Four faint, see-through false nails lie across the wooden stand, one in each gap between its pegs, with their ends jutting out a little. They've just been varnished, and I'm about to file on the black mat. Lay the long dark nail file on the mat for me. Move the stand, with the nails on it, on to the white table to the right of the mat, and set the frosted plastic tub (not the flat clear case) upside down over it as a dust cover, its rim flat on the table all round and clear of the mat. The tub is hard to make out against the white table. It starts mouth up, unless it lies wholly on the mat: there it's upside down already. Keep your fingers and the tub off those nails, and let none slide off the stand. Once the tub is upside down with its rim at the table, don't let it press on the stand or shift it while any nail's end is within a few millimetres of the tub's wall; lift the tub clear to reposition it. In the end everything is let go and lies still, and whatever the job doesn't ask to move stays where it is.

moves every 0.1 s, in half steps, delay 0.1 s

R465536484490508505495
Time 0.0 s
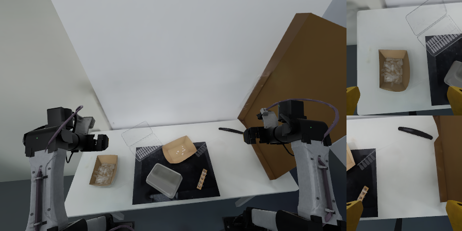C549 R591643340498587549600500504094 L415643334499587549600499503094

R430574468480516507495
R405594453476524509491
R409590449478536509493
R413588450480544507490
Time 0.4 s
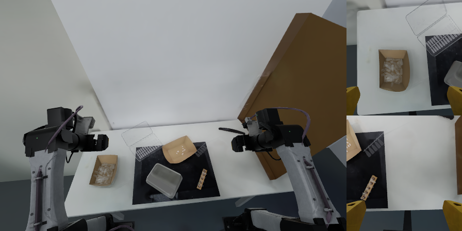C549 R578657335494593536600504504086 L415643334499587549600499503094

R415590452480548507493
R416592454478548505491
R414592456478550505494
R410596459478550503491
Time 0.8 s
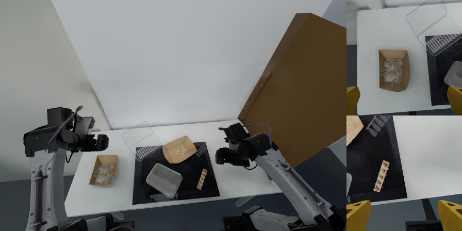C549 R559675325497598521599506489073 L415643334499587549600499503094

R410602457476550501493
R410602455476550499491
R407602453476548499494
R416600456478544501493
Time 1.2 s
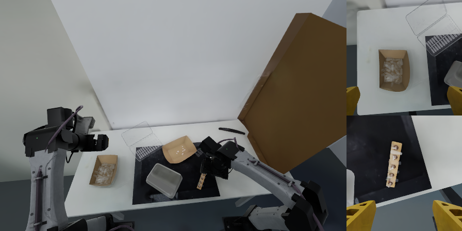C549 R545691318500600509596502474063 L415643334499587549600499503094

R428596460478540501495
R459576472484530501500
R479560481490520501500
R493538490496512500500
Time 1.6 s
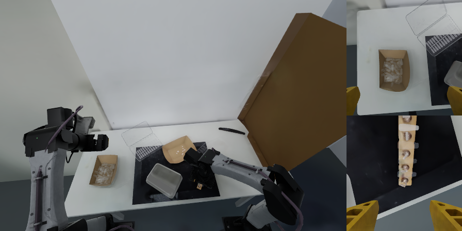C549 R534708313501600499591499458058 L415643334499587549600499503094

R496526492498508500500
R498514494
R496508494
R496504496
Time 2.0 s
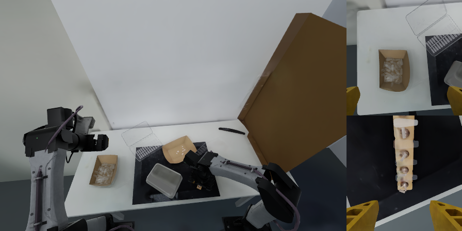C549 R534710313501600499590498456058 L415643334499587549600499503094

R496504496
R496504496
R496504496
R496504496
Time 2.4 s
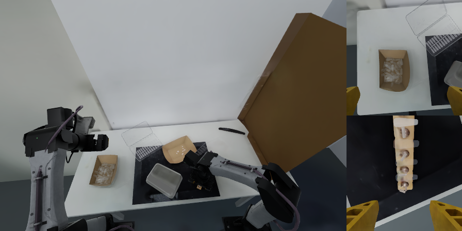C549 R534710313501600499590498456058 L415643334499587549600499503094

R498504498
hold
hold
hold
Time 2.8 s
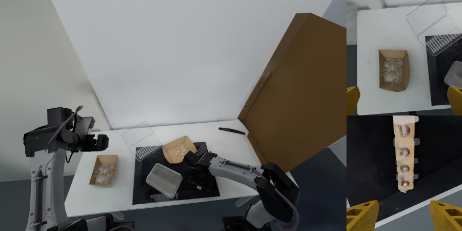C549 R534711312501600498589498455058 L415643334499587549600499503094

hold
R500520494500498500495
R497542488500496500495
R501550486
R505544490
R504530498
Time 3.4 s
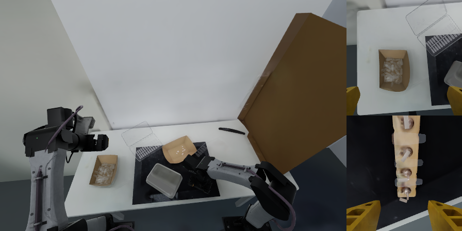C549 R533717311501600499590499457053 L415643334499587549600499503094

R502524500
R502516500
R502510500
R502506500
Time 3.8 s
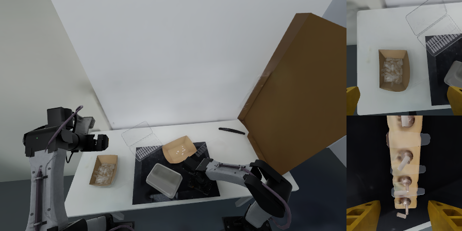C549 R533721311501600499590499457053 L415643334499587549600499503094

R502506500
R502506500500500500495
R502506500500500500495
R504504498500500498495
R506504498500500498495
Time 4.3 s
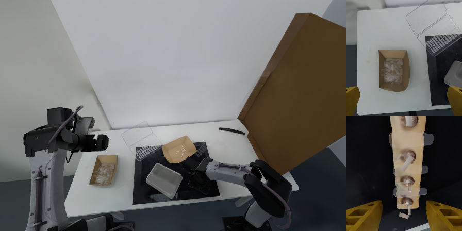C549 R533721311500600499590500457048 L415643334499587549600499503094

R506504498500500496495
R506504498498500496495
R506504498
R506504498
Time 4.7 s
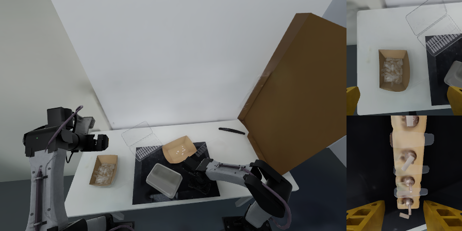C549 R533721311500600499590500457043 L415643334499587549600499503094

R506504498
R506504498
R506504498500500498495
R506504498500500498495
R506504498498500496495
R506504498498500496495
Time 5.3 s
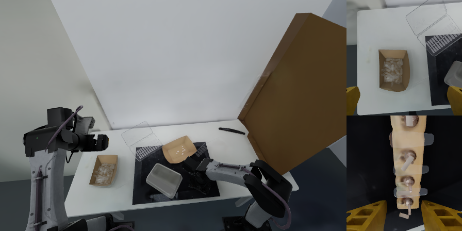C549 R533721311500600499590500457038 L415643334499587549600499503094

R506504498500500498495
R506504498500500498495
R506504498498500496495
R506504498498500496495
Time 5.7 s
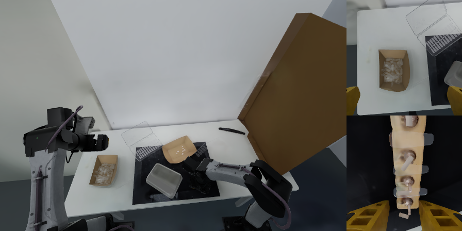C549 R533721311500600499590500457032 L415643334499587549600499503094

R506504498500500498495
R504504500500500498495
R506504498498500498495
R506504498500500498495
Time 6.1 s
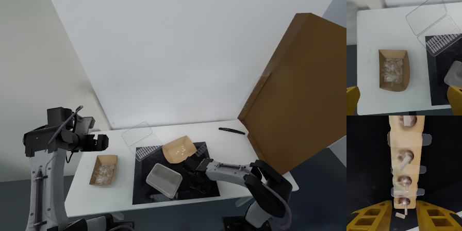C549 R533721311500600499590500457026 L415643334499587549600499503094

R506504498500500498495
R506504498498500496495
R506504498498500498495
R504504498500500498495
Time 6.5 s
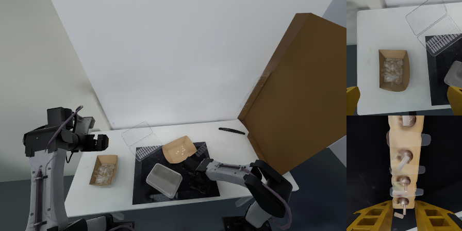C549 R533721311500600499590500457024 L415643334499587549600499503094

R504504498500500498507
R506504498
R506504498
R506504498
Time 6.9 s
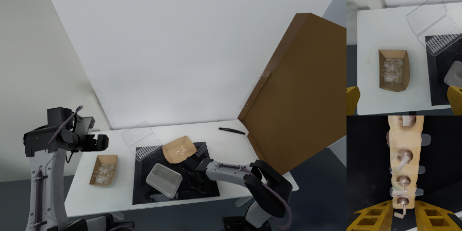C549 R533721311500600499590500457024 L415643334499587549600499503094

R506504498
R506504498
R506504498
R506504498
R506504498
R506504498
R506504498
R506504498
R506504498
R502498500
R500492502
R498478504
R494464508
R505446518
R504428536506500508500
R515422559511494511500
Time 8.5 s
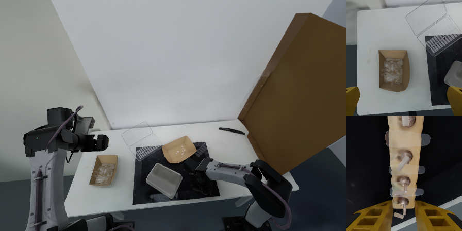C549 R537720308507600493590491457024 L415643334499587549600499503094

R526420575515490517500
R545436590515480517500
R559448599515470515500
R569458605515464513500
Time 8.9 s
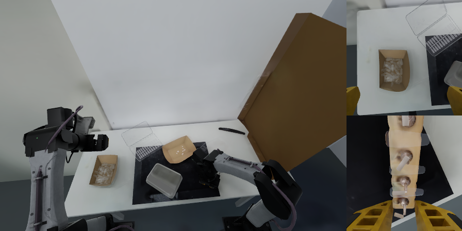C549 R547715315505600492590492456024 L415643334499587549600499503094

R574460606515458511500
R578462608514456509500
R582466608514454507500
R587470606512454505500
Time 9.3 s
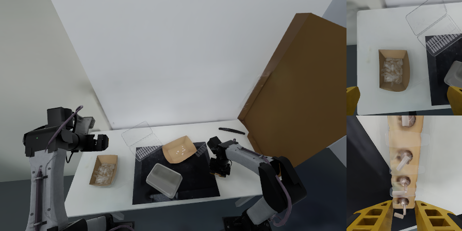C549 R563714330502600493595496468024 L415643334499587549600499503094

R589470606512454505500
R587472604512456503500
R585474602514458503500
R566482583514464501500
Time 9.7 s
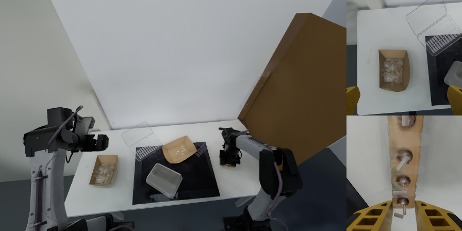C549 R576715341500600493598499481024 L415643334499587549600499503094

R550488568512470501500
R529496551512478499500
R518500547514486499500
R512498541516490499500
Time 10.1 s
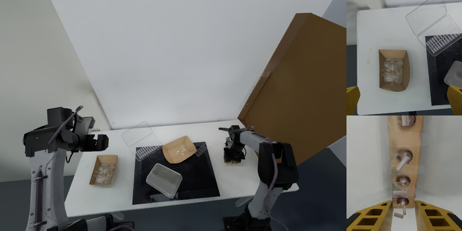C549 R583718346500600492600500493024 L415643334499587549600499503094

R512500533514494499500
R511500523510496499500
R511502515506498500500
R511498513
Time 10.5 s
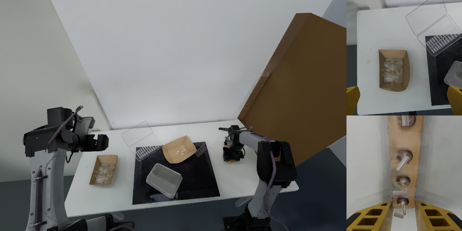C549 R583721349500600496600500496024 L415643334499587549600499503094

R511494515506498500500
R509490514506498500500
R509490514506498500500
R509490514506498500500
R509490514506498500500
R509488514506498500500
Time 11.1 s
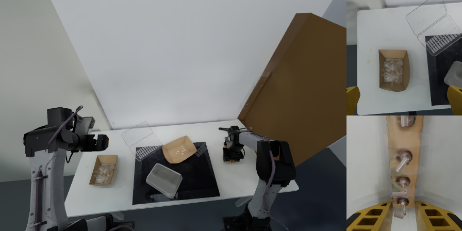C549 R583722349500600495600500496024 L415643334499587549600499503094

R507488512506498500500
R505490512
R503490512
R503490510
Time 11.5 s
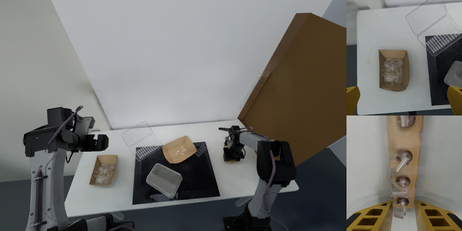C549 R584722349500600496600500497024 L415643334499587549600499503094

R502490508
R500490508
R500490508
R500490508
R500490508
R500490508
R500490508
R500492508
R500494506
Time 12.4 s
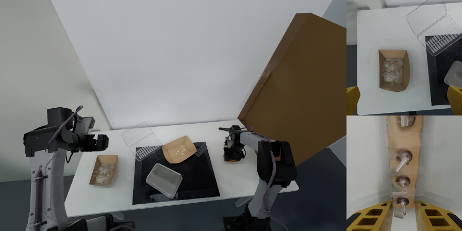C549 R584721350500600497600500497024 L415643334499587549600499503094

R500496504
hold
hold
hold
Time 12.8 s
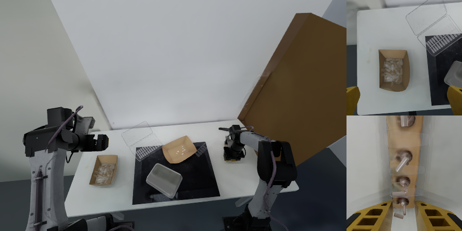C549 R584721351500600498600500497024 L415643334499587549600499503094

hold
R500504500
R500508500
R500508500500500500514
R500508496
R500508494498500500495
R500508492496500500495
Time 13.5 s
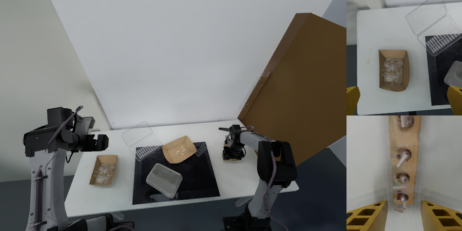C549 R584721352500600499600500497031 L415643334499587549600499503094

R500508492496500500495
R500508492496500500495
R500508492496500500495
R500508492
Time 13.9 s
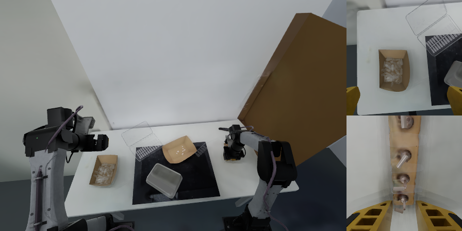C549 R584721352500600499600500497025 L415643334499587549600499503094

R500508492
R500508492
R500508492
R500508494
R500508494
R500508494
R500508494
R500506494
R500508494498500500521
R500506496498500500521
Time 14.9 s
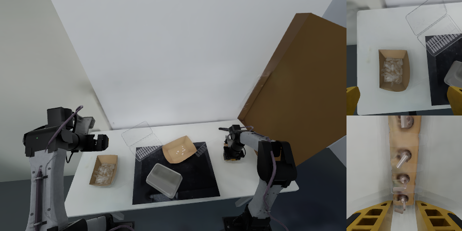C549 R584721351500600499600500497029 L415643334499587549600499503094

R500504494498500500510
R500504494
R500502496
hold
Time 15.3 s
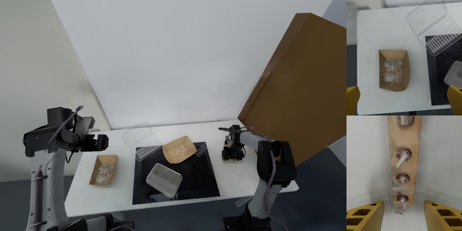C549 R584721351500600498600500497044 L415643334499587549600499503094

R500490500500500500517
R500480502500500500517
R500468504502500500508
R499454510
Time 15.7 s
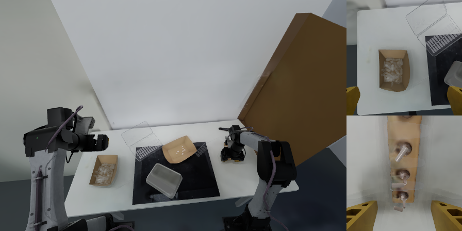C549 R584721349500600496600500497060 L415643334499587549600499503094

R499422518508500500500
R499390526514500499500
R505376550526502499500
R507382566532504498500
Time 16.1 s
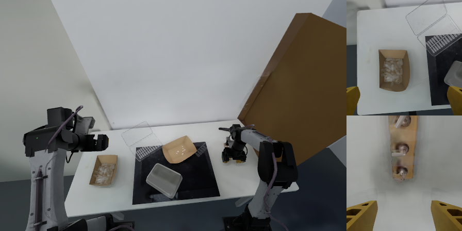C549 R584714346500599489600500497060 L415643334499587549600499503094

R519412597540510494500
R530438621546516492500
R539456644552522489506
R544470652552524489506
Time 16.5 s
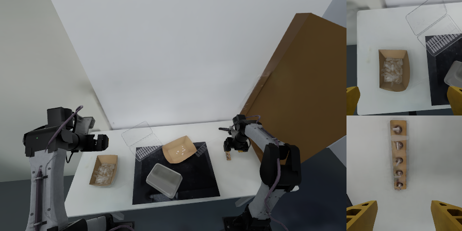C549 R587704360502600509600499493061 L415643334499587549600499503094

R546482650550524491506
R546482650548524492500
R543480646548524494500
R541482640546522496500
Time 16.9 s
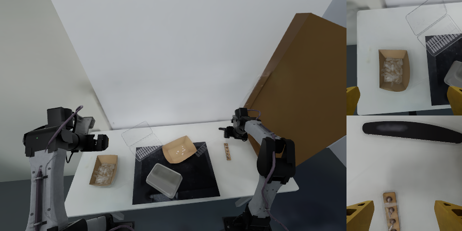C549 R594705385509593534598497482068 L415643334499587549600499503094

R531494603532518498500
R524504573518512499500
R515500549512508499500
R510490542512506499500
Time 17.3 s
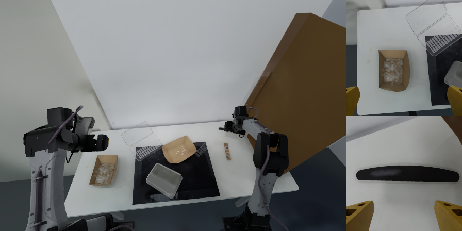C549 R598709398513589545597498476068 L415643334499587549600499503094

R508476534512506499500
R508468532512506499500
R506468532512504501500
R506470530512504501500
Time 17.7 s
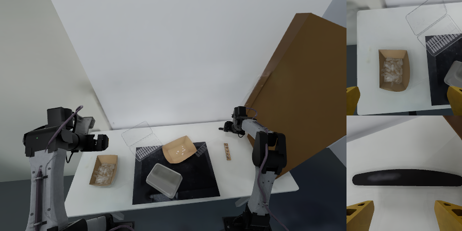C549 R599711399513588545597498475068 L415643334499587549600499503094

R505472526510504501500
R503472526510504501500
R501476520508504500500
R501488512
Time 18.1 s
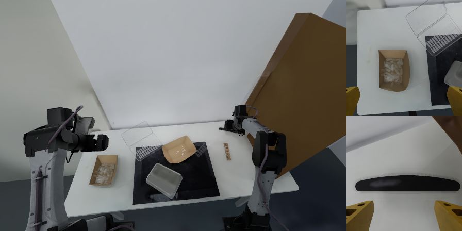C549 R599708402514587548597499474068 L415643334499587549600499503094

R500496506
hold
hold
hold
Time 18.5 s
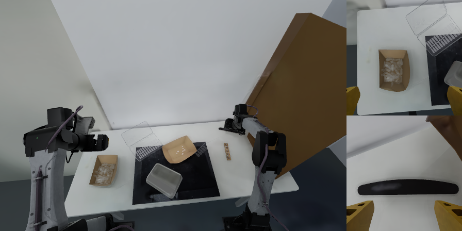C549 R599707403514586548596500473068 L415643334499587549600499503094

hold
R509520528
R523540555
R525560559500498500500
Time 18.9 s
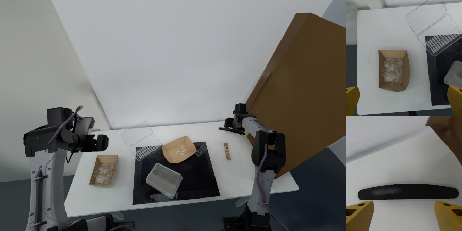C549 R600708406515586550596500472068 L415643334499587549600499503094

R528568545
R517552523
R507536510
R498520502500494502500
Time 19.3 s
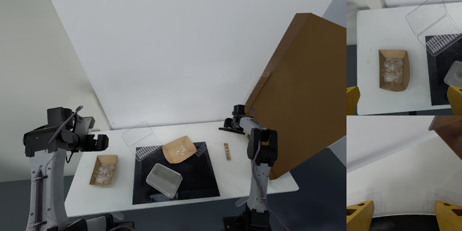C549 R604720414516586549596499470068 L415643334499587549600499503094

R498516498498494502500
R498518492496494502500
R498516492496494502500
R495512488498494502500
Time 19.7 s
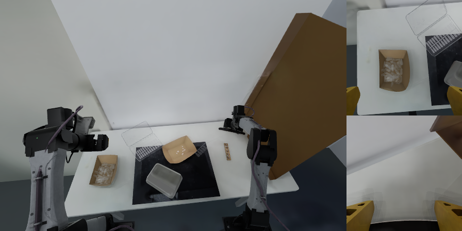C549 R604720414516585550596500470068 L415643334499587549600499503094

R495512484496494502500
R490514466494494502500
R485516449494494502500
R481508433494494502500
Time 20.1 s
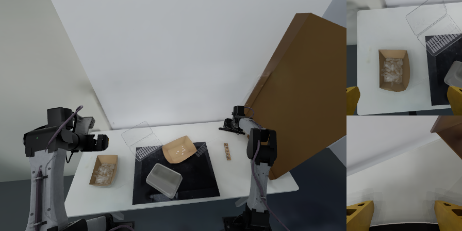C549 R604721414516585551596500470068 L415643334499587549600499503094

R478500423492494502500
R476500421492494502500
R476498423494494502500
R476500425494494502500
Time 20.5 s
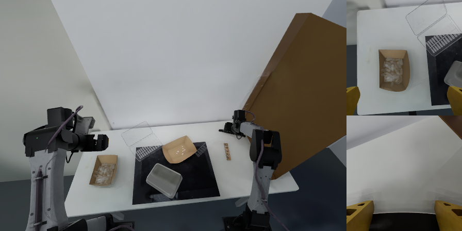C549 R603721406516585551596500470068 L415643334499587549600499503094

R474498429494494502500
R475498443494494502500
R476500453494494502500
R478500465496494502500
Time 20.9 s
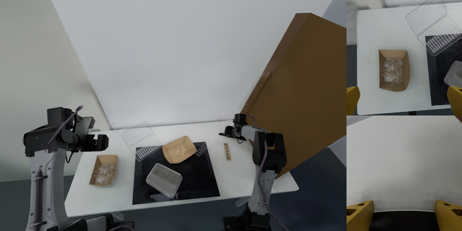C549 R602721398516585550596500471068 L415643334499587549600499503094

R480500469496494502500
R481486477496494502500
R483472483496494502500
R485446485496494502500
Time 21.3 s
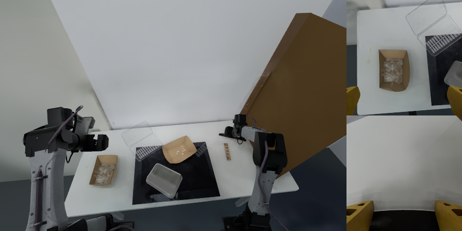C549 R602721397516586549596500471068 L415643334499587549600499503094

R486420495
R484416499493470490500
R484416501487444479500
R484426497480420471495
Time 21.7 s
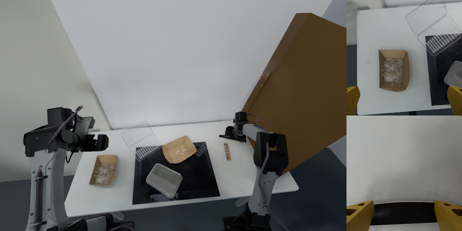C549 R601716394515591540597494478068 L415643334499587549600499503094

R482438495477406471495
R482446493477400473495
R482458493475396475500
R481474487471394479500
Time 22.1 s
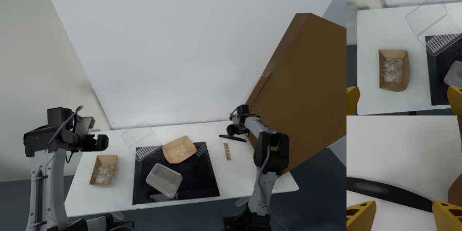C549 R601708392513594532597481517063 L415643334499587549600499503094

R481484485469392484500
R481490483469392490500
R481490485472392493500
R483492487476394497495
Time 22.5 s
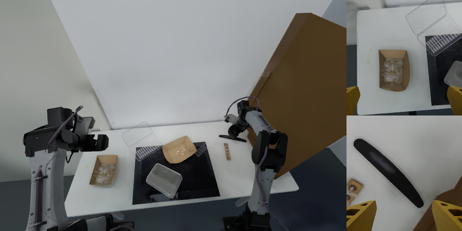C549 R599704389508598517570482569063 L415643334499587549600499503094

R485494487476398499495
R487506489482418501500
R490516493488438503500
R492522490492460504500
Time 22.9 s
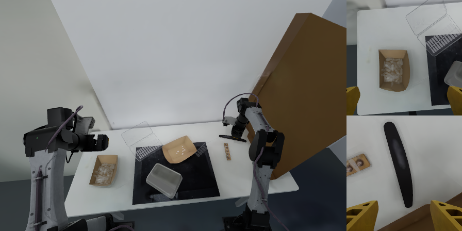C549 R599703389505599510537489592058 L415643334499587549600499503094

R491520488492476506500
R491516488494486506500
R491514486494490506500
R491514486494492508500
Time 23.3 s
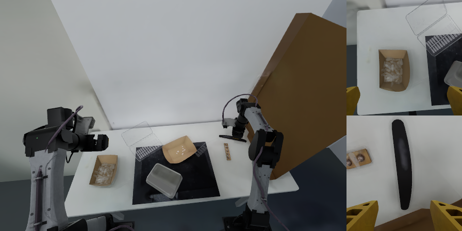C549 R599704388505599509530490595058 L415643334499587549600499503094

R491514486494494508500
R491514486494494508500
R491514486494496508500
R491514486494496506500
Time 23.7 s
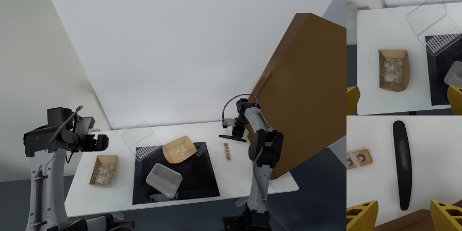C549 R598704388504600509528490595058 L415643334499587549600499503094

R493512488494498504500
R496508492
R498504494
R500504494
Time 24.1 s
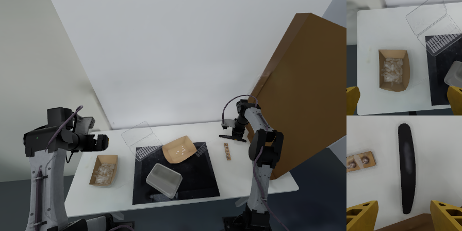C549 R597705387501600508527492596058 L415643334499587549600499503094

R500502496
hold
hold
R506520508494500500500
R513542515488498501500
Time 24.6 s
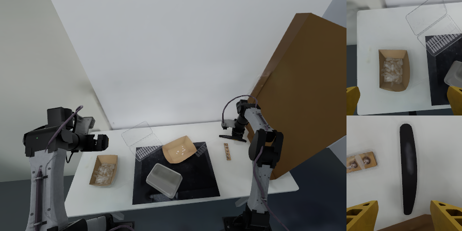C549 R597707387501600506527494596058 L415643334499587549600499503094

R517554525488498501500
R518548529494498500500
R511530525
R507520522506498500500
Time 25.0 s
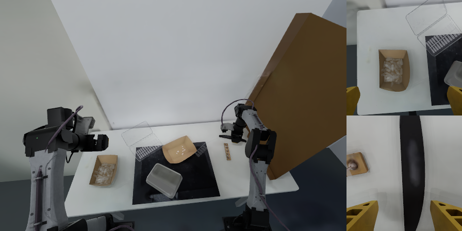C549 R599719387500600495527505596058 L415643334499587549600499503094

R503512520508498498500
R503516514
R500518504
R500518500
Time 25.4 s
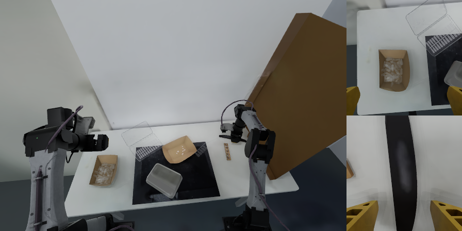C549 R600720390500600499526501596058 L415643334499587549600499503094

R500512500
R500508502
R500506502500498500495
R500504502500498500495
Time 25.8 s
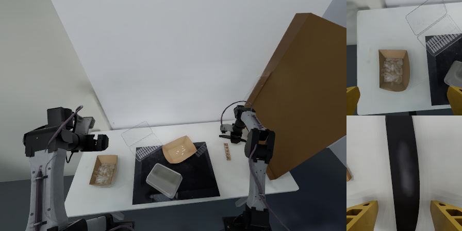C549 R600722389500600498526502596057 L415643334499587549600499503094

R500504502500498500492
R500502504500500500492
R500502504500500500492
R500502504502500500492
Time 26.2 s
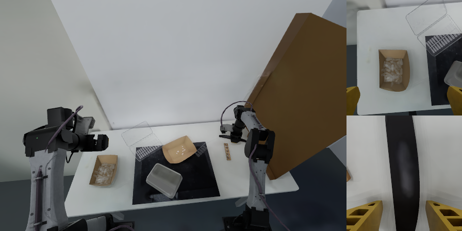C549 R600722389500600498526502597047 L415643334499587549600499503094

R500500504502500500492
R500502500500500500492
R500502500500500500492
R500500500500500500492
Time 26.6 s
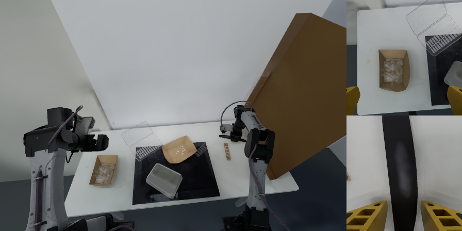C549 R600722390500600499526501597034 L415643334499587549600499503094

R500500500500500500492
R500500498498500500492
R500500498498500500492
R500500498500500500492
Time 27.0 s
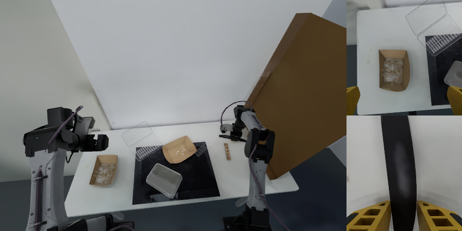C549 R600722390500600499526501597027 L415643334499587549600499503094

R500500498500500500495
R500500498498500500506
hold
hold
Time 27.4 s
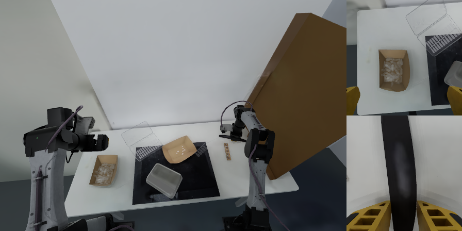C549 R600722390500600499526501597027 L415643334499587549600499503094

hold
hold
R500494504
R500488508
R503476512
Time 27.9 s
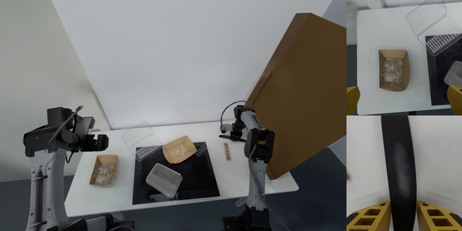C549 R600722390500600497526503597027 L415643334499587549600499503094

R503462514
R492432504508500498500
R484406495512500497500
R467396478512506497500
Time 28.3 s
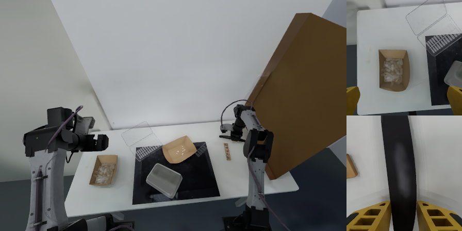C549 R600721388499600492526508596027 L415643334499587549600499503094

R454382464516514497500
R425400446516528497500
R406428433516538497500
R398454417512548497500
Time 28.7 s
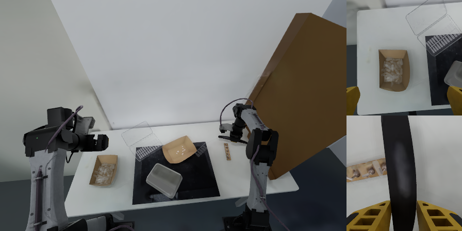C549 R593711380500600493532507595027 L415643334499587549600499503094

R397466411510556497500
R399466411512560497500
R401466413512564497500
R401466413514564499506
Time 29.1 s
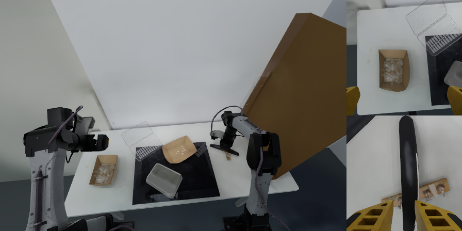C549 R576711364501600492551506586023 L415643334499587549600499503094

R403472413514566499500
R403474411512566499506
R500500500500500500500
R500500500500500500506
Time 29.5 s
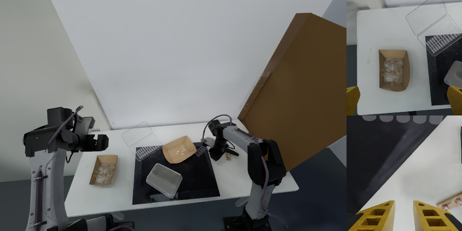C549 R559710348501600492570505571019 L415643334499587549600499503094

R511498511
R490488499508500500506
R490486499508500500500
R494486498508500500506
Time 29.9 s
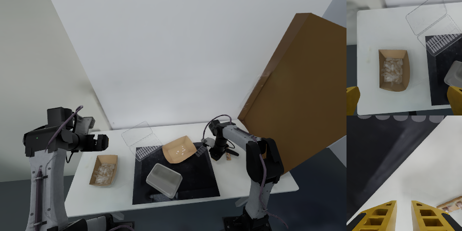C549 R562712350502599490569506572015 L415643334499587549600499503094

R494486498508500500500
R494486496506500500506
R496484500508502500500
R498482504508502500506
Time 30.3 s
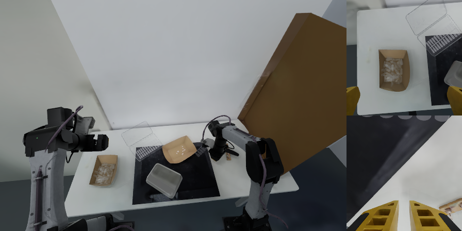C549 R562712349502599490569506573010 L415643334499587548600499503094

R500486506506502500500
R500494502504500500506
hold
R500500500500500500506
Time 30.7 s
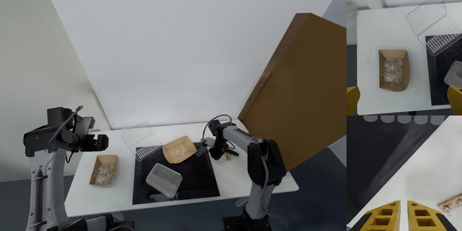C549 R561710349502600493569504572005 L415643334499587548600499503094

hold
R500498502500500500506
R500500500
R500500500500500500506
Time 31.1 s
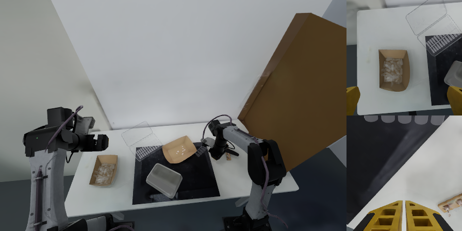C549 R561710349502600493569504572001 L415643334499587548600499503094

hold
hold
R521486521502486500533
R542474540504472502533
R559462561508458504534
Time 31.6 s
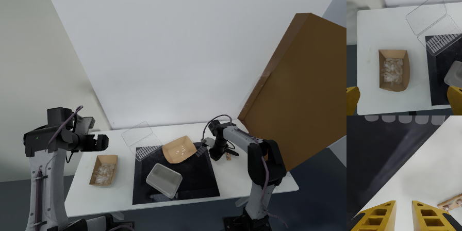C549 R562710350502600493567504574025 L415643334499587548600499503094

R570460575510452503518
R568476569508454502518
R561496565504456500511
R551518549498468500505
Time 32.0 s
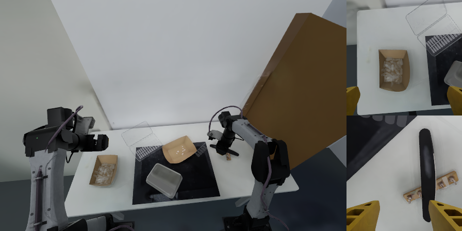C549 R572702360500600500553500585057 L415643334499587548600499503094

R542528540496478500500
R529528527496486500500
R521522523496490500500
R515516519498494500500
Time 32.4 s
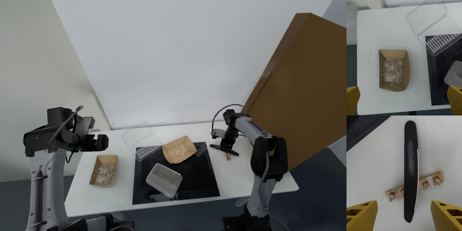C549 R577704364500600499545501590060 L415643334499587548600499503094

R511514517
R511514513
R511514511
R511514511
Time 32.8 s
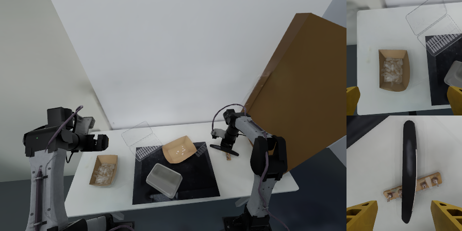C549 R578704365500600499544500590060 L415643334499587548600499503094

R511514511
R508510510
R504504508
R502500504
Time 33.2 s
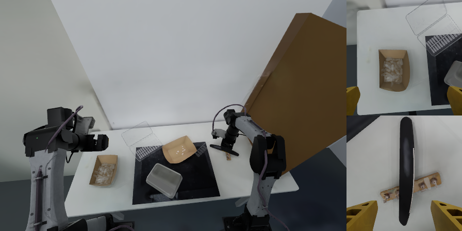C549 R579706366500600498543501590060 L415643334499587548600499503094

hold
hold
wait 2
R484514505509504486495
R470528510519508471495
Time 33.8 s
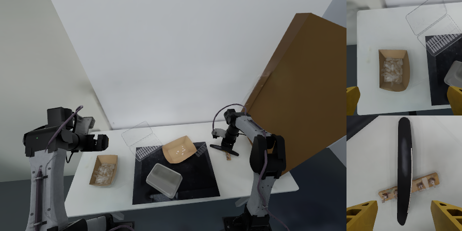C549 R579706367501600500543500590059 L415643334499587548600499503094

R464542500518512463491
R463544482514516463491
R485536487513516471494
R505536486507516478500
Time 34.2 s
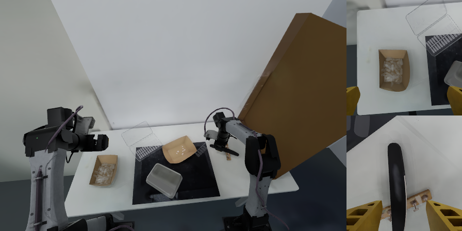C549 R572713371517598513543481588048 L415643334499587548600499503094

R515536485501512486500
R513542483497508490500
R509544480496506494500
R507540478494504494500
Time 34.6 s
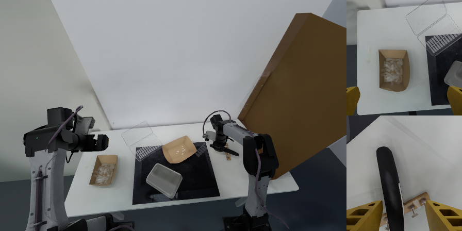C549 R574715372522596516545476586048 L415643334499587548600499503094

R507532478494504496500
R505526480494504496500
R503522480496502496500
R503520480496502496500
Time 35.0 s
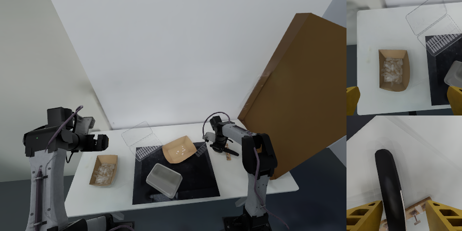C549 R574718372522596515545476586048 L415643334499587548600499503094

R503518478496502496495
R503518478494502498495
R501516478494502498493
R501512484496502498494
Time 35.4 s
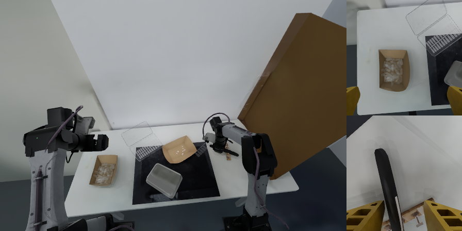C549 R574719371523596515545476586042 L415643334499587548600499503094

R501506490
R502502494
hold
hold
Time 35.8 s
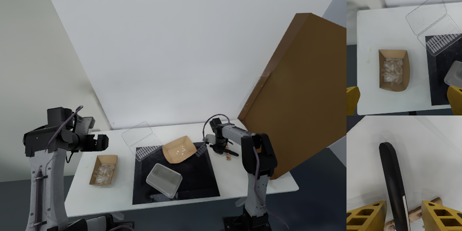C549 R575720370524596513546477586038 L415643334499587548600499503094

R498498500500500500495
R498498500500500500495
R498498500500500500491
R498498500500500500491
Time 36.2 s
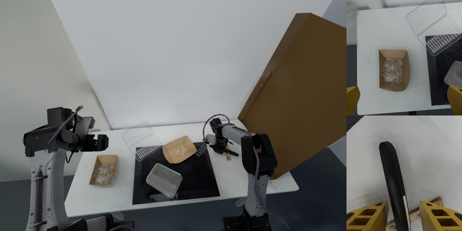C549 R575720369524596513546477586031 L415643334499587548600499503094

R498498500500500500491
R498498500500500500491
R498500500500500500491
R498498502500500500491
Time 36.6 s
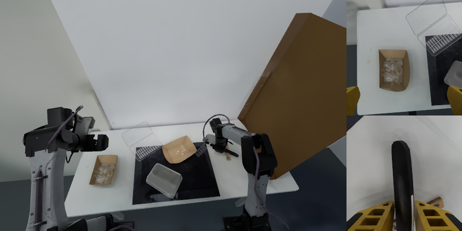C549 R575720369524596513547477586017 L415643334499587548600499503094

R498498500500500500492
R498498502502500500494
R498498504502498500495
R500500500500498500495
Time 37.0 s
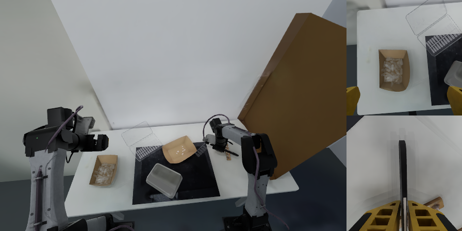C549 R575720369524596513547477585004 L415643334499587548600499503094

R500500500
hold
hold
R500500500500500500506
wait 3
R498494502
R496490502
R494480504
R490468505
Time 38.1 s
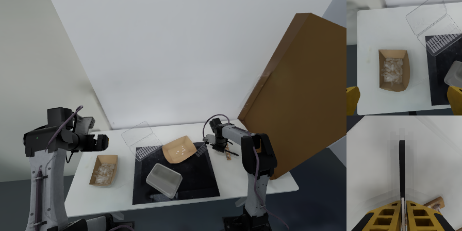C549 R575720369524596512547477586004 L415643334499587548600499503094

R486454507
R485440513508500502500
R473422511512502503500
R462408504514504503500
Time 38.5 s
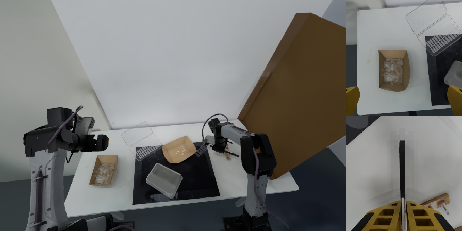C549 R573718366525597507545482588004 L415643334499587548600499503094

R446410493518514503500
R439420483522522503500
R432444461522540501500
R429464442524554499500
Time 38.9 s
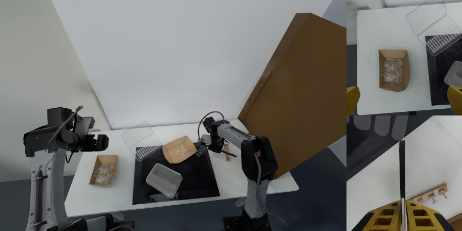C549 R565709361526596508547480586004 L415643334499587548600499503094

R428480426524564497500
R434490415522570497500
R436492417524574497500
R436490419526576497500
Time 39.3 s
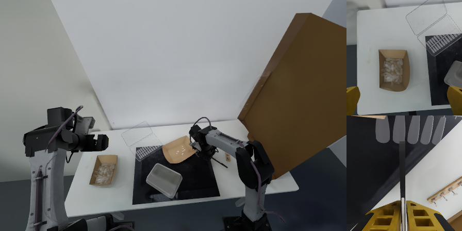C549 R550709346533594507566472569004 L415643334499587548600499503094

R446496433528568497500
R457508446526560499500
R478524467518546499500
R493536480512534497500
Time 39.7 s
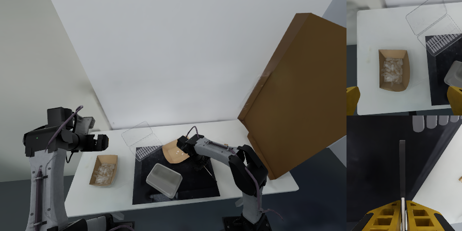C549 R540709336536593508581465547004 L415643334499587548600499503094

R502544492508522498500
R506548494504514496500
R508540496502508496500
R508534498502506496500
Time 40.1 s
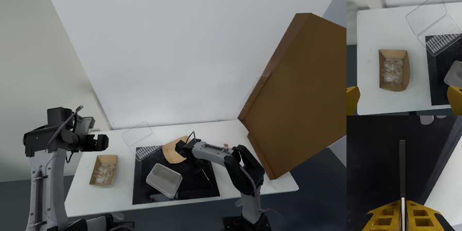C549 R540715335536593508584464540004 L415643334499587548600499503094

R506526498502504496500
R506520498
R506514498
R506510500
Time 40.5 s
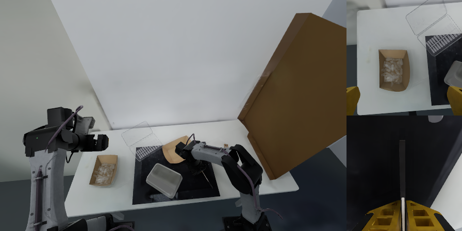C549 R540718335536593508584464539004 L415643334499587548600499503094

R506508500
R506508500
R506508500
R504506500
R502504500
hold
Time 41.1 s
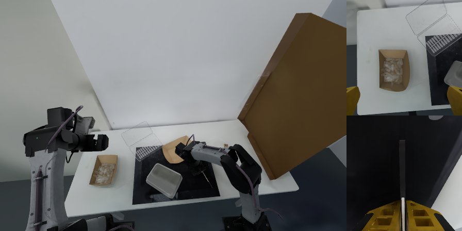C549 R541719334538592508584462538004 L415643334499587548600499503094

hold
hold
R500500500498500500514
R500500500498500500511
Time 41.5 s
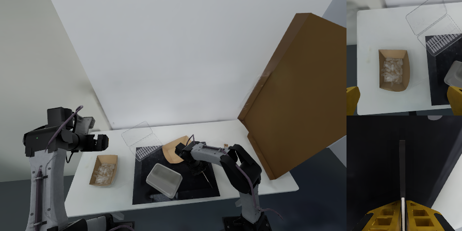C549 R541719335538592508584462538008 L415643334499587548600499503094

R500500500498500500506
hold
hold
hold
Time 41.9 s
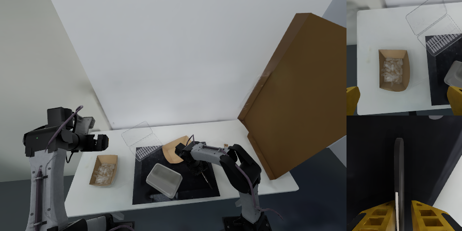C549 R541719335538592508584462538015 L415643334499587548600499503094

R496494504500500502506
R496486506500500502506
R494476506500500502519
R492466508500500502517
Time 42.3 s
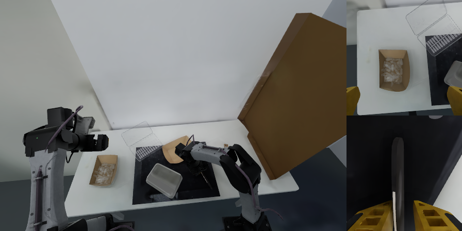C549 R541719334539592507584461538024 L415643334499587548600499503094

R489452513502500504522
R487444515504500506515
R487420511506502508507
R486396509508502510500
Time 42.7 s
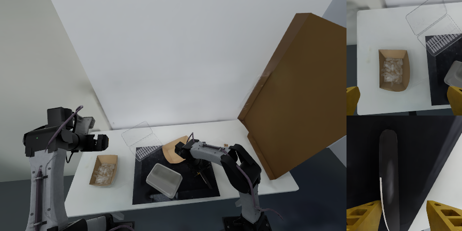C549 R542715334542591504583460540050 L415643334499587548600499503094

R452392506515514521507
R418400502522528531507
R377424488524546541513
R354444473520562547510
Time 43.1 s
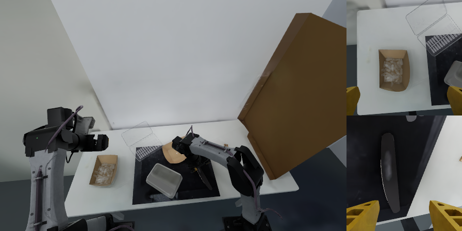C549 R535702334537592506587463533059 L415643334499587548600499503094

R342456466517574549514
R342470462508580548510
R344476460500584546514
R344472460496586546510
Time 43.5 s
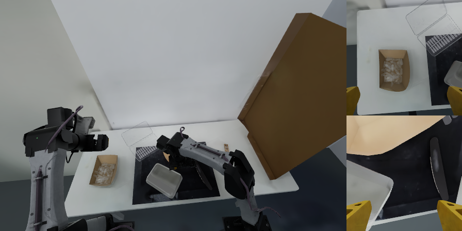C549 R510696330517598509599483501077 L415643334499587548600499503094

R354476461494582542513
R364480463492578540509
R410500471489558529505
R449516481491538518500
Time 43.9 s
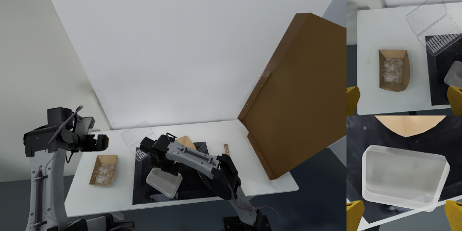C549 R487694325500600505594502465092 L415643334499587548600499503094

R478518491495522510500
R492518492494512504500
R501516490494506500500
R499508490494504500500
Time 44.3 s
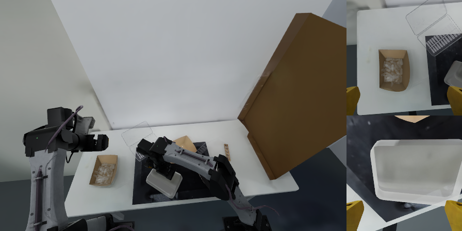C549 R483697325494600505588507454092 L415643334499587548600499503094

R502506492
R500504492
R502504492
R502504492
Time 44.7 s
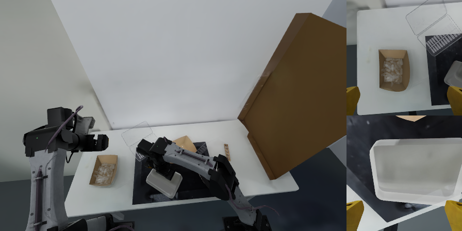C549 R483697324494600504588507453092 L415643334499587548600499503094

R502504494
R502504494
R502504496
R502504498
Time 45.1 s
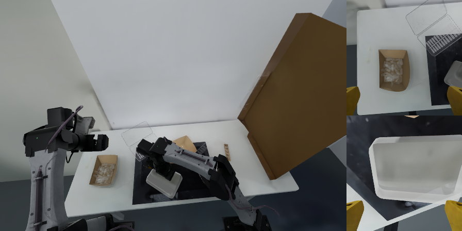C549 R482697324493600503588507453092 L415643334499587548600499503094

hold
hold
hold
hold
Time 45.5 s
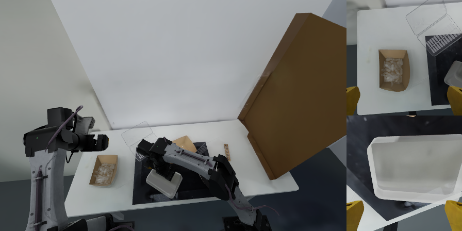C549 R483698324494600502588507453092 L415643334499587548600499503094

hold
R524512535500500496500
R546524568496500492500
R561536589495498488500
R565540601495498488500
R542538576500494494500
R521534555502490500500
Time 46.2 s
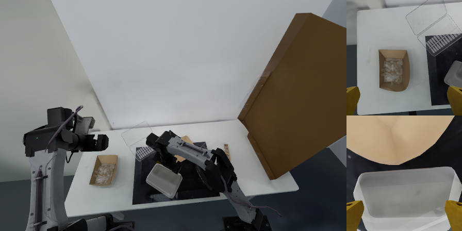C549 R493706335502600497586496449092 L415643334499587548600499503094

R506538534504490504500
R501550518504492502500
R504542502502494498500
R500524496
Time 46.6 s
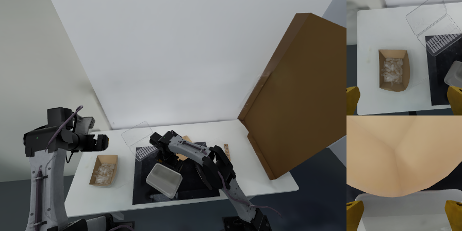C549 R494714339501600497587498451092 L415643334499587548600499503094

R491502482502502500500
R484490471504508502500
R480488457504516502500
R475480451506522504500
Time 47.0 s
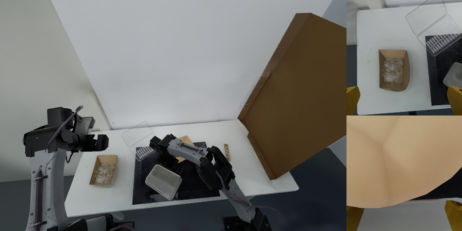C549 R494718335504600495587494450092 L415643334499587548600499503094

R472468455508526508500
R468458458510528509500
R466456458508530510500
R462456460508530510500
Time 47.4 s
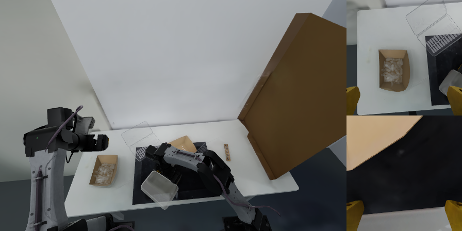C549 R492720326507600495581491442092 L415643334499587548600499503094

R462456464509530512500
R464456466509528512500
R467456474509526512500
R469454480509522512500
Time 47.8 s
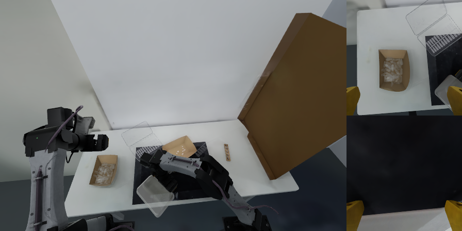C549 R488720318507600495573492432092 L415643334499587548600499503094

R473456489509516512500
R476456497509512512500
R480456503509508512500
R480456507509506512500
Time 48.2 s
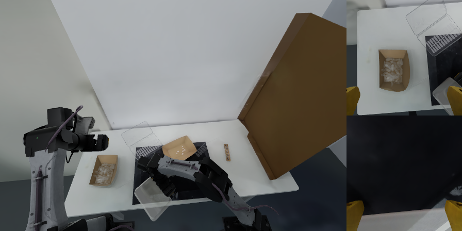C549 R486720315507600495568492427092 L415643334499587548600499503094

R489448517509502514500
R497442526509502514500
R499420526509500514500
R501404526507500512500
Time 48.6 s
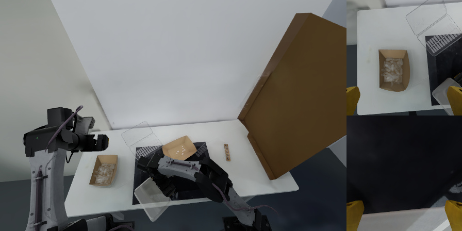C549 R486719314507600496566492426092 L415643334499587548600499503094

R497382522509494514500
R481364525513488519500
R475372515521466527500
R474390505530446533500
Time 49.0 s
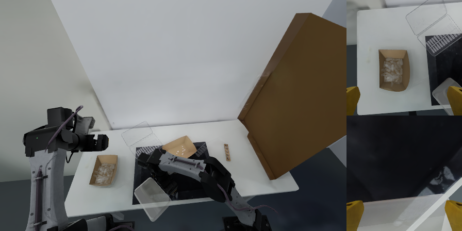C549 R488707315507600495569492428092 L415643334499587548600499503094

R486418495536428530500
R497442478537414522500
R503456474543408514500
R505458478547404512500
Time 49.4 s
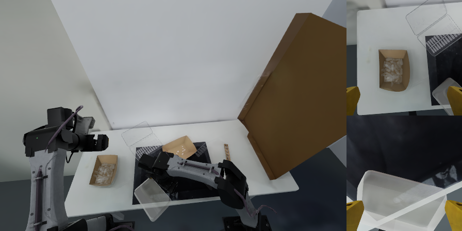C549 R486702312492599508588511453092 L415643334499587548600499503094

R505454480552404507500
R505452482556406505500
R505452482560408501500
R505456484564410499500
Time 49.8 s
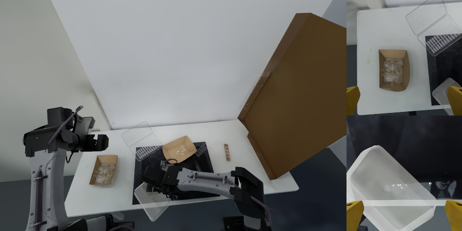C549 R486701305477595524597521508092 L415643334499587548600499503094

R503456486568412495500
R505454486572414492500
R505454486573418488500
R505452486577422486500
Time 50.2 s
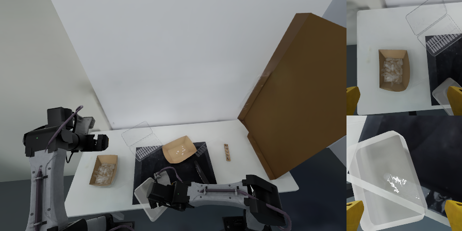C549 R486700300466587536586513549092 L415643334499587548600499503094

R503454486579426482500
R505454486583428480500
R505454486585432478500
R507452486587436476500
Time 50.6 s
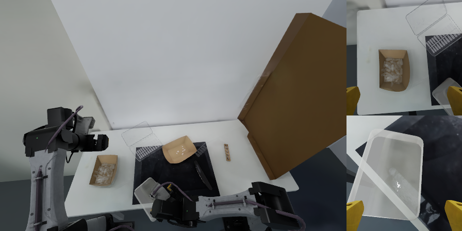C549 R486699293453573549555480581092 L415643334499587548600499503094

R505450486589442473500
R507452486591446471500
R507452486592452467500
R509452488596458465500
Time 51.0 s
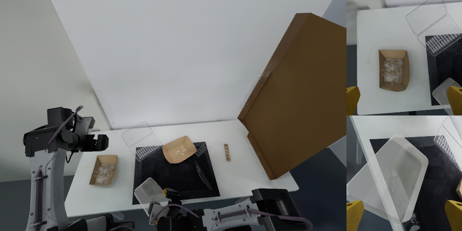C549 R486698288443558559523442578092 L415643334499587548600499503094

R507454488596464463500
R511464487596470459500
R513480487592476457500
R515492489590478455500
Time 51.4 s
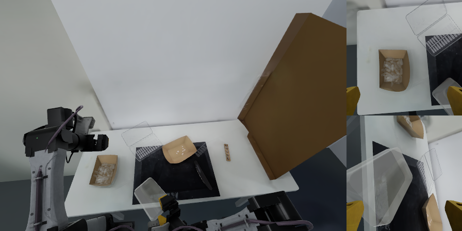C549 R484694283436539566503415553092 L415643334499587548600499503094

R516504497570486462500
R516516503553494469500
R512514507533498480500
R508508506519502487500
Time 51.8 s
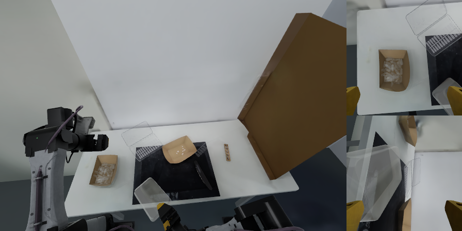C549 R486697281434528570486404524092 L415643334499587548600499503094

R504496504512502493500
R502488504508504500500
R500486502506504502500
R500486502504504504500
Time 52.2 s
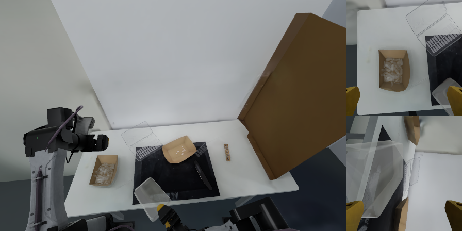C549 R487699282435527571480404519092 L415643334499587548600499503094

R500484502
R498484502
R500486502
R498488500
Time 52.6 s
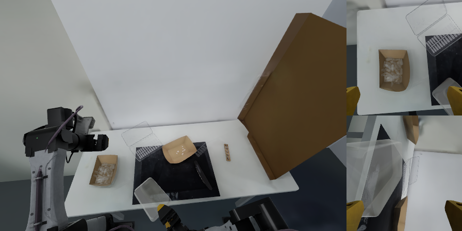C549 R487699282436526572481404518092 L415643334499587548600499503094

R498490500
R496490500
R496492500
R496492498
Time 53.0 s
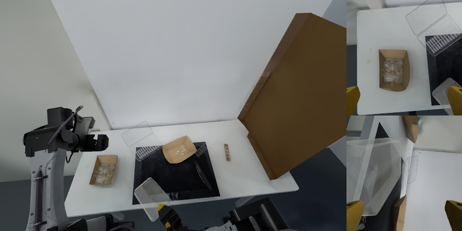C549 R487698282436525572481403517092 L415643334499587548600499503094

R496494500
R496494500
R496494498
R498494498
R498494498
R498494500
R498494498
R498494498
R498496500
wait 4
R500526496
R502552494
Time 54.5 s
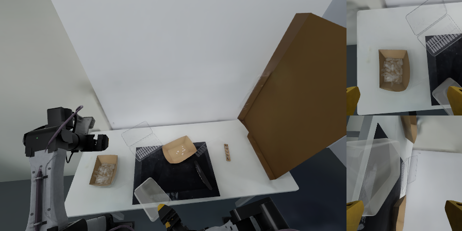C549 R487697282435525572483403518092 L415643334499587548600499503094

R508584494502498494500
R518610495503498486500
R524606497505500484500
R530602498505500484500
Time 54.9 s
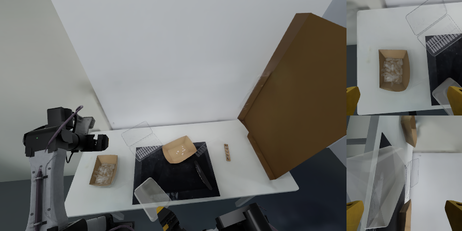C549 R484706280433522571488403519092 L415643334499587548600499503094

R530582502503500486500
R528566507503502486500
R517552519503502488500
R504544532503502490500
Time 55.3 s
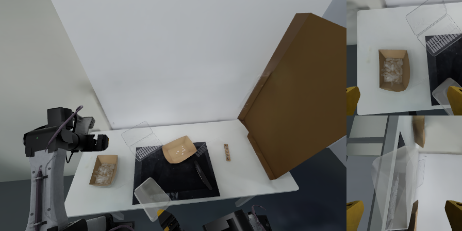C549 R485712279433523571487403519092 L415643334499587548600499503094

R490542543503500488500
R480540547503500486500
R476536539503496486500
R478534533503494486500
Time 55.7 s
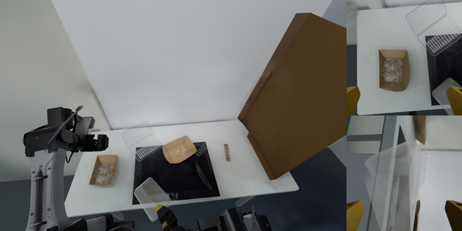C549 R482714285435522573488403519092 L415643334499587548600499503094

R485536525503494486500
R491536518501494488500
R497532510501494488500
R500528508501496488500
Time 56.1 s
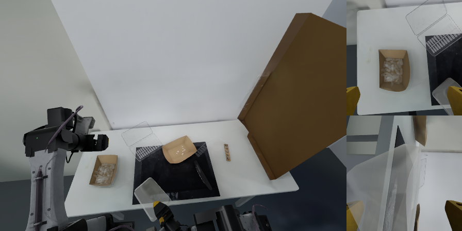C549 R479715288435523572487403518092 L415643334499587548600499503094

R502518508501496488500
R503512510501498488500
R503504510501498490495
R499494510500498496495
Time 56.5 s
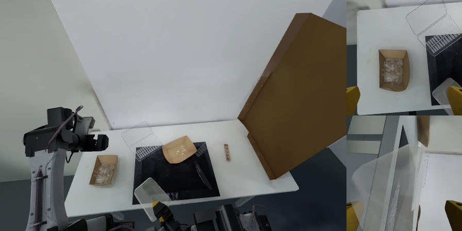C549 R479716289435525572483403518091 L415643334499587548600499503094

R498486508500498498494
R500488508500498496494
R502486506502498496494
R502482506500498496494
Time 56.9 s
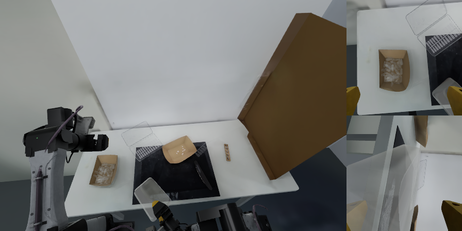C549 R478712289435524572484403518082 L415643334499587548600499503094

R502482508502498494494
R502478508500498496494
R503484510500498496494
R503490510500498496494
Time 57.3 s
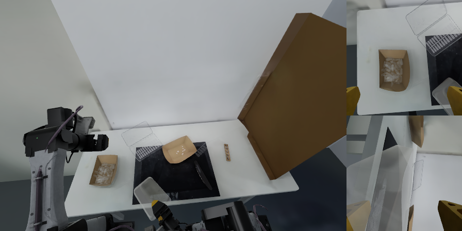C549 R478708289435524572484403518074 L415643334499587548600499503094

R505498510500498494494
R504506508502498494494
R504508506502498494494
R504508508502498494494
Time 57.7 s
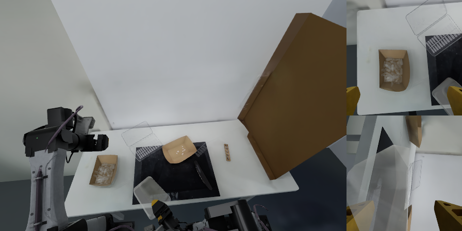C549 R478707289435524572484403518067 L415643334499587548600499503094

R504508508500500494494
R504508506500500496494
R504506506500500496494
R502504504500498498494
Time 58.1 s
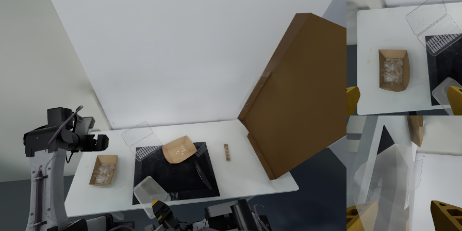C549 R478707290435525572482403518057 L415643334499587548600499503094

R502504502500498498494
R504504500500500498494
R504504500500500500494
R504502500500500500494
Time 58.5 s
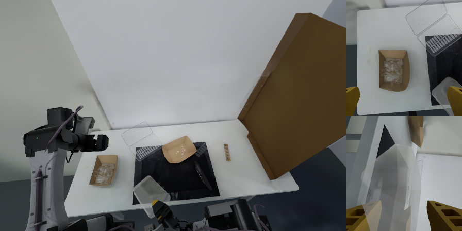C549 R478707290435525571482403518050 L415643334499587548600499503094

R504504500500500498494
R504504500500500498494
R504504500500500498494
R504504500500500498494
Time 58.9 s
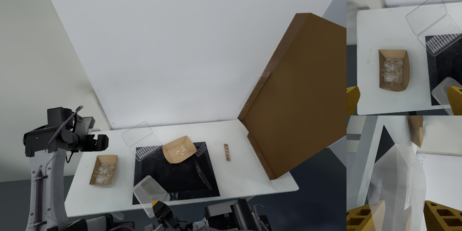C549 R478707290435525571482403518040 L415643334499587548600499503094

R504504500500500498494
R502502500500500500494
R502502500500500500495
R502502500500500500495
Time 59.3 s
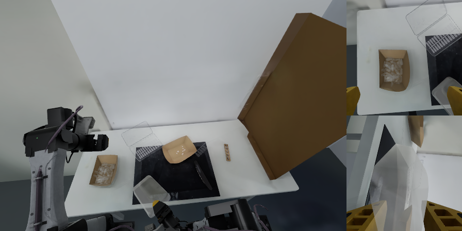C549 R478707290435525571482403518038 L415643334499587548600499503094

R502502500500500500507
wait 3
R496496500
R492490500
R490476501
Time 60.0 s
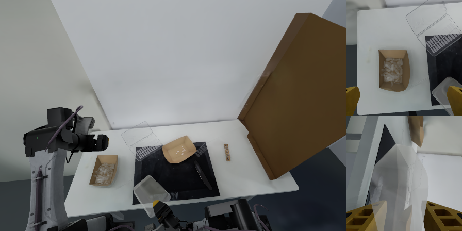C549 R478707290435525571482403518038 L415643334499587548600499503094

R488462501
R490430501
R488400501500500506500
R492378502499502512500
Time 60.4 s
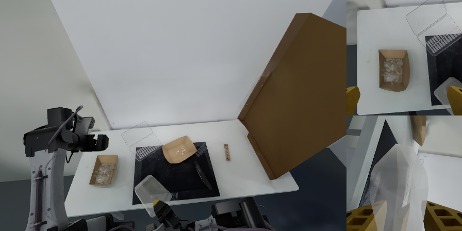C549 R480702290436529571475405517038 L415643334499587548600499503094

R494374504499504514500
R517396521497508514500
R538416536495514512500
R571446556493522510500
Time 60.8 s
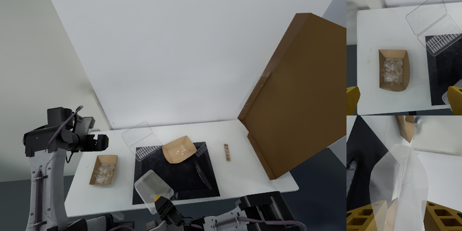C549 R483688292437529572477404517038 L415643334499587548600499503094

R596476567492526506500
R610494572492530504500
R612496574492530504500
R612492572492530504500
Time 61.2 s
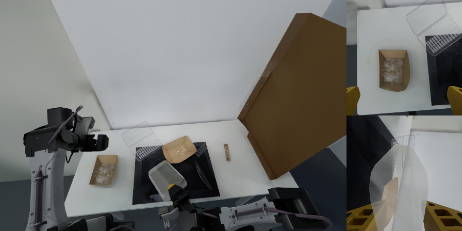C549 R499684302446531578479405524038 L415643334499587548600499503094

R612492572492530504500
R610494569492526504500
R606498567492524504500
R605500565492524502500
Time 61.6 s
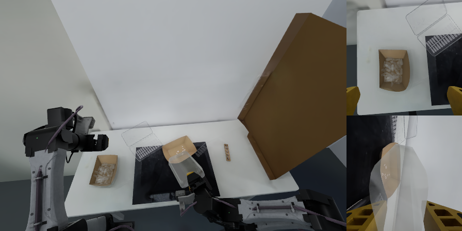C549 R523683317462534586486406531038 L415643334499587548600499503094

R601502565494522500500
R601504563494518498500
R599506563494516494500
R597508561494514492500
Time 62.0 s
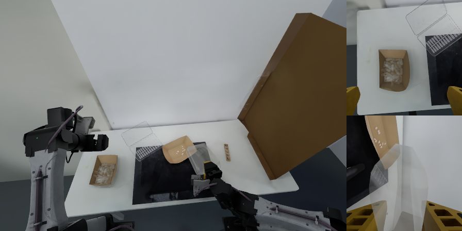C549 R543683329478536591495407535038 L415643334499587548600499503094

R593508559492512492500
R591510559492510490500
R589508560492508492500
R587506562494506494500
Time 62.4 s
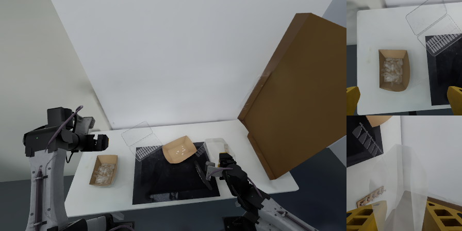C549 R562683339493538592499408538038 L415643334499587548600499503094

R585502564494506496500
R573510560494502494500
R561504561496500496500
R533506548
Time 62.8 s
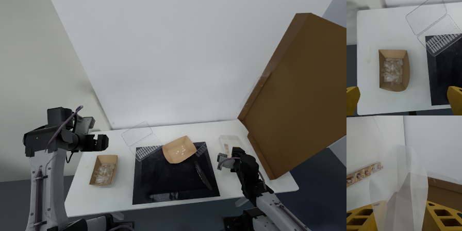C549 R580687347506543590503410543038 L415643334499587548600499503094

R510512536504492500500
R495514524506492500500
R495534510500494498500
R496540500494496498500
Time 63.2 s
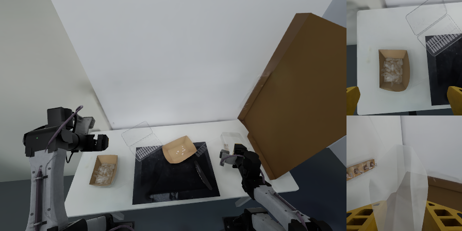C549 R583690353505540592503408540038 L415643334499587548600499503094

R498532500494496498500
R498514504
R498508504
R498508502
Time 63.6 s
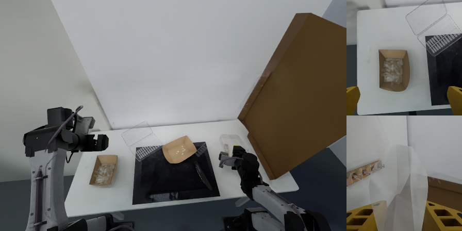C549 R583693352505541591502409541038 L415643334499587548600499503094

R500506502
R500506504
R500504504
R498504504
hold
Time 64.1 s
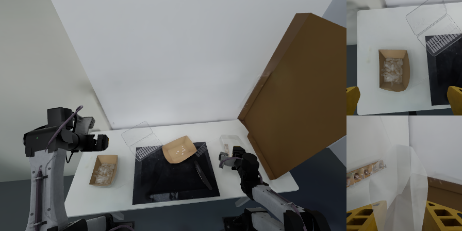C549 R583694352504542591502409542038 L415643334499587548600499503094

hold
R500496502
R500496502
R500496502
R500496502
R500496502
R500498504
R498500504
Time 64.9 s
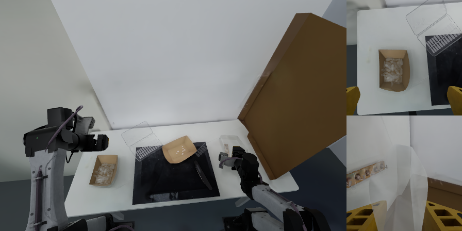C549 R583694352504542591501409542038 L415643334499587548600499503094

R496508506
R496516506
R496528504
R496538500
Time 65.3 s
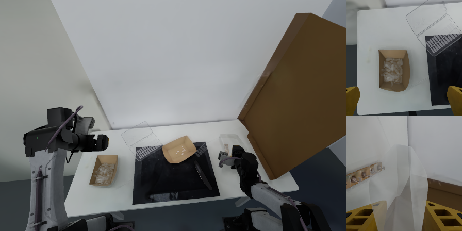C549 R583694354504540592501408540038 L415643334499587548600499503094

R498548494494502500500
R495554488492502500500
R495546486492500500500
R497540486492500500500
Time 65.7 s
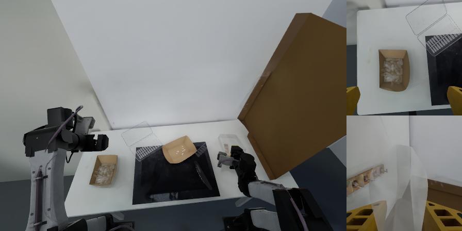C549 R583699356504539592501408539038 L415643334499587548600499503094

R497530488494502500500
R497524488
R498510492486502501523
R498498498480502501523
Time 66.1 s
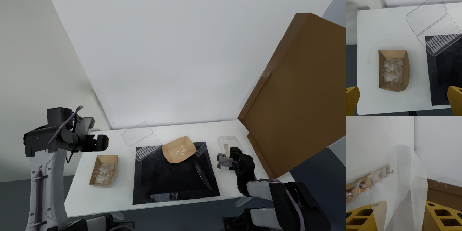C549 R583703355504543590501410543043 L415643334499587548600499503094

R497480510484502503512
R495456526496502504500
R497470520492502504500
R499482514488502503500
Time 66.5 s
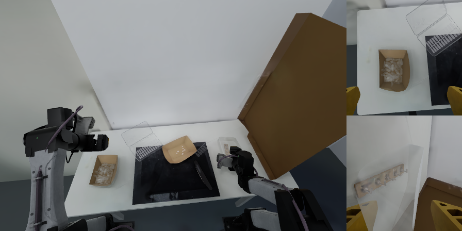C549 R583705354504556583501417556060 L415643334499587548600499503094

R497482516488502505500
R497480516488502505500
R497482516488502505500
R497484518488502505500
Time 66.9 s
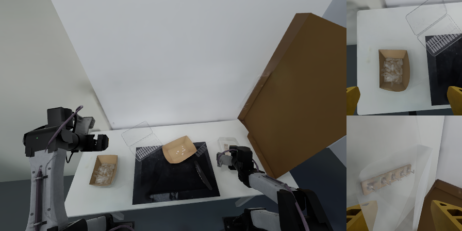C549 R583705354504565576500424565060 L415643334499587548600499503094

R497490516486502505509
R499496514482504505509
R499506512480504505515
R499510512482504505511
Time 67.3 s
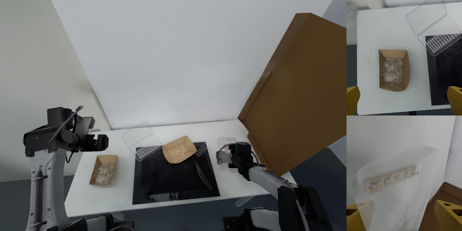C549 R583706354504573568500432573071 L415643334499587548600499503094

R498516508484504505514
R498522506484502505510
R498524504488502505511
R498526502490502505507
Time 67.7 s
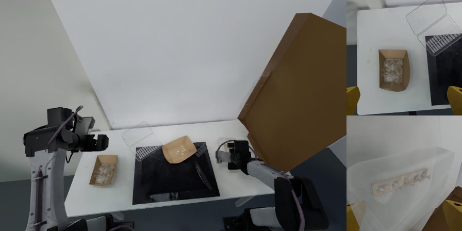C549 R583710354504580560501440580089 L415643334499587548600499503094

R498520502492502504500
R498518504496504504500
R498508504
hold
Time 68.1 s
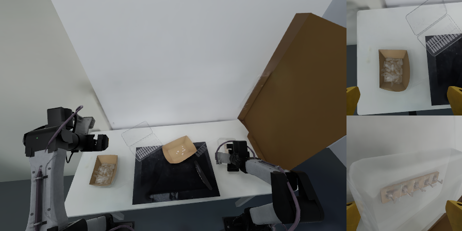C549 R583714354503583556501444583094 L415643334499587548600499503094

R498502496
R498502492
R497502488
R497502484
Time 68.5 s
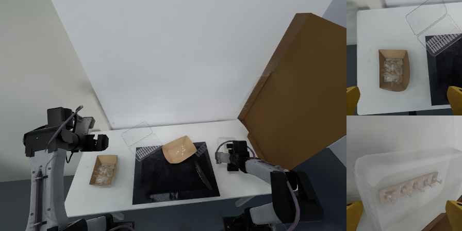C549 R583714354503582556502443582094 L415643334499587548600499503094

R497502478
R497502474
R496502470
R496504466
R496504462
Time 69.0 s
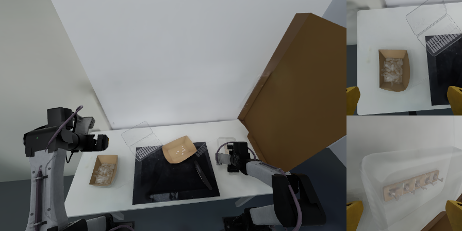C549 R583714352503582557502443582094 L415643334499587548600499503094

R496506458
R498498454500502502500
R496490452504502502500
R496474456510502501500
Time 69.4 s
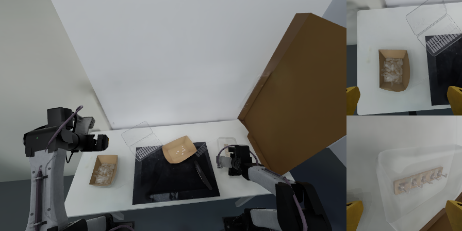C549 R583713347503581558503441581094 L415643334499587548600499503094

R494466458514502501500
R494452462516502499500
R496444466516502499500
R499440474514502499500
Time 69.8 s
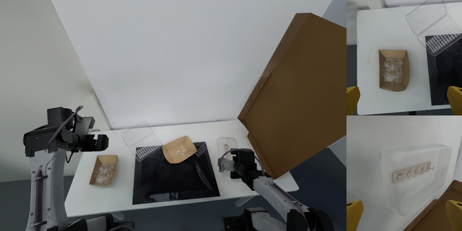C549 R582704342502575566503434575094 L415643334499587548600499503094

R499438478512502499500
R497446488508502500500
R498442502510502499500
R499454510508504500500
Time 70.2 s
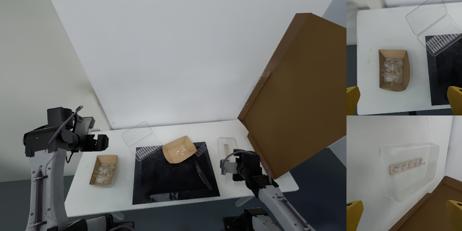C549 R582696338502572570502430572094 L415643334499587548600499503094

R498468506506504500500
R498480504
R500482504
R500480504
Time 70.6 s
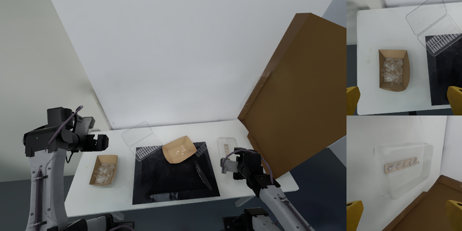C549 R582695339502571570502430571094 L415643334499587548600499503094

R500480504
R498482504
R500490504
hold
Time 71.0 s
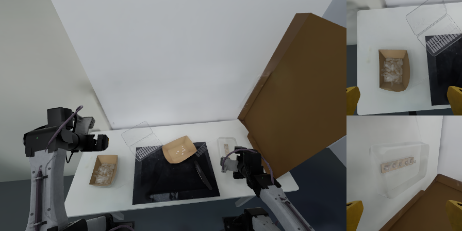C549 R582692339503570572503428570094 L415643334499587548600499503094

hold
hold
hold
hold
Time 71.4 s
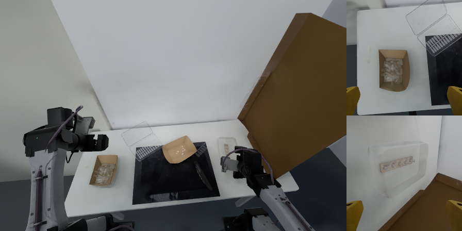C549 R582692339503570572503428570094 L415643334499587548600499503094

hold
hold
hold
hold
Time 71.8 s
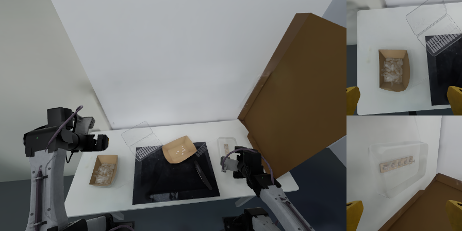C549 R582692339503570572503428570094 L415643334499587548600499503094

hold
hold
hold
hold
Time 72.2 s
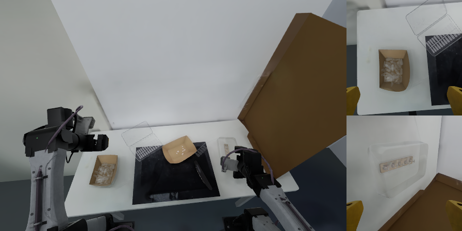C549 R582692339503570572503428570094 L415643334499587548600499503094

hold
hold
hold
hold
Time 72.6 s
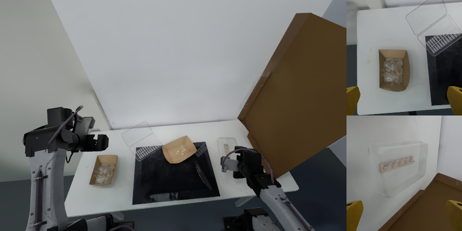C549 R582692339503570572503428570094 L415643334499587548600499503094

done
